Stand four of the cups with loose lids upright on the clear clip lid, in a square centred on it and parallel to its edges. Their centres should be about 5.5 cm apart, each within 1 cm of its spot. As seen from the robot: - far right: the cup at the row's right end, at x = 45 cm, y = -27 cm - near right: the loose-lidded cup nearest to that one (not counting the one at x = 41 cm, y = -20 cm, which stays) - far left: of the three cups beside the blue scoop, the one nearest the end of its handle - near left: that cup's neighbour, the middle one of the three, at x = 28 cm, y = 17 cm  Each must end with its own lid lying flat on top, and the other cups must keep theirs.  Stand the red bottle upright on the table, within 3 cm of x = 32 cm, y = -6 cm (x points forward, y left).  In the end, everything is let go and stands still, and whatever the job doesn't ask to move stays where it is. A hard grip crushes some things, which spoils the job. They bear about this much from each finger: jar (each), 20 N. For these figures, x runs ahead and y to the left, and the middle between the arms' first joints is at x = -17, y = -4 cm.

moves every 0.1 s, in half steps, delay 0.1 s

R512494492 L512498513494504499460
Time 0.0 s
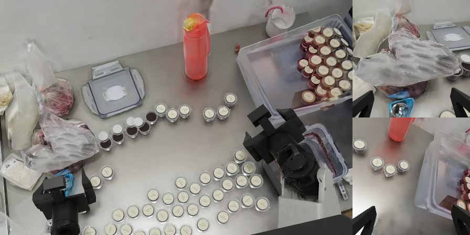C565 R552696342484560578578460547090e567710201 L428716314477536590597504523089e470704161

R530486486 L528498522488506497460
R553474475 L556490553479514495461
R567466465e513494476 L576484574471520494482
R574462461e512492474 L590472595467526493500
R572460460 L590474602468526495500e310520641
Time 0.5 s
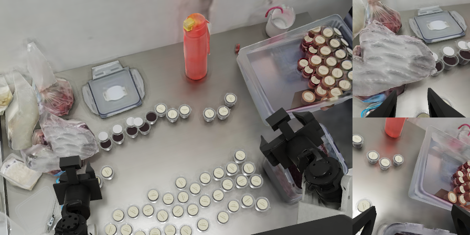C565 R563691337483560578578460548090e571709199 L439716323487553584599503513036e465707172

R540478474 L566482574472518496500e242488620
R542478474 L587492578461526500500e162448668
R552472468 L609502589448534503500e149416730
R564468469e511496488 L646510600444544504500e176398775
R551474474e504496491 L671512607441550510500e208382815
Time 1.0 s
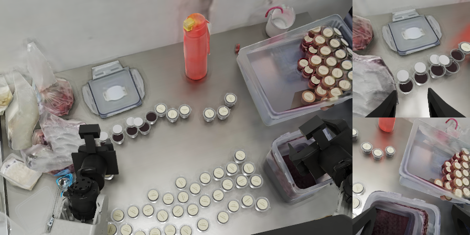C565 R576684329484560578579460547090e574708195 L453711336499559581600498503036e443710189

R526484483 L688530603439554515500e247368832
R521486490 L710548597438560521500e284358844
R514490493 L731560596439564526500e319346860
R510494494 L745568597440568530500e354334876
R507498497 L761574598441570534500e394332880
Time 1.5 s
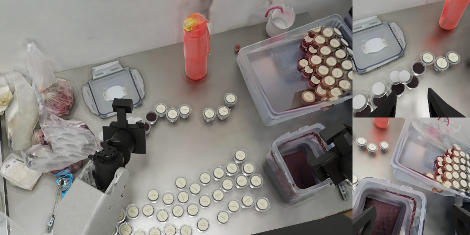C565 R582680325484560578579460547090e576707194 L474708348515564575599493487036e427706211

R506498499 L778582598445572537500e436328885
L795590585451564536500e480346862
Re491502504 L810596572460554534500e522360841
Re489502504 L817606549473534531500e565396793
L822614525486512526500e609432741
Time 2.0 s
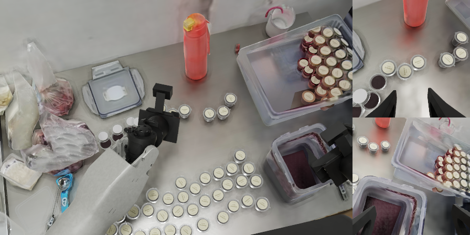C565 R582680325483561578578461548090e576707194 L496712355525571566596492472036e424701233

L793616517495496523500e632458693
L756612509502482519500e649482641
L695594508505474513500e642500588
L627570507508470508500e625514538
L571546505505476503500e594520502
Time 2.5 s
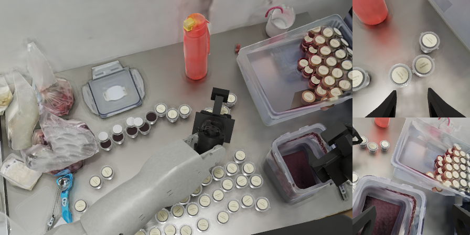C565 R582680325483561578578460548090e575707194 L530727360514572568598499480036e437697254

L537526500502486500500
L509514498500492498500
L500514500e531520470
L504502499e526516473
L508506490
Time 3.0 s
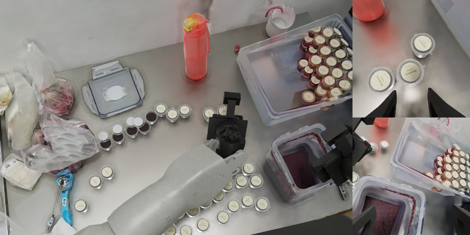C565 R582680325484560578578460548090e575707194 L533731363505570571600501491036e449701253

L529510478
L521502488
L514500493
L510500494
L505500495
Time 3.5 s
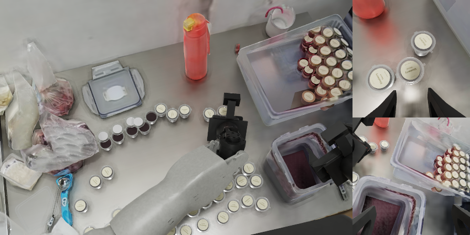C565 R582680325484560578578460548090e575707194 L535732361506571571600501491036e451702251

L503502497
hold
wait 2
L502504502500492500500
L501506504500486500500
L507510504500482500500e595530441
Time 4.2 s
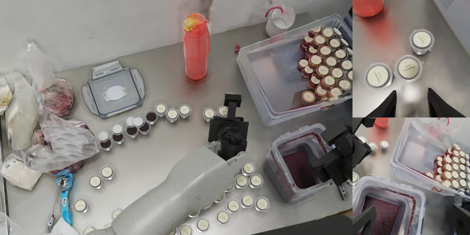C565 R582680325484560578578460548090e575707194 L535732361504570571600501493036e454703249

L511516496498480500500e609530432
L519528490495482497500
L522530493495484497500
L509522504498490500500e561502474
L495516515500492500500
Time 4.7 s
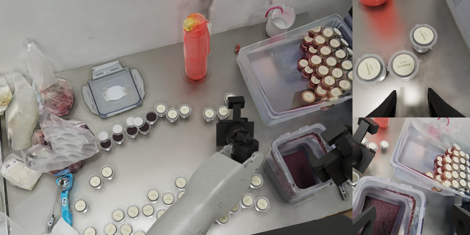C565 R582680325484560578578460548090e575707194 L537736361495571570600501507036e473707239

L500514508
L499512506
L493508505e514502491
L493504505e513502488
L491504502
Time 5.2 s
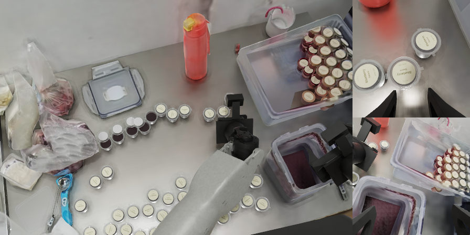C565 R582680325484560578578460548090e575707194 L536738364493570571600501509036e478707238

L505504497
L502502498
hold
L496502501
hold
L496510507
L493518513
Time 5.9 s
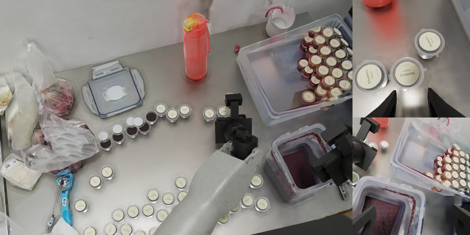C565 R582680325484560578578460548090e575707194 L537738364493571570600500510036e479707237

L492520517
L492514519e512498501
L492506517e513498499
L500506508
L509506498
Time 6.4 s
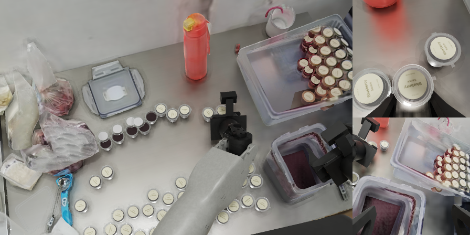C565 R582680325484560578578460548090e575707194 L534742368492570570599501511036e480707238

L504504499
L502498500
hold
L500498502
L497498505
L497498503
hold
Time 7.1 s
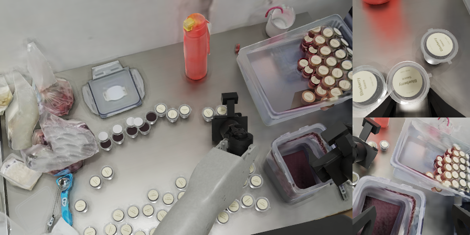C565 R582680325484560578578460548090e575707194 L535743368493571570600501510036e480707238

hold
hold
L495498503
L495498505
L495498505
L495498505
L497498503
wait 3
L498500500500500500495
L500500500500500500495
L500500500500500500495
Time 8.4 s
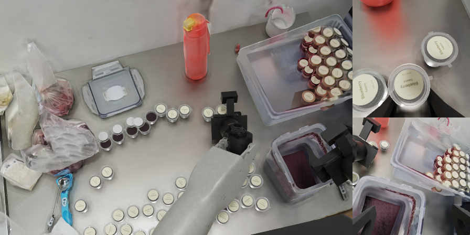C565 R582680325484560578578460548090e575707194 L535742368493571570600501510035e480706239

L500500500500500500495
L500500500500500500495
L500500500500500500495
L500500500500500500495
L500500500500500500495
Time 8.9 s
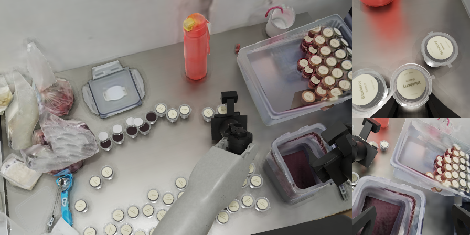C565 R582680325484560578578460548090e575707194 L534742368493571570600500510029e480706239

L504490493502504500508
L505478487502508498500
L505454477506512499500
L498442471508516502500
L485448464508516502500
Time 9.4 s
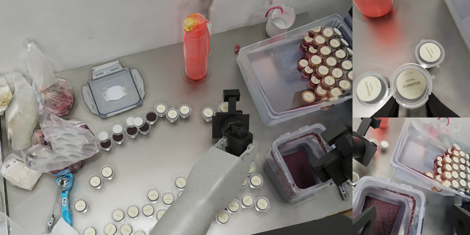C565 R582680325484560578578460548090e575707194 L536735366498569572600500504029e477707237

L473456465508512500500e464516457
L444476457506506501500e459518442
L428492445
L419508439
L410514442
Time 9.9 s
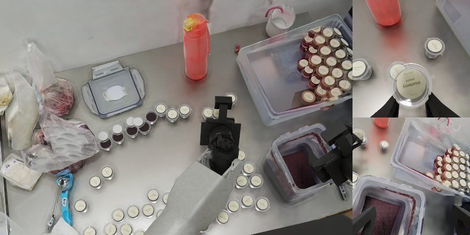C565 R582680325484560578578460548090e575707194 L527726357504565576600499496029e467711226

L420522454498500502500
L435528461496500501500e463504447
L463542482491500502500e490502469
L485552495489500502500
L511550505492502498500
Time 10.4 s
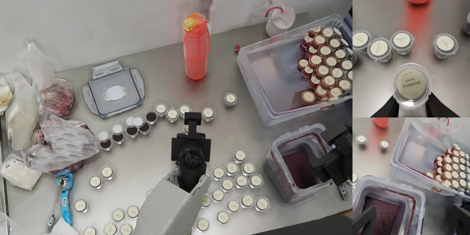C565 R582680325484560578578460548090e575707194 L509733348502568573600501496029e456712215

L505542515496500499500
L503526515
L506516511
L505510507
L507506506
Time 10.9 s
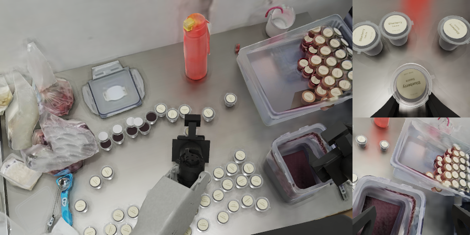C565 R582680325484560578578460548090e575707194 L510742350503571570600500496029e456712217

L505504503
L504502501
L504500499
L504500499
L504500499
L504500499
L504500499
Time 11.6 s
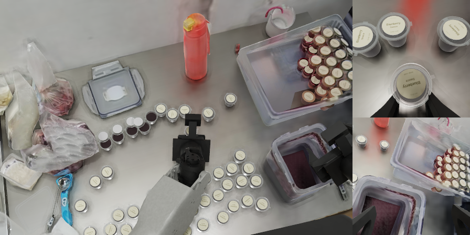C565 R582680325484560578578460548090e575707194 L510742351503571571600500496029e456712218

hold
hold
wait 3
L500500500500500502532
L500500500500500502531
L500500500498500500520
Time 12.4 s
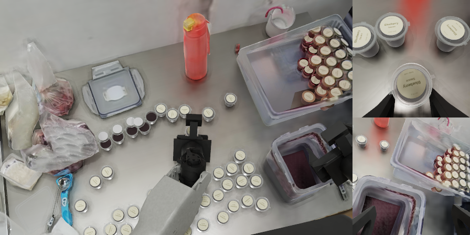C565 R582680325484560578578460548090e575707194 L510742351503571571600500496040e456712218

hold
hold
hold
hold
L496486491
L494474480
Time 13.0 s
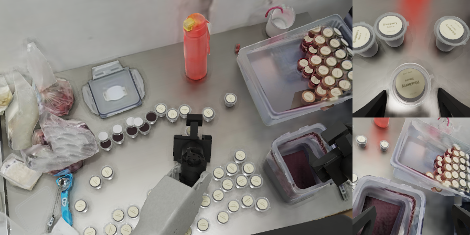C565 R582680325484560578578460548090e575707194 L511742351503571570600500496059e457712218

L495448474502504500500
L498436471500506500500
L518442492496510499500
L536452514494512501500
L566470543492516500500
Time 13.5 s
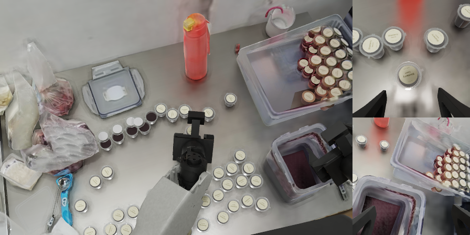C565 R582680325484560578578460548090e575707194 L511730347505572570600500492059e456712216

L592470567492516498500
L606478576496514499500
L601484579500510502500e544470610
L588492575504502501500
L582496563507496497500
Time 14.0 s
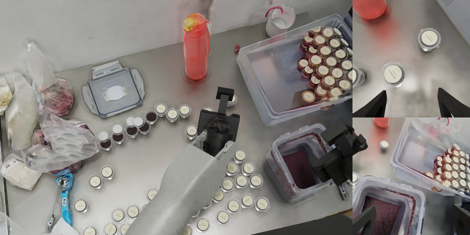C565 R582680325484560578578460548090e575707194 L529728360511576564598501481059e465708237

L550512544509488498500
L528530522507484497500
L510530508504486499500e514498503
L499530506502488500500e503498503
L497524505500494502500
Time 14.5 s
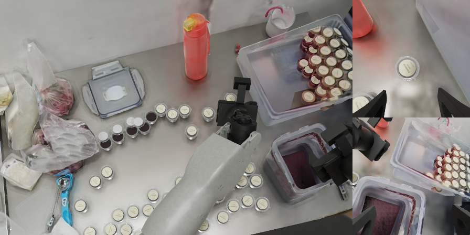C565 R582680325484560578578460548090e575707194 L542728371507571570600499491059e475705245

L496514507502496502500
L498508508502496500500
L499508506
L502506502
hold
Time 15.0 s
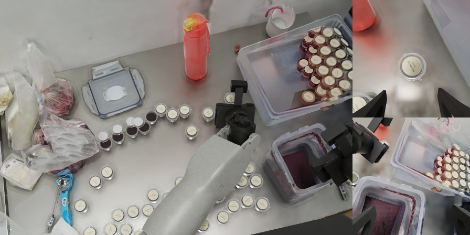C565 R582680325484560578578460548090e575707194 L540734371504571570600500495059e475704246

hold
hold
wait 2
L502514511500498500490
L504528519500496500490
L503536525500496500494
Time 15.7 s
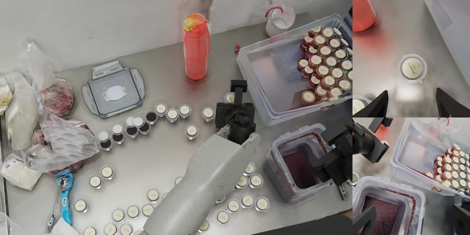C565 R582680325484560578578460548090e575707194 L540735373503571570600500496052e476704247

L502534527
L502524521
L501516515
L502508509
L505506507
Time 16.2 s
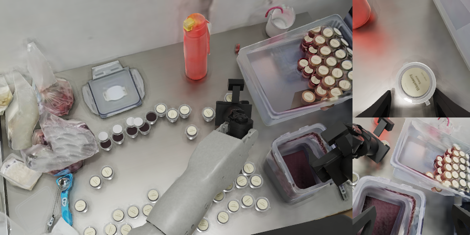C565 R582680325484560578578460548090e575707194 L540742378501571570600500498049e478702250

L503504503
hold
hold
hold
L500500498500500500495
L500500500500500500495
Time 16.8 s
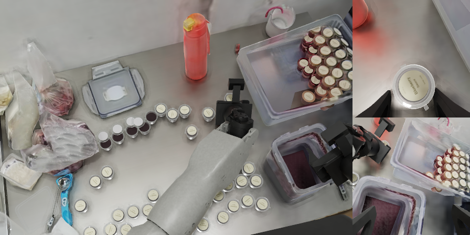C565 R582680325484560578578460548090e575707194 L540742379502571570600500498048e478702251

L500500500500500500495
L500500500500500500495
L500500500500500500495
L500500500500500500495
L500500500500500500495
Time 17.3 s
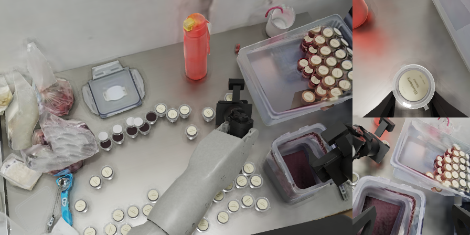C565 R582680325484560578578460548090e575707194 L540742379502571570600500498038e478702251

L500500498500500500495
L500500500500500500495
L500500500500500500495
L500500500500500502495
L500500500500500500495
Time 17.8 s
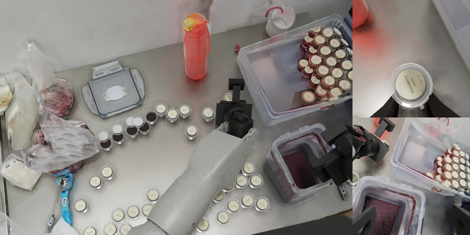C565 R582680325484560578578460548090e575707194 L540742379502571570600500498029e478702251

L502500500500500500495
L500500500500500500495
L500500500500500500495
L500484502502506500508
L499468506504510499500
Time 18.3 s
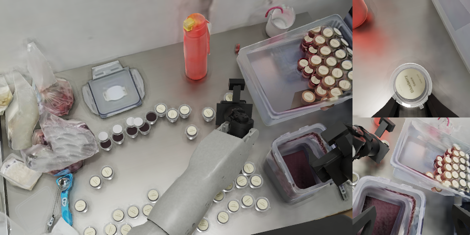C565 R582680325484560578578460548090e575707194 L541742378502571570600500497028e477702251

L493430513511520498500
L481404520517524498500
L450394522521528498500
L428396519521528498500
L394424508518522500500e350486510
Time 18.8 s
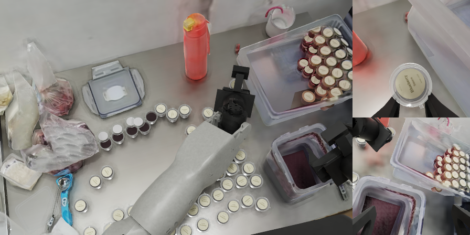C565 R582680325484560578578460548090e575707194 L541722381520562576597497476028e464701254

L369450502516514500500e346484495
L351478500510510500500e353482480
L332494500503506503500e357480471
L321508504497500503500e370478467
L313516510495494505500e384474469
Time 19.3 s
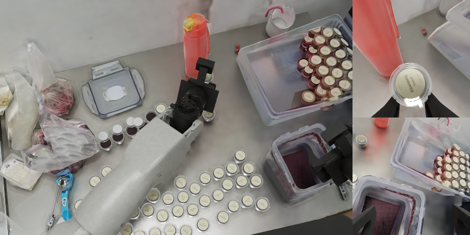C565 R582680325484560578578460548090e575707194 L516714381529556578594499466028e436697253

L322522510493492505500e398472470
L338526510490492506500
L355524509491494504500
L359520510493494505500
L358522512493492505500
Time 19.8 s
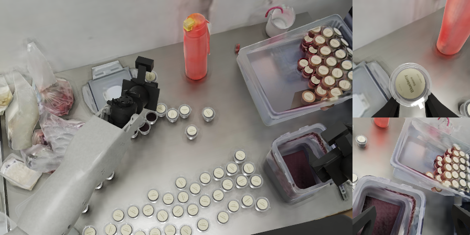C565 R582680325484560578578460548090e575707194 L478719383524562575595499470028e415691247

L358526514491492504500
L381538521491492504500
L410544525491494504500
L457550529491498504500
L501554533491500502500e517490543
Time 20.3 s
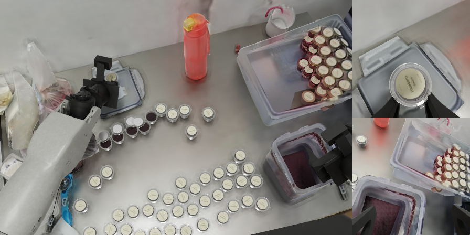C565 R582680325484560578578460548090e575707194 L451726387518568572597500476028e405686246

L518540529
L517522524498502500500
L504508519
L497508516
L495510511
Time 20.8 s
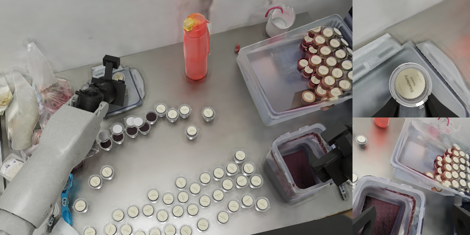C565 R582680325484560578578460548090e575707194 L454736392518571568597500474028e410685253

L499512506
L497506503
hold
L503496503
hold
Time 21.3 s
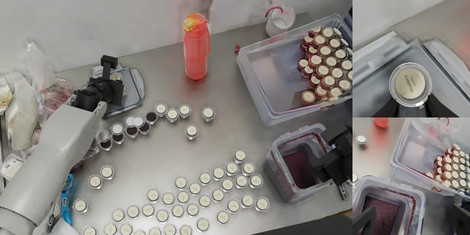C565 R582680325484560578578460548090e575707194 L452738393517571568597501475028e410684254

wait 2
L507506504
L512510509
L516514510
L519512508
L513508507
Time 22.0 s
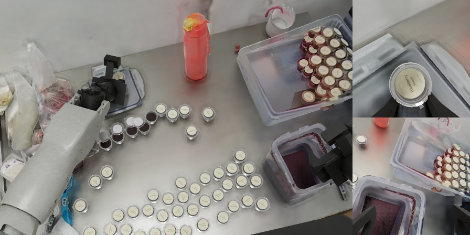C565 R582680325484560578578460548090e575707194 L453739395517571568597501475028e412685255

L507506506
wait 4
L496500499
L492498498
L492498498
L492498500
L494498501
L496498501
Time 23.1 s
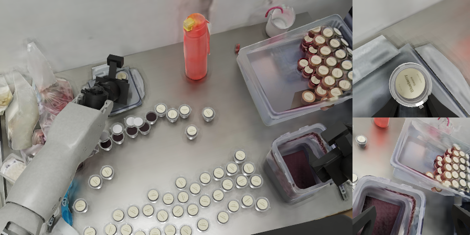C565 R582680325484560578578460548090e575707194 L456740396518571568597500474028e413685256

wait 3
L494500499
L488500497
L488500499
L488500499
L496498499
L500498500
hold
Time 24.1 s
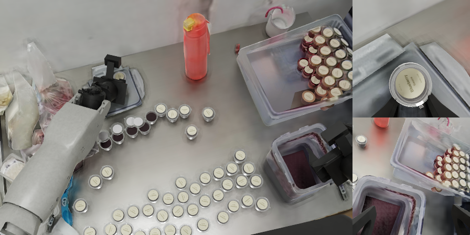C565 R582680325484560578578460548090e575707194 L454740396518571568597500474028e412685256

hold
L498500500500498500540
L498500500500498500540
L500500500500500500535
L502500500500500500515
L500502500498500500506
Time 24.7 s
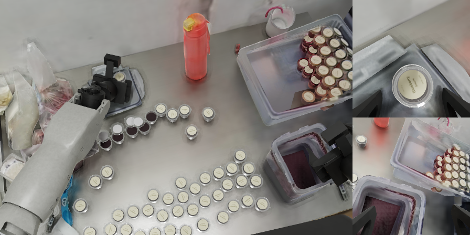C565 R582680325484560578578460548090e575707194 L453739396518571569597500475070e412685256

hold
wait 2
L494486490
L486474481
L483452474
L475442472497498503500
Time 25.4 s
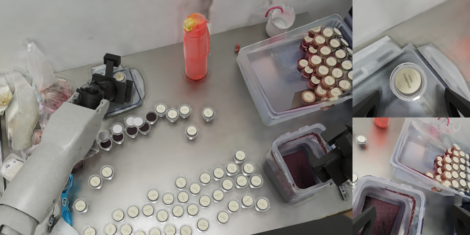C565 R582680325484560578578460548090e575707194 L454735394519571568597499474075e410684254

L507446459493504503500
L539454451493508503500
L580464436493514503500e479494485
L607474423491518502500e486496489
L619478415492522500500
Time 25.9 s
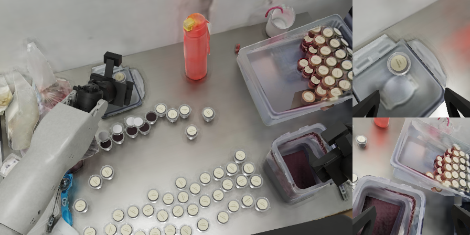C565 R582680325484560578578460548090e575707194 L460724383520575563595501469075e404682250

L609474422496520501500
L605486414498520500500
L609500403500522498500e483494486
L604516392505524497500e468486479
L587518392508526493500
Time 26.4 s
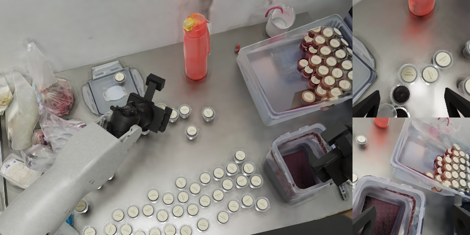C565 R582680325484560578578460548090e575707194 L490722360532577556588499452075e403684246

L544510428513518497500
L538522437511516496500
L538532459505510497500
L531538478500506498500e502498509
L518530502e504492521
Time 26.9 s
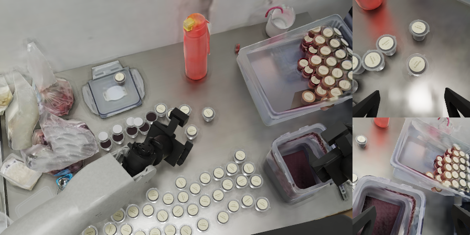C565 R582680325484560578578460548090e575707194 L502727344542571556580500440075e399683241

L510518519
L505502526
L507508516
L507510508
L507510504
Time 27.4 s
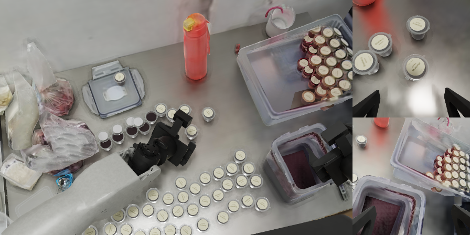C565 R582680325484560578578460548090e575707194 L504731346542571556580501440075e400683244

L506508501e497492512
L504504501e495492511
hold
L496494509
L497496505
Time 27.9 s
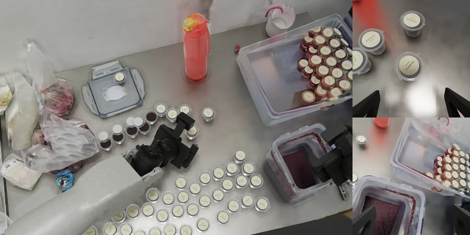C565 R582680325484560578578460548090e575707194 L506734345543571555579499439075e400682245

L497498503
hold
hold
L501504504500506500475
L505510507500514500475
L504512509500516500485
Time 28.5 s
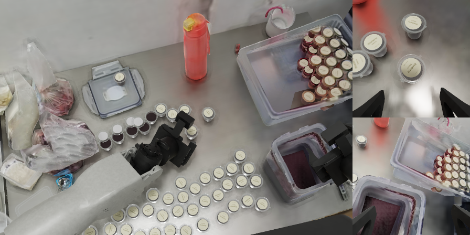C565 R582680325484560578578460548090e575707194 L506734346545571554578500437056e400682246

L502510511500512500500
L503506507500510500500
L503506503500508500500
L502504500
hold
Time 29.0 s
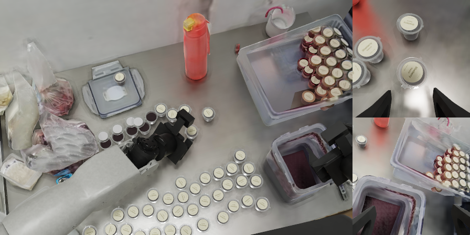C565 R582680325484560578578460548090e575707194 L506735349549571551572500430048e399679249

L503502497
L503502495
L503502497
hold
hold
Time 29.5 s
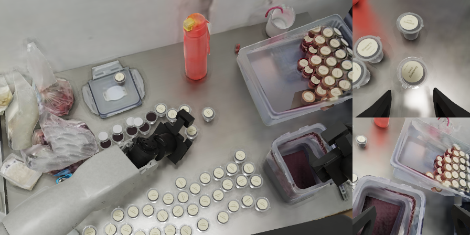C565 R582680325484560578578460548090e575707194 L506736349549571550572500430048e399679250

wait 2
L505510503
L513522507
L516528510
L516524510
L512516509
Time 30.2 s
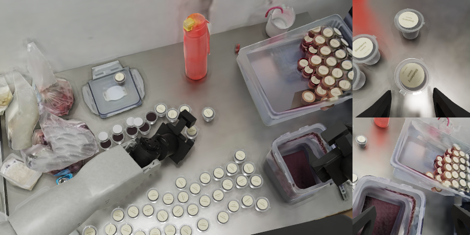C565 R582680325484560578578460548090e575707194 L507739350549571550571500430048e402680251

L507514508
L505512505
L505510503
L504504501
hold
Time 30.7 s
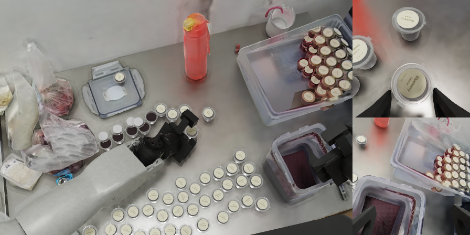C565 R582680325484560578578460548090e575707194 L509742351549571550571500430048e404681252

hold
hold
L500500500500500500495
L500500500500500500495
L500500502500500500495
L500500500500500500495
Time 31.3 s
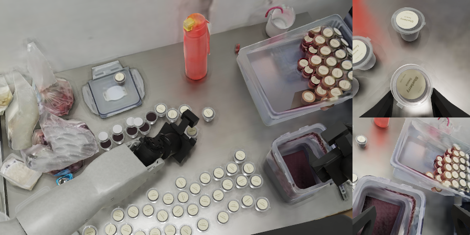C565 R582680325484560578578460548090e575707194 L509742352549571550571500430044e404681252

L500500502500500500495
L500500502500500500495
L500500500500500500495
L500500500500500500495
L500500500500500500495
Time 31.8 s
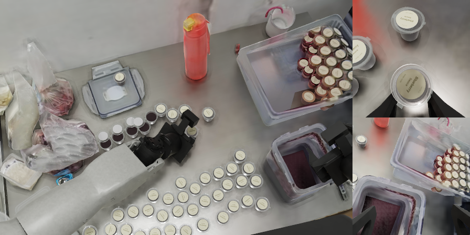C565 R582680325484560578578460548090e575707194 L509742352550571550571500430034e404681252

L500500500500500500495
L500500500500500500495
L500500500500500500495
L500500500500500500495
L500500500500500500495
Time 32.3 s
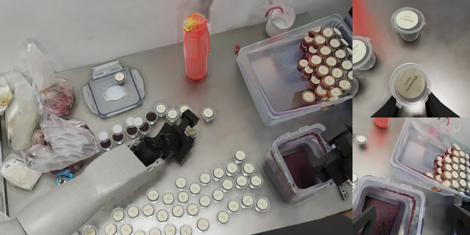C565 R582680325484560578578460548090e575707194 L509742352550571550571500430029e404681252

L498482502502498498508
L496466501505496497500
L484428507510490492500
L473402511513484488500
L435408527515476489500
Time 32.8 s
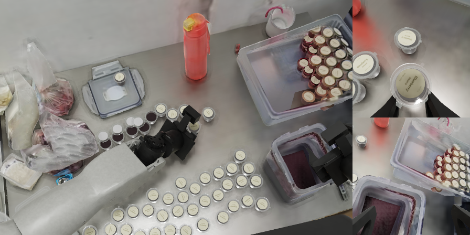C565 R582680325484560578578460548090e575707194 L510732353550566555574500433029e403681250

L414426537514470491500e470502450
L392460544510466494500e476506450
L381486546505464495500
L378510543496468499500
L371516548493470503500
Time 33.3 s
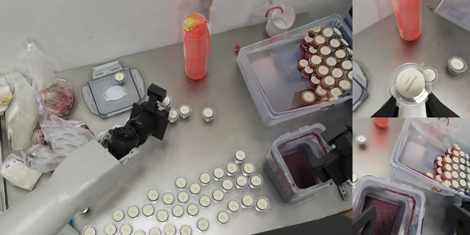C565 R582680325484560578578460548090e575707194 L491716363540556573588500452029e397680242

L368526549489474506500
L368530551486476507500e497498497
L397544549484480507500e510504510
L431552546485486505500
L482564535487494503500
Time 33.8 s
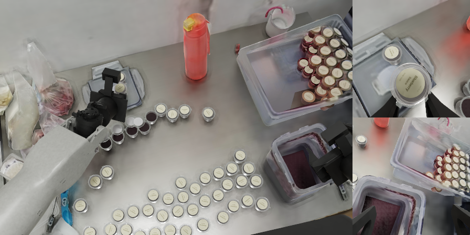C565 R582680325484560578578460548090e575707194 L456724377518565573597501475029e395679242

L516562532490500500500
L523542526494502499500
L514524521
L502510519
L499508514
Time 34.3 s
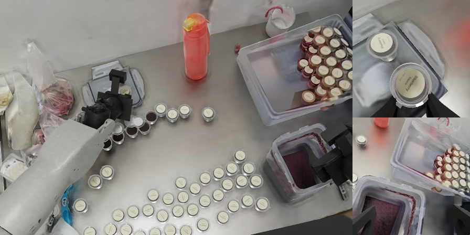C565 R582680325484560578578460548090e575707194 L459737381519571568597499474029e401681248

L496510509
L501510506
L501504504
L503498503
L503496503
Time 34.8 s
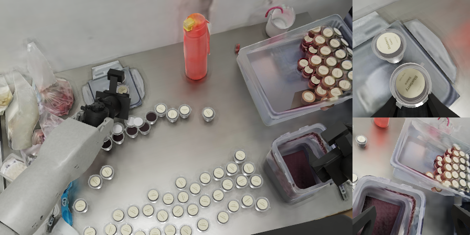C565 R582680325484560578578460548090e575707194 L457739383517571568597500475029e402682249

hold
hold
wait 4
L502500500
L504500501
hold
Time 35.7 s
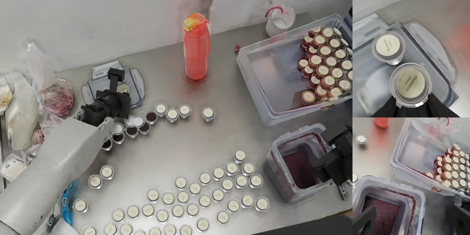C565 R582680325484560578578460548090e575707194 L458739384518571569597500475029e402681249

hold
hold
hold
hold
L498500500500500502540
L498500500500500502540
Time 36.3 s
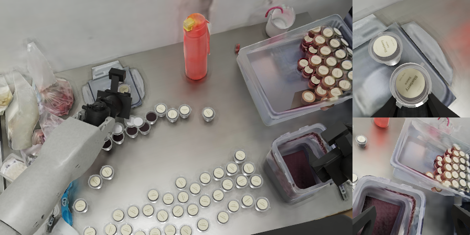C565 R582680325484560578578460548090e575707194 L458738384518571569597500475035e403682250

L498500500498500500540
L500500500498500500528
L500500500500500500516
L500500500500500500506
hold
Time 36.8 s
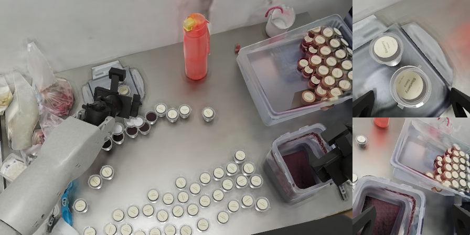C565 R582680325484560578578460548090e575707194 L458738384518571568597500475088e402681250

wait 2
L494486489
L488472479
L489450473504500499500
L475440472508498500500
L509442475513502497500
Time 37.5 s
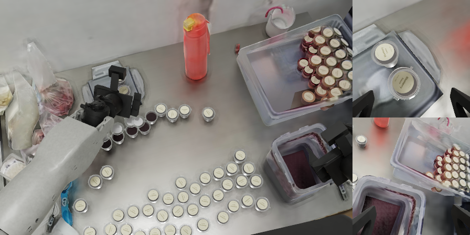C565 R582680325484560578578460548090e575707194 L459730381519569570597500474089e400681248

L551444482517506496500
L593448494522510493500
L631446498523514489500
L642452498523514489500
L641452500525514489500e563542514
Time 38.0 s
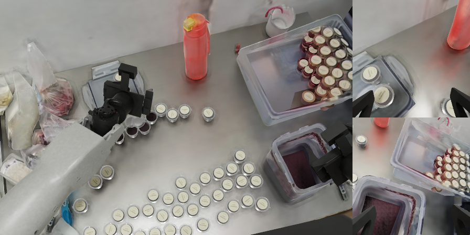C565 R582680325484560578578460548090e575707194 L474717379526555579595500469089e401682246

L628456516524512491500e571540522
L623460527521510490500
L596472537514508491500
L567472549513506495500
L533478544509502496500
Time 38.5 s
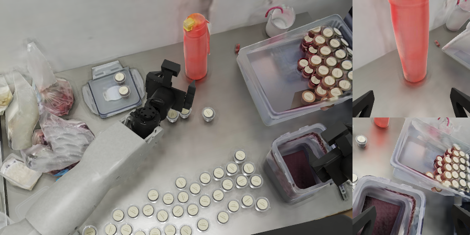C565 R582680325484560578578460548090e575707194 L503708384537539585592499460089e415689252

L513488534
L506496520502500498500
L505500515e515506505
L503502507
L504500501
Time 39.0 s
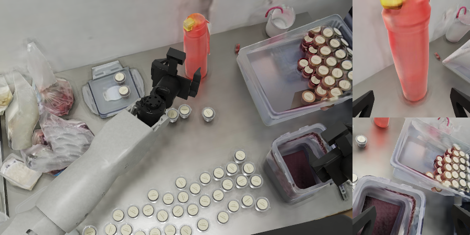C565 R582680325484560578578460548090e575707194 L505705391537534586592500460089e419688257

L504502499
L500504498
L502504498
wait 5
L505500515499500496500
L511500533498500491500
L520498558496498491500
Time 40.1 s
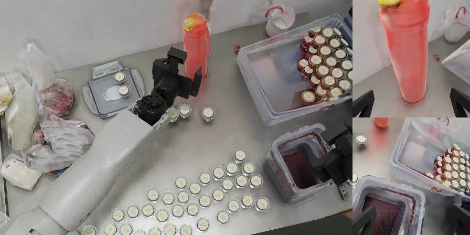C565 R583680325484560578578460548090e575707194 L506706392538535586591498460089e422689258

L527492573496498489500
L531482574500500492500
L529482566
L518490547
L511496533
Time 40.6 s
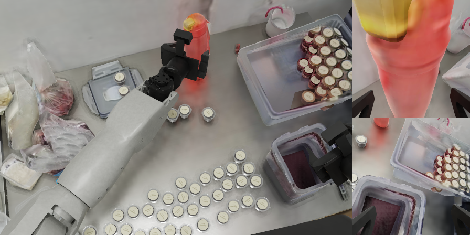C565 R583680325484560578578460548090e575707194 L512706407540535585591492460089e432687268

L508496520e522498511
L505498513e517500506
L503502507
hold
hold
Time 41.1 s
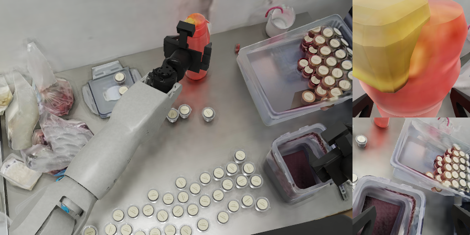C565 R583680325484560578578460548090e575707194 L513705411540534585591492460089e436686271

hold
hold
L498500500500498500461
L498500500500498500461
L500498500500500500474
L500500500500500500487
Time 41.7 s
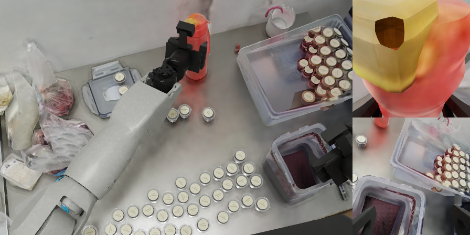C565 R583680325484560578578460548090e575707194 L513705411540534585592492461064e436686271

L498500500500500500487
L500500500500500500487
L500484498
L499468496
L501436488
L500408484
L485406464
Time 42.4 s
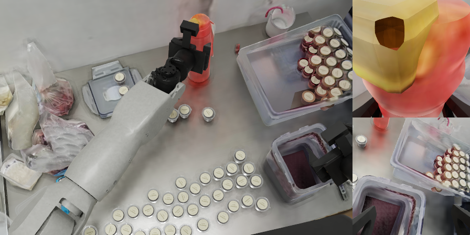C565 R583680325484560578578460548090e575707194 L515701408540537584591491460064e435686269

L478424442504496499490
L469464409e458536429
L466500384500496500490e457548405
L465520370498494502490
L465518368
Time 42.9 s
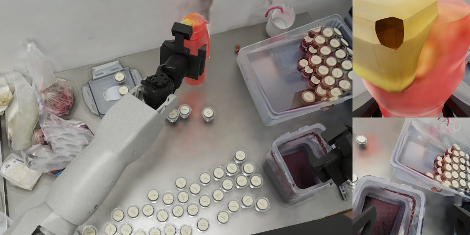C565 R583680325484560578578460548090e575707194 L510687390538534586593492463064e426691258

L463504377500496498490
L458490382502494498490e458524394
L456492382502492498490e461520389
L464500375
L472512375500498500490
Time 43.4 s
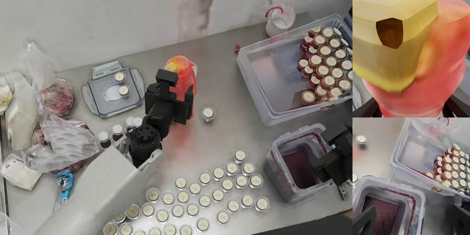C565 R583680325484560578578460548090e575707194 L501688364533534588594492468064e416697236

L468520384500496502490
L472540420e476500411
L487554448e489502430
L493564476
L501562486
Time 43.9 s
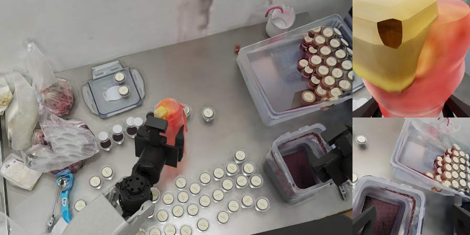C565 R583680325484560578578460548090e575707194 L495697340531535588595492470064e408697212

L501542494
L496526499
L498512502
L498512502
L500506500
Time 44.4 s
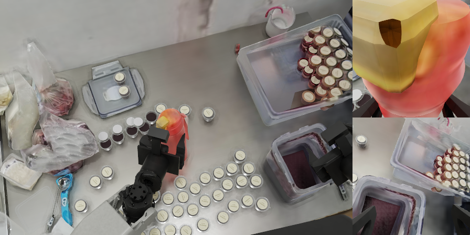C565 R583680325484560578578460548090e575707194 L496705339531534589595492470064e409698209

L500506500
L500504500
L500504500
L500504500
L500504500
L500504500
L500504500
L498504500
L498504498
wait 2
L498500502500498500519
L498500500500498500519
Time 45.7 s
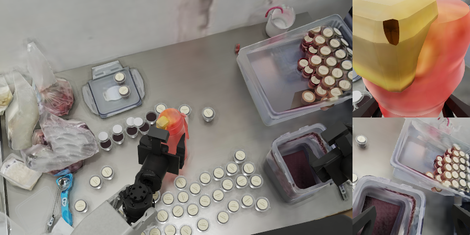C565 R583680325484560578578460548090e575707194 L496705339531534589595492469065e409698209

L500500500500500500515
L504496499
L502496500
L502496500
L502496500
L494498480
L488498463
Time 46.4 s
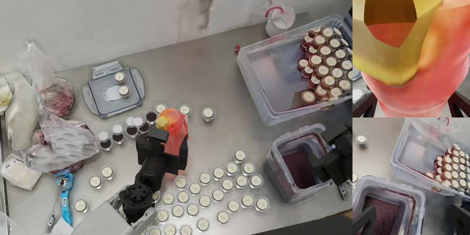C565 R583680325484560578578460548090e575707194 L496706339531534589595492470081e408697207

L472504420497496503500
L460514391492492508500
L451520379485486513500
L444528383481480514500
L431528405477474509500e500478398
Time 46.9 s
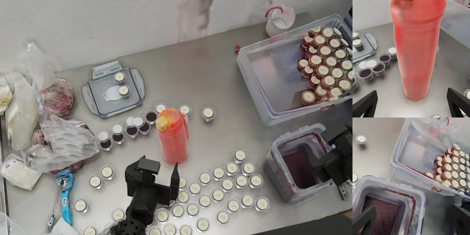C565 R583680325484560578578460548090e575707194 L488708318522541588597497477081e401691192

L424530418475470503500e514484397
L410532425473464500500e525486395
L406538422470462497500e534486393
L403538417468460495500e545486387
L395540418468456495500e558490386
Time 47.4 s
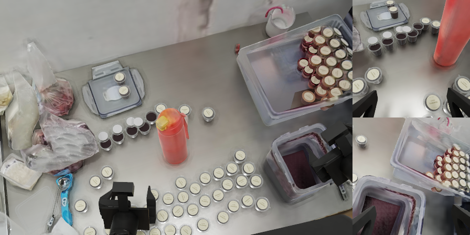C565 R583680325484560578578460548090e575707194 L472712305504554584600498497081e401687175

L390542414466454497500e572492385
L386544412466452497500e588496386
L393546417468454495500e598500397
L402546423470458496500e608506409
L426546445477468495500e602514434
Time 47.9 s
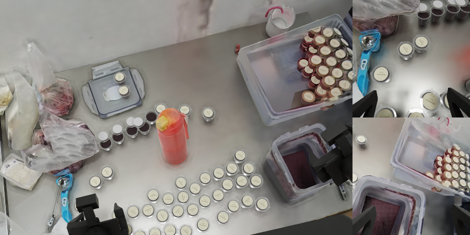C565 R583680325484560578578460548090e575707194 L449719291481570569596499528081e414687156

L455544470485478495500e588518462
L484542497493490496500
L491534512
L488522516e536518504
L491514514e545518500
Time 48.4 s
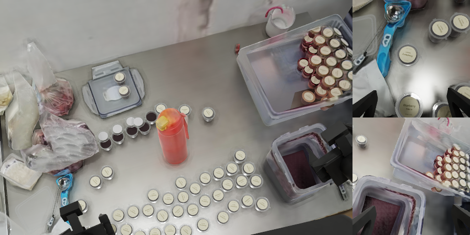C565 R583680325484560578578460548090e575707194 L441728286475577559592500539081e429690149

L496512507
L507512506
L500506502
L496502501e517504498
Le517504498
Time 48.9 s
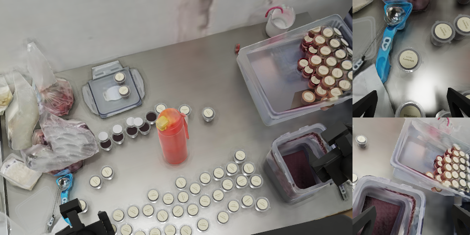C565 R583680325484560578578460548090e575707194 L441731288474577559592500540081e434693150

L496500501
hold
hold
hold
L499508504500500500466
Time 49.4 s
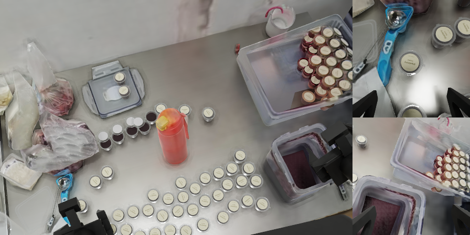C565 R583680325484560578578460548090e575707194 L440730289474576559592501539081e435693150

L496514507500500500466
L493526513500500500478
L489530520e519514514
L488536528e522520521
L488540528
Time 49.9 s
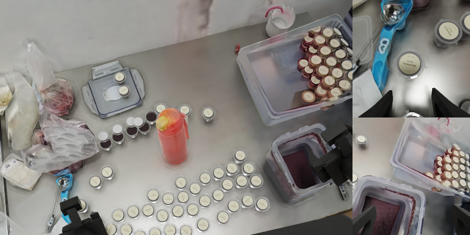C565 R583680325484560578578460548090e575707194 L439736291474576559592501539045e436694151

L490534526
L491524521
L493514515
L496510509
L497504505e509504504
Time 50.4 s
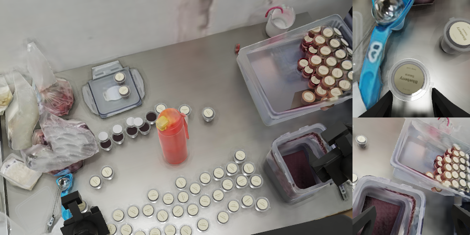C565 R583680325484560578578460548090e575707194 L437743295474577559592500540045e438697155

Le510504500
hold
hold
hold
hold
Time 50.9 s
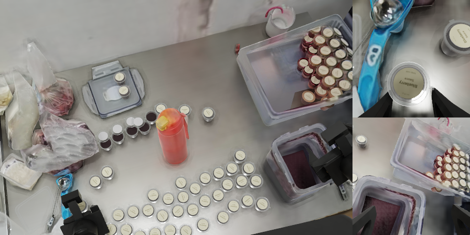C565 R583680325484560578578460548090e575707194 L437743296474576559592500540045e438698156

L495500503
L493500505
L495500503
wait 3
L498500502500500500495
L498500502500500500495
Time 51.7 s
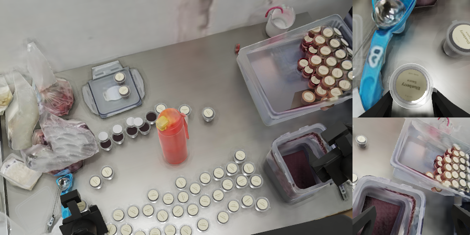C565 R583680325484560578578460548090e575707194 L436743296474576559592500540045e438698156

L500500500500500500495
L502500500500500500495
L502500500500500500495
L502500500500500500495
L500500500500500500495
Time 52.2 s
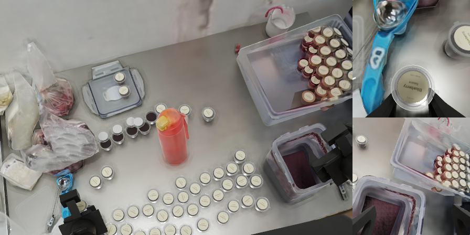C565 R583680325484560578578460548090e575707194 L435743296474576559592501540035e438698156

L500500500500500500495
L500500500500500500495
L500500500500500500495
L500500500500500500495
L500500500500500500495
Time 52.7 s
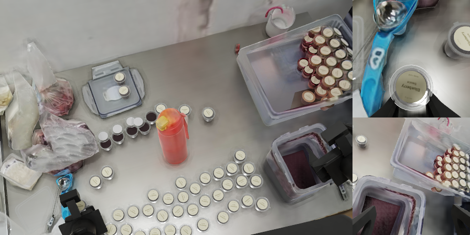C565 R583680325484560578578460548090e575707194 L435743296474576559592500540030e438698156

L500484500504500501508
L500466500507502504500
L507432514517504506500
L512408527523506509500
L524406557525516509500
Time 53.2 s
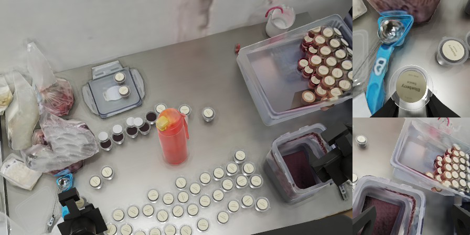C565 R583680325484560578578460548090e575707194 L436735298473571565592500539030e437698157

L538414580523522507500e474518552
L540428607520526504500e469530587
L540440617514526503500
L548454629510532502500
L542458636509534504500e430516640
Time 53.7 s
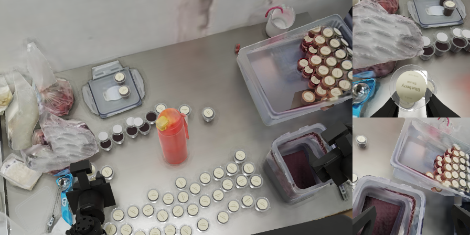C565 R583680325484560578578460548090e575707194 L445720315482560578597499523030e432701168

L529462650509538504500e415502655
L526464663507542504500e405490672
L514470679505546503500e397476688
L504474695503550503500e394460704
L487488708497550503500e397446719
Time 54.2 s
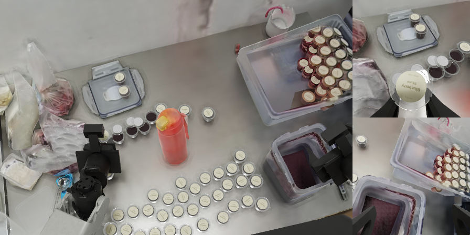C565 R583680325484560578578460548090e575707194 L453715340501557582600498499030e420703193

L472500723493548505500e400432734
L443524725480542506500e413422741
L417546730469534510500e424412752
L408572724463526510500e443410750
L403594718457520511500e463408752
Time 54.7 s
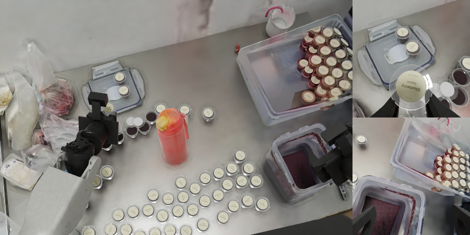C565 R583680325484560578578460548090e575707194 L453718358514560579599499484030e411699213

L413602700459516511500e480414733
L425606682463512510500e496420716
L435592658469508510500e500428686
L447574632476506509500e504436659
L460554606482504506500e505446628
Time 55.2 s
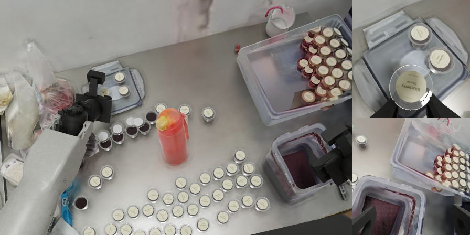C565 R583680325484560578578460548090e575707194 L446731377516571569597500477029e408692235

L468536581489502504500e503456597
L475518558493500503500e502466566
L486502534
L501490515
L510502500
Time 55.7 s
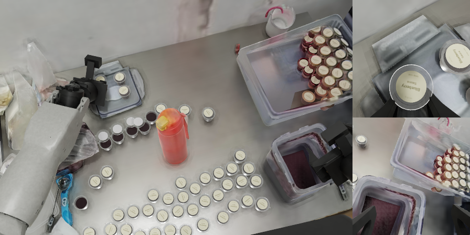C565 R583680325484560578578460548090e575707194 L439738392515577563597501475029e408684252

L509506496
L505506497
L505504497
L504502499
hold
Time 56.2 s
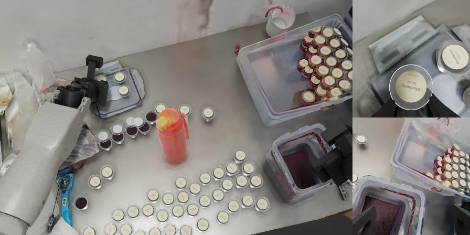C565 R583680325484560578578460548090e575707194 L440738392516577562597501475029e409684252

hold
hold
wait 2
L498482491
L497466485
L502434462
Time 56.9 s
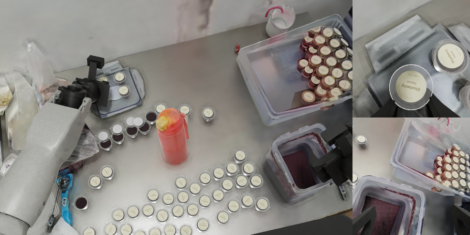C565 R583680325484560578578460548090e575707194 L443737391517577562597500474029e408685251

L498412444
L510414416e446492437
L526430399499498504500e451494432
L532452380498496502500
L524468372500490502500
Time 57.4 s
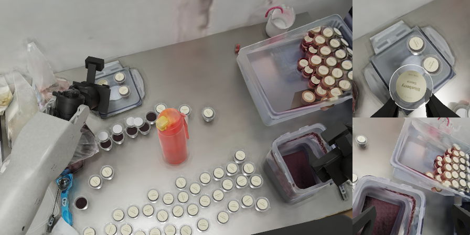C565 R583680325484560578578460548090e575707194 L447718374515577562597500476029e400684239

L512486359502482500500
L508500342500478498500e474512367
L499504328502472498500e463496353
L484504318504468501500e454482345
L474506318503464503500e463476340
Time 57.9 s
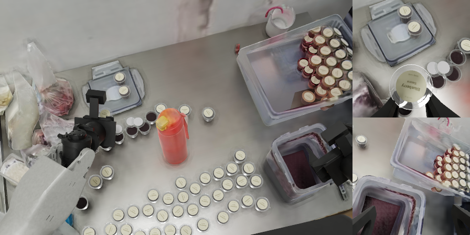C565 R583680325484560578578460548090e575707194 L451714348508575566599499489029e398689217

L480508311502462500500e473474334
L482514300500458498500e485474325
L477520288498454500500e498470311
L469526278496450499500e574504266
L466530263496444499500e628514231
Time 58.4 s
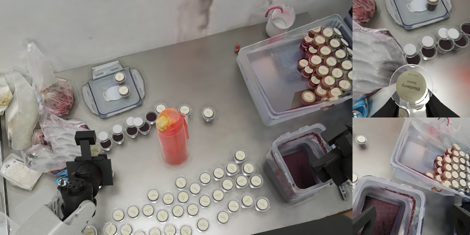C565 R583680325484560578578460548090e575707194 L447716324495574567600500507029e395687195

L462536260494442499500e664512217
L461544250494438499500e685502207
L461552268494442499500e687498224
L452558287492444500500e687492242
L450562315491450502500e685494272
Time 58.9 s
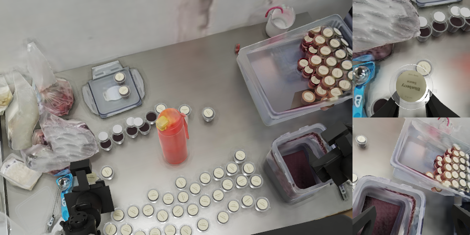C565 R583680325484560578578460548090e575707194 L447719309489574567598499518029e403690178

L452566344493456503500e678494304
L457562370493464503500e665496335
L463558396493472503500e649498369
L472550422494478501500e628500401
L483540447494486501500e600502436
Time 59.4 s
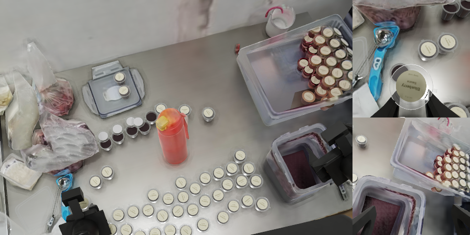C565 R583680325484560578578460548090e575707194 L442725295478574564594499533029e421692157

L496526472496492499500e556502469
L500510492
L493496503
L493496503
L493496503
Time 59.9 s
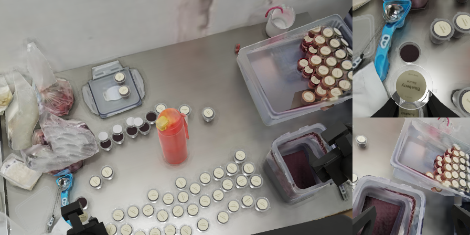C565 R583680325484560578578460548090e575707194 L441731287474576560592500540029e435692148

L493496503
L495498503
hold
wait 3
L494510509
L490518518
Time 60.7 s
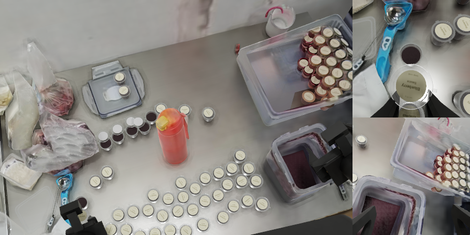C565 R583680325484560578578460548090e575707194 L441731288474576560592500540029e435692149

L486528528
L484532533502500500500e522520521
L484534533e526522522
L485534532
L496530526
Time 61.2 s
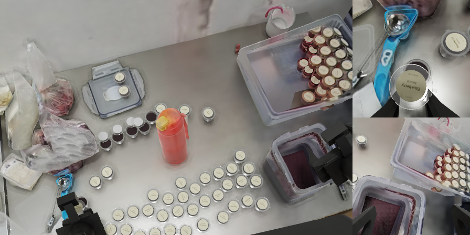C565 R583680325484560578578460548090e575707194 L436737294473574561592501540029e435696154

L495524523
L496518518
L499514512e514508509
L502510509e518508504
L501510506
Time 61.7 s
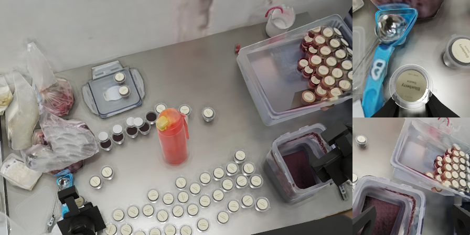C565 R583680325484560578578460548090e575707194 L434742299473574561592500540029e436698158

L503508503
hold
hold
hold
L502502500500500500514
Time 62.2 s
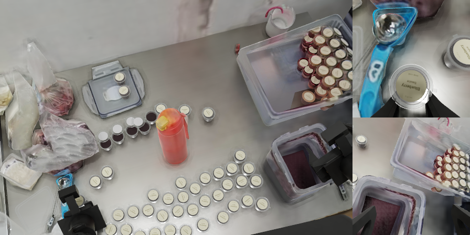C565 R583680325484560578578460548090e575707194 L434742300473575561592500540029e437699159

L502502500500500500513
L502500500500500500508
hold
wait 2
L500500500505500503500
L500498498511500505500
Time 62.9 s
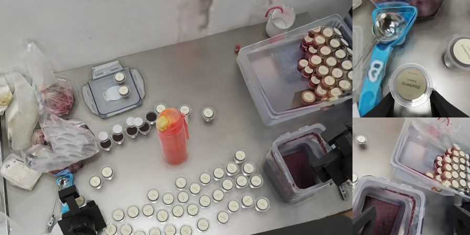C565 R583680325484560578578460548090e575707194 L434742300473574562592500540041e438699158

L503502495507502504500
L502508490
L497506495
L498502498
hold
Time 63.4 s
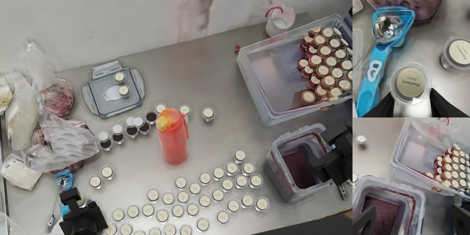C565 R583680325484560578578460548090e575707194 L435742300472571565592500540041e437698157

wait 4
L500500500500500500495
L500500500500500500495
L500500500500500500495
L500500500500500500495
L500500500500500500495
L500500500500500500495
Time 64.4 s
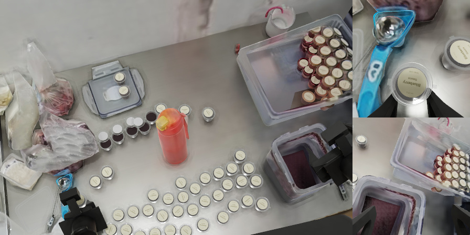C565 R583680325484560578578460548090e575707194 L435742300472571565592500540032e437698157

L500500500500500500495
L500500500500500500495
L500500500500500500495
L500500500500500500495
L500500500500500500495
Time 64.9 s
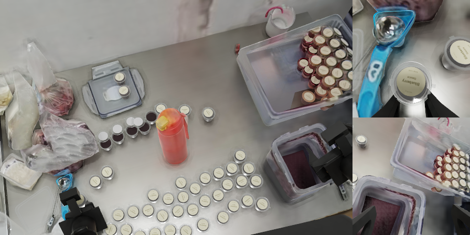C565 R583680325484560578578460548090e575707194 L435742300472571565592500540028e437698157

L500484500504500501508
L502468502510500502500
L505434513517504506500
L511412523523506509500e504496491
L525404553525514509500e498510520
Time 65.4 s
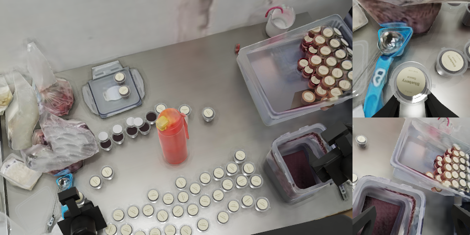C565 R583680325484560578578460548090e575707194 L435735301471565570593500538028e435697157

L539412574523520505500
L552430601518526502500
L549440615516530503500
L540450627513532505500
L536460635511534505500e447522632
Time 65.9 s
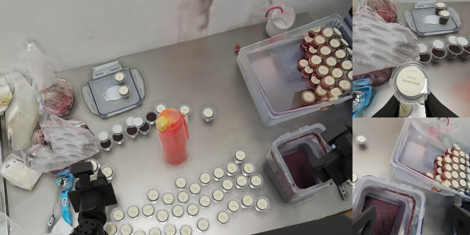C565 R583680325484560578578460548090e575707194 L446719317483554583598498521028e432701167

L526466645507536504500e440514644
L523468657507540504500e435504658
L510472670505542503500e426492672
L501478682503544503500e420478687
L484492693495544503500e422466700
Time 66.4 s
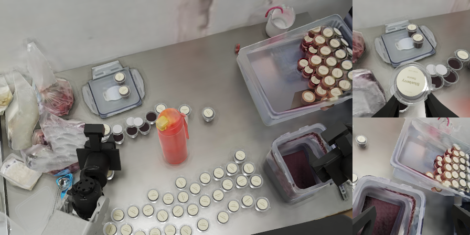C565 R583680325484560578578460548090e575707194 L453715343504549587600499496028e421703192

L468504704489542504500e427454713
L441528704478534505500e436446719
L418548705470526508500e444436727
L416572699463520508500e461436723
L415592690459514509500e478434720
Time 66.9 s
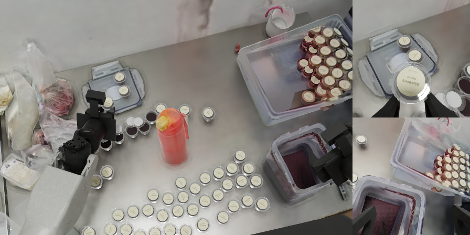C565 R583680325484560578578460548090e575707194 L451719364517555582598500480028e414700215

L430596671463510508500e495440700
L444596652468506507500e508446680
L456578626474504507500e511454648
L476558599483502504500e515464618
L485538570489502504500e513472583
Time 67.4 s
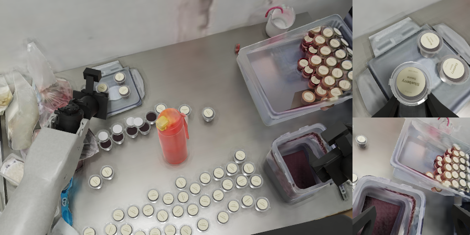C565 R583680325484560578578460548090e575707194 L442735383518568571597500475028e412694237

L492516545e508482549
L501498525
L506502511
L505508503
L508504502
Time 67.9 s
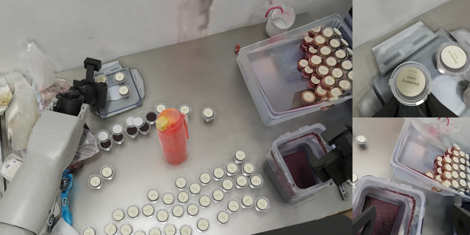C565 R583680325484560578578460548090e575707194 L440738391517571568597501475028e413690247

L508498502
L506498501
L503498503
L502498502
hold
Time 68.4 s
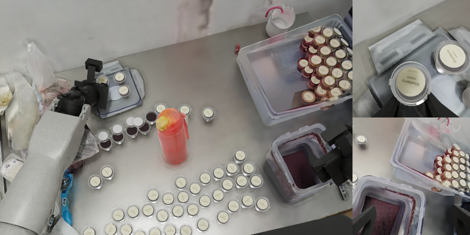C565 R583680325484560578578460548090e575707194 L441739391517571568597501475028e413690248

hold
hold
L500500500500498500539
L500500500500498500539
L500500500500500500526
L498500500500500500507
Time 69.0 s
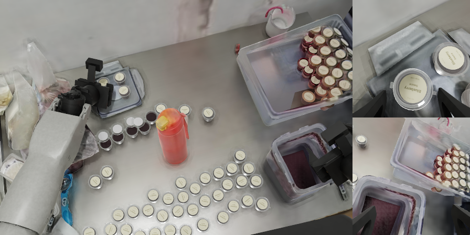C565 R583680325484560578578460548090e575707194 L441738392517571568597501475062e414690248

L498502500
L498502498
hold
L490488488
L486472481
L484446470
L473432465
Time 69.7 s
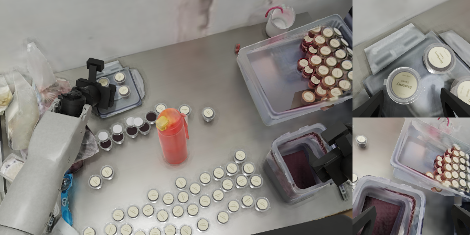C565 R583680325484560578578460548090e575707194 L442735389519571568597499474066e412690246

L500426443487500505500
L532428421476500507500e437462488
L555436399474500507500e402426491
L559442380474502507500e380400494
L522444362488496508500e389420447
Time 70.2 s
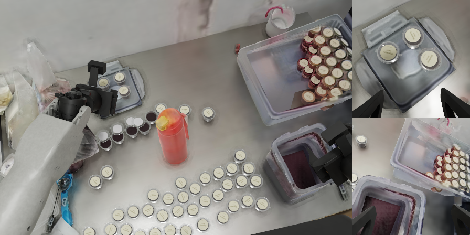C565 R583680325484560578578460548090e575707194 L449723373517580558597497475066e401685239

L498452340501490506500e396436404
L492476320514488503500e402444360
L499514299517488498500e410446333
L494532292517486496500e422442325
L482530293519484496500e428430323
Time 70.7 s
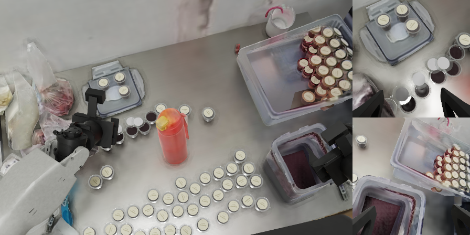C565 R583680325484560578578460548090e575707194 L451713350512577563598500481066e384674226

L471534297515482499500e437420331
L465542294511480498500e443410338
L464548308506480499500e452412356
L464556316504482501500e460416375
L470560356502486500500e474440404
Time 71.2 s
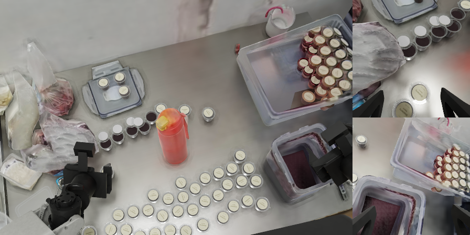C565 R583680325484560578578460548090e575707194 L447721319506571570600500491066e375664200

L478560397500488500500e488464432
L484552443498492500500e500492461
L495540485
L499520514
L502508521
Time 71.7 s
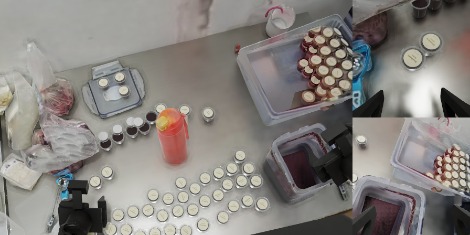C565 R583680325484560578578460548090e575707194 L442732303502572569600500497066e373659188

L501508513
L500508510
L501504506
L501500504
hold
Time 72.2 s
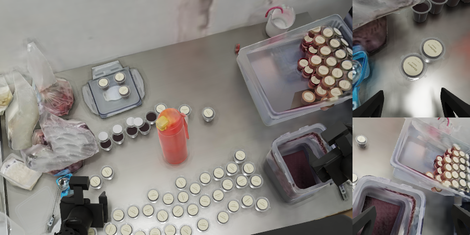C565 R583680325484560578578460548090e575707194 L442733306502571570600500498066e374662189

hold
L501506506500500500484
L502510511500500500484
L503518515500500500491
L506522518
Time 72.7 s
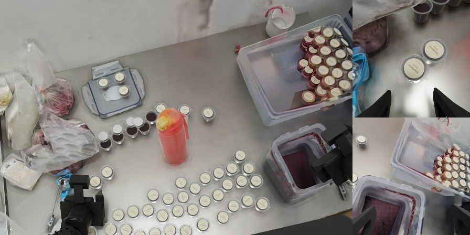C565 R583680325484560578578460548090e575707194 L442735307501571570600500498049e375663190

L505528522
L505532524
L504526521
L502520517
L502512511
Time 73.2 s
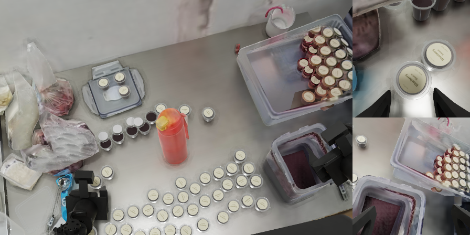C565 R583680325484560578578460548090e575707194 L443741312501571570600500498049e378669192

L500508508e511514496
L502504502e508510493
hold
L501504496
L501504496
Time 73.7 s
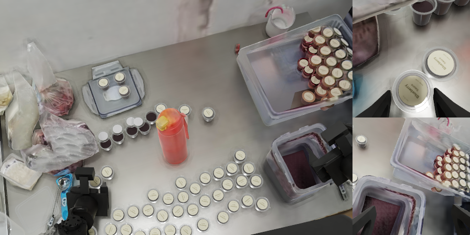C565 R583680325484560578578460548090e575707194 L443742314501570571600500498049e380671192

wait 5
L500502498
L501504496
L501504496
L499504496
hold
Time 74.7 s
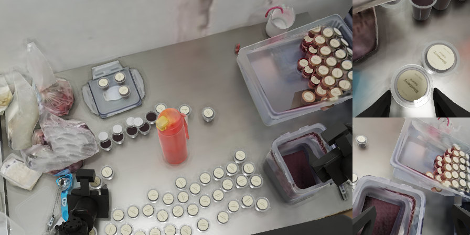C565 R583680325484560578578460548090e575707194 L443743313501571570600500498049e380671192

hold
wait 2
L502500498500502500495
L502500498500500500495
L500500500500500500495
L500500500500500500495
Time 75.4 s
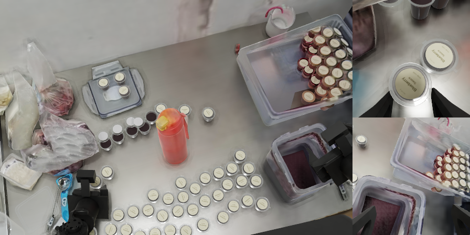C565 R583680325484560578578460548090e575707194 L443743312502571571600500497044e380671192

L498500500500500500495
L500500500500500500495
L500500500500500500495
L500500500500500500495
L500498502500500500495
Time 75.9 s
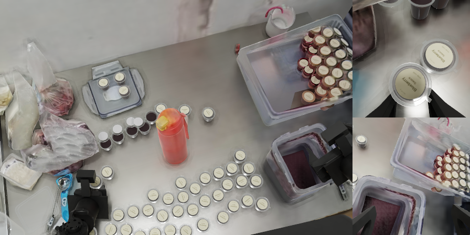C565 R583680325484560578578460548090e575707194 L443743312502571571600500497036e380671192

L500500500500500500495
L500500500500500500495
L500500500500500500495
L500500500500500500495
L500500500500500500495
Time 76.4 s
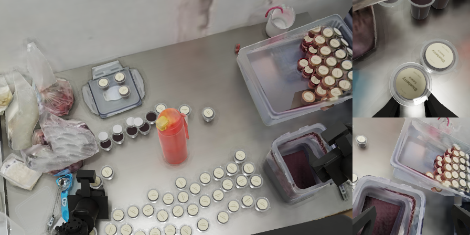C565 R583680325484560578578460548090e575707194 L443743312502571571600500497027e380671192

L500500500500500500495
L500500500500500500495
L497488497502500500508
L491476494504500501500
L490452490512500501500
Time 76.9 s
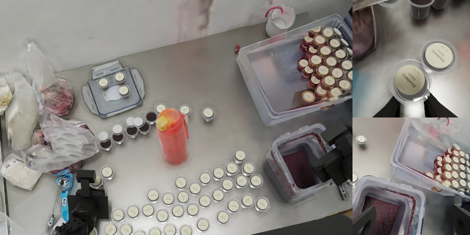C565 R583680325484560578578460548090e575707194 L444743312502571571600500497026e380671192

L483430492518500500500
L491426502520502500500
L501430513520502500500
L519432545520506500500e507512506
L536430571519510498500e520536523
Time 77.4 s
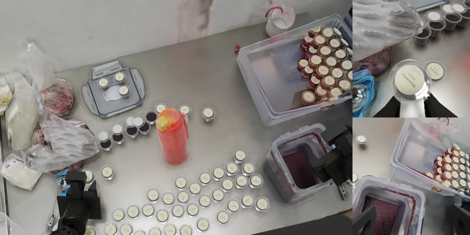C565 R583680325484560578578460548090e575707194 L442727313503559581600501496026e375664190

L547438596515514497500
L547442613515514497500
L530450634513512499500
L521460638509512498500
L512476640504512499500
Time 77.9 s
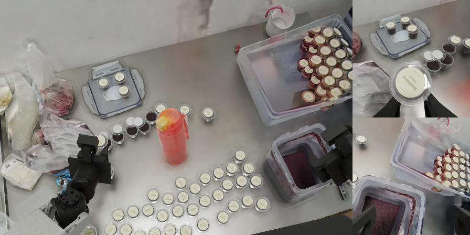C565 R583680325484560578578460548090e575707194 L451715336513551585599500485026e382674202

L504482642504512499500e548546599
L496496632498510502500e547538594
L490506619493506503500
L486526581485504503500
L477532556481502504500
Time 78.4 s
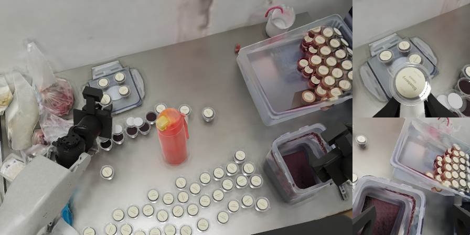C565 R583680325484560578578460548090e575707194 L450716365520554582597500476026e391682223

L476556544476500505500
L477580540474500507500
L488580536480500506500
L514564532487502501500
L517534524
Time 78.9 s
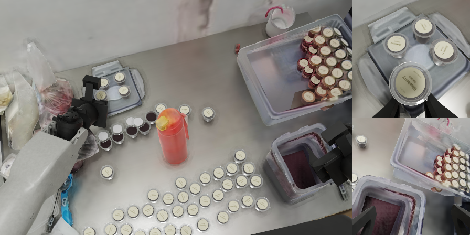C565 R583680325484560578578460548090e575707194 L444733374517570570597501476026e396682235

L512520519
L505510515
L503508515
L500508510
L503508507
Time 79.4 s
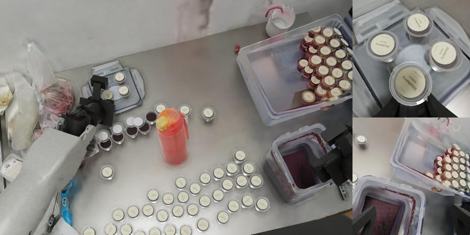C565 R583680325484560578578460548090e575707194 L446739378518571568597500475026e400684239

L503502505
L505498505
L505496503
L503496503
L503496503
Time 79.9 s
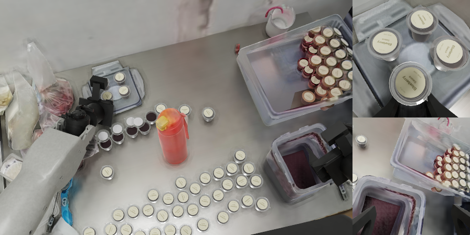C565 R583680325484560578578460548090e575707194 L446740378518571568597500475026e400684240

L503496503
L503498503
hold
hold
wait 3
L498500500500500502540
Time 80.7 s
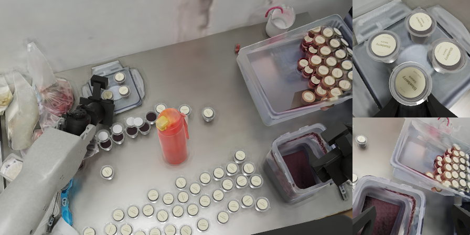C565 R583680325484560578578460548090e575707194 L446739378518571569597500475026e400684240

L498500500500500502540
L500500500500500500535
L500500500500500500515
L500500500498500500505
hold
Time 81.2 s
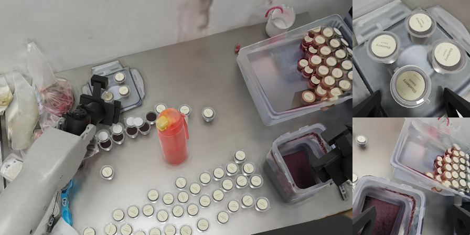C565 R583680325484560578578460548090e575707194 L446739379518571569597500475073e400684240

hold
hold
L494488490
L488478481
L486446470
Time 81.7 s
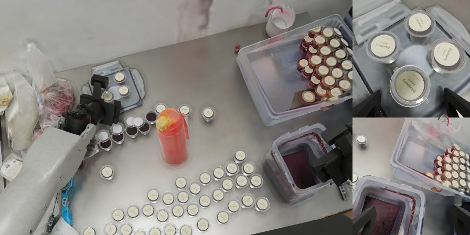C565 R583680325484560578578460548090e575707194 L447738378519571568597499474073e399684240

L473422465
L477410466
L486408470
L496426479
L502442482e468470497
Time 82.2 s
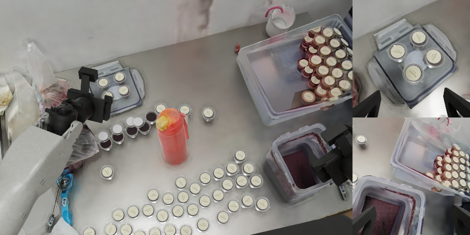C565 R583680325484560578578460548090e575707194 L443720372518571568597500475073e392680235

L501466486e471468502
L500476490
L485474501
L489480502
L497492497e483480504
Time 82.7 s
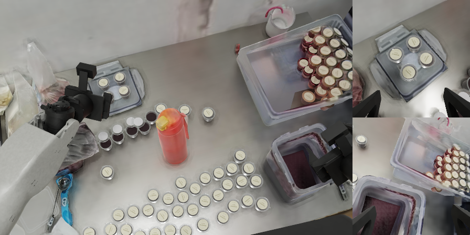C565 R583680325484560578578460548090e575707194 L445711370518571568597499475073e388675235

L500496498e485480505
L492494500
L489490504
L493494503
L496498501
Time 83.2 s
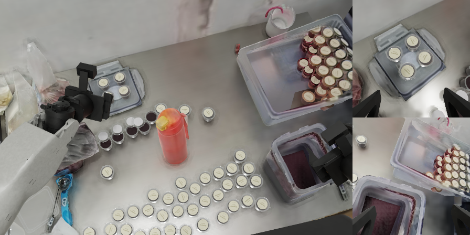C565 R583680325484560578578460548090e575707194 L445711369519571567597499474073e386673235

hold
hold
hold
hold
hold
hold
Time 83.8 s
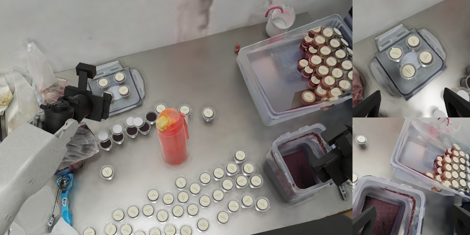C565 R583680325484560578578460548090e575707194 L445711369519571568597499474073e386673235

hold
hold
hold
hold
hold
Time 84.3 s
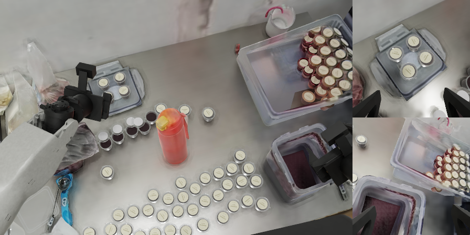C565 R583680325484560578578460548090e575707194 L445711369519571568597499474073e386673235

hold
hold
hold
hold
hold
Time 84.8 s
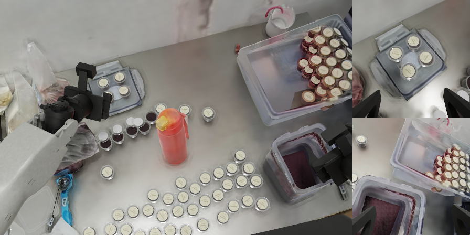C565 R583680325484560578578460548090e575707194 L445711369519571568597499474073e386673235

done
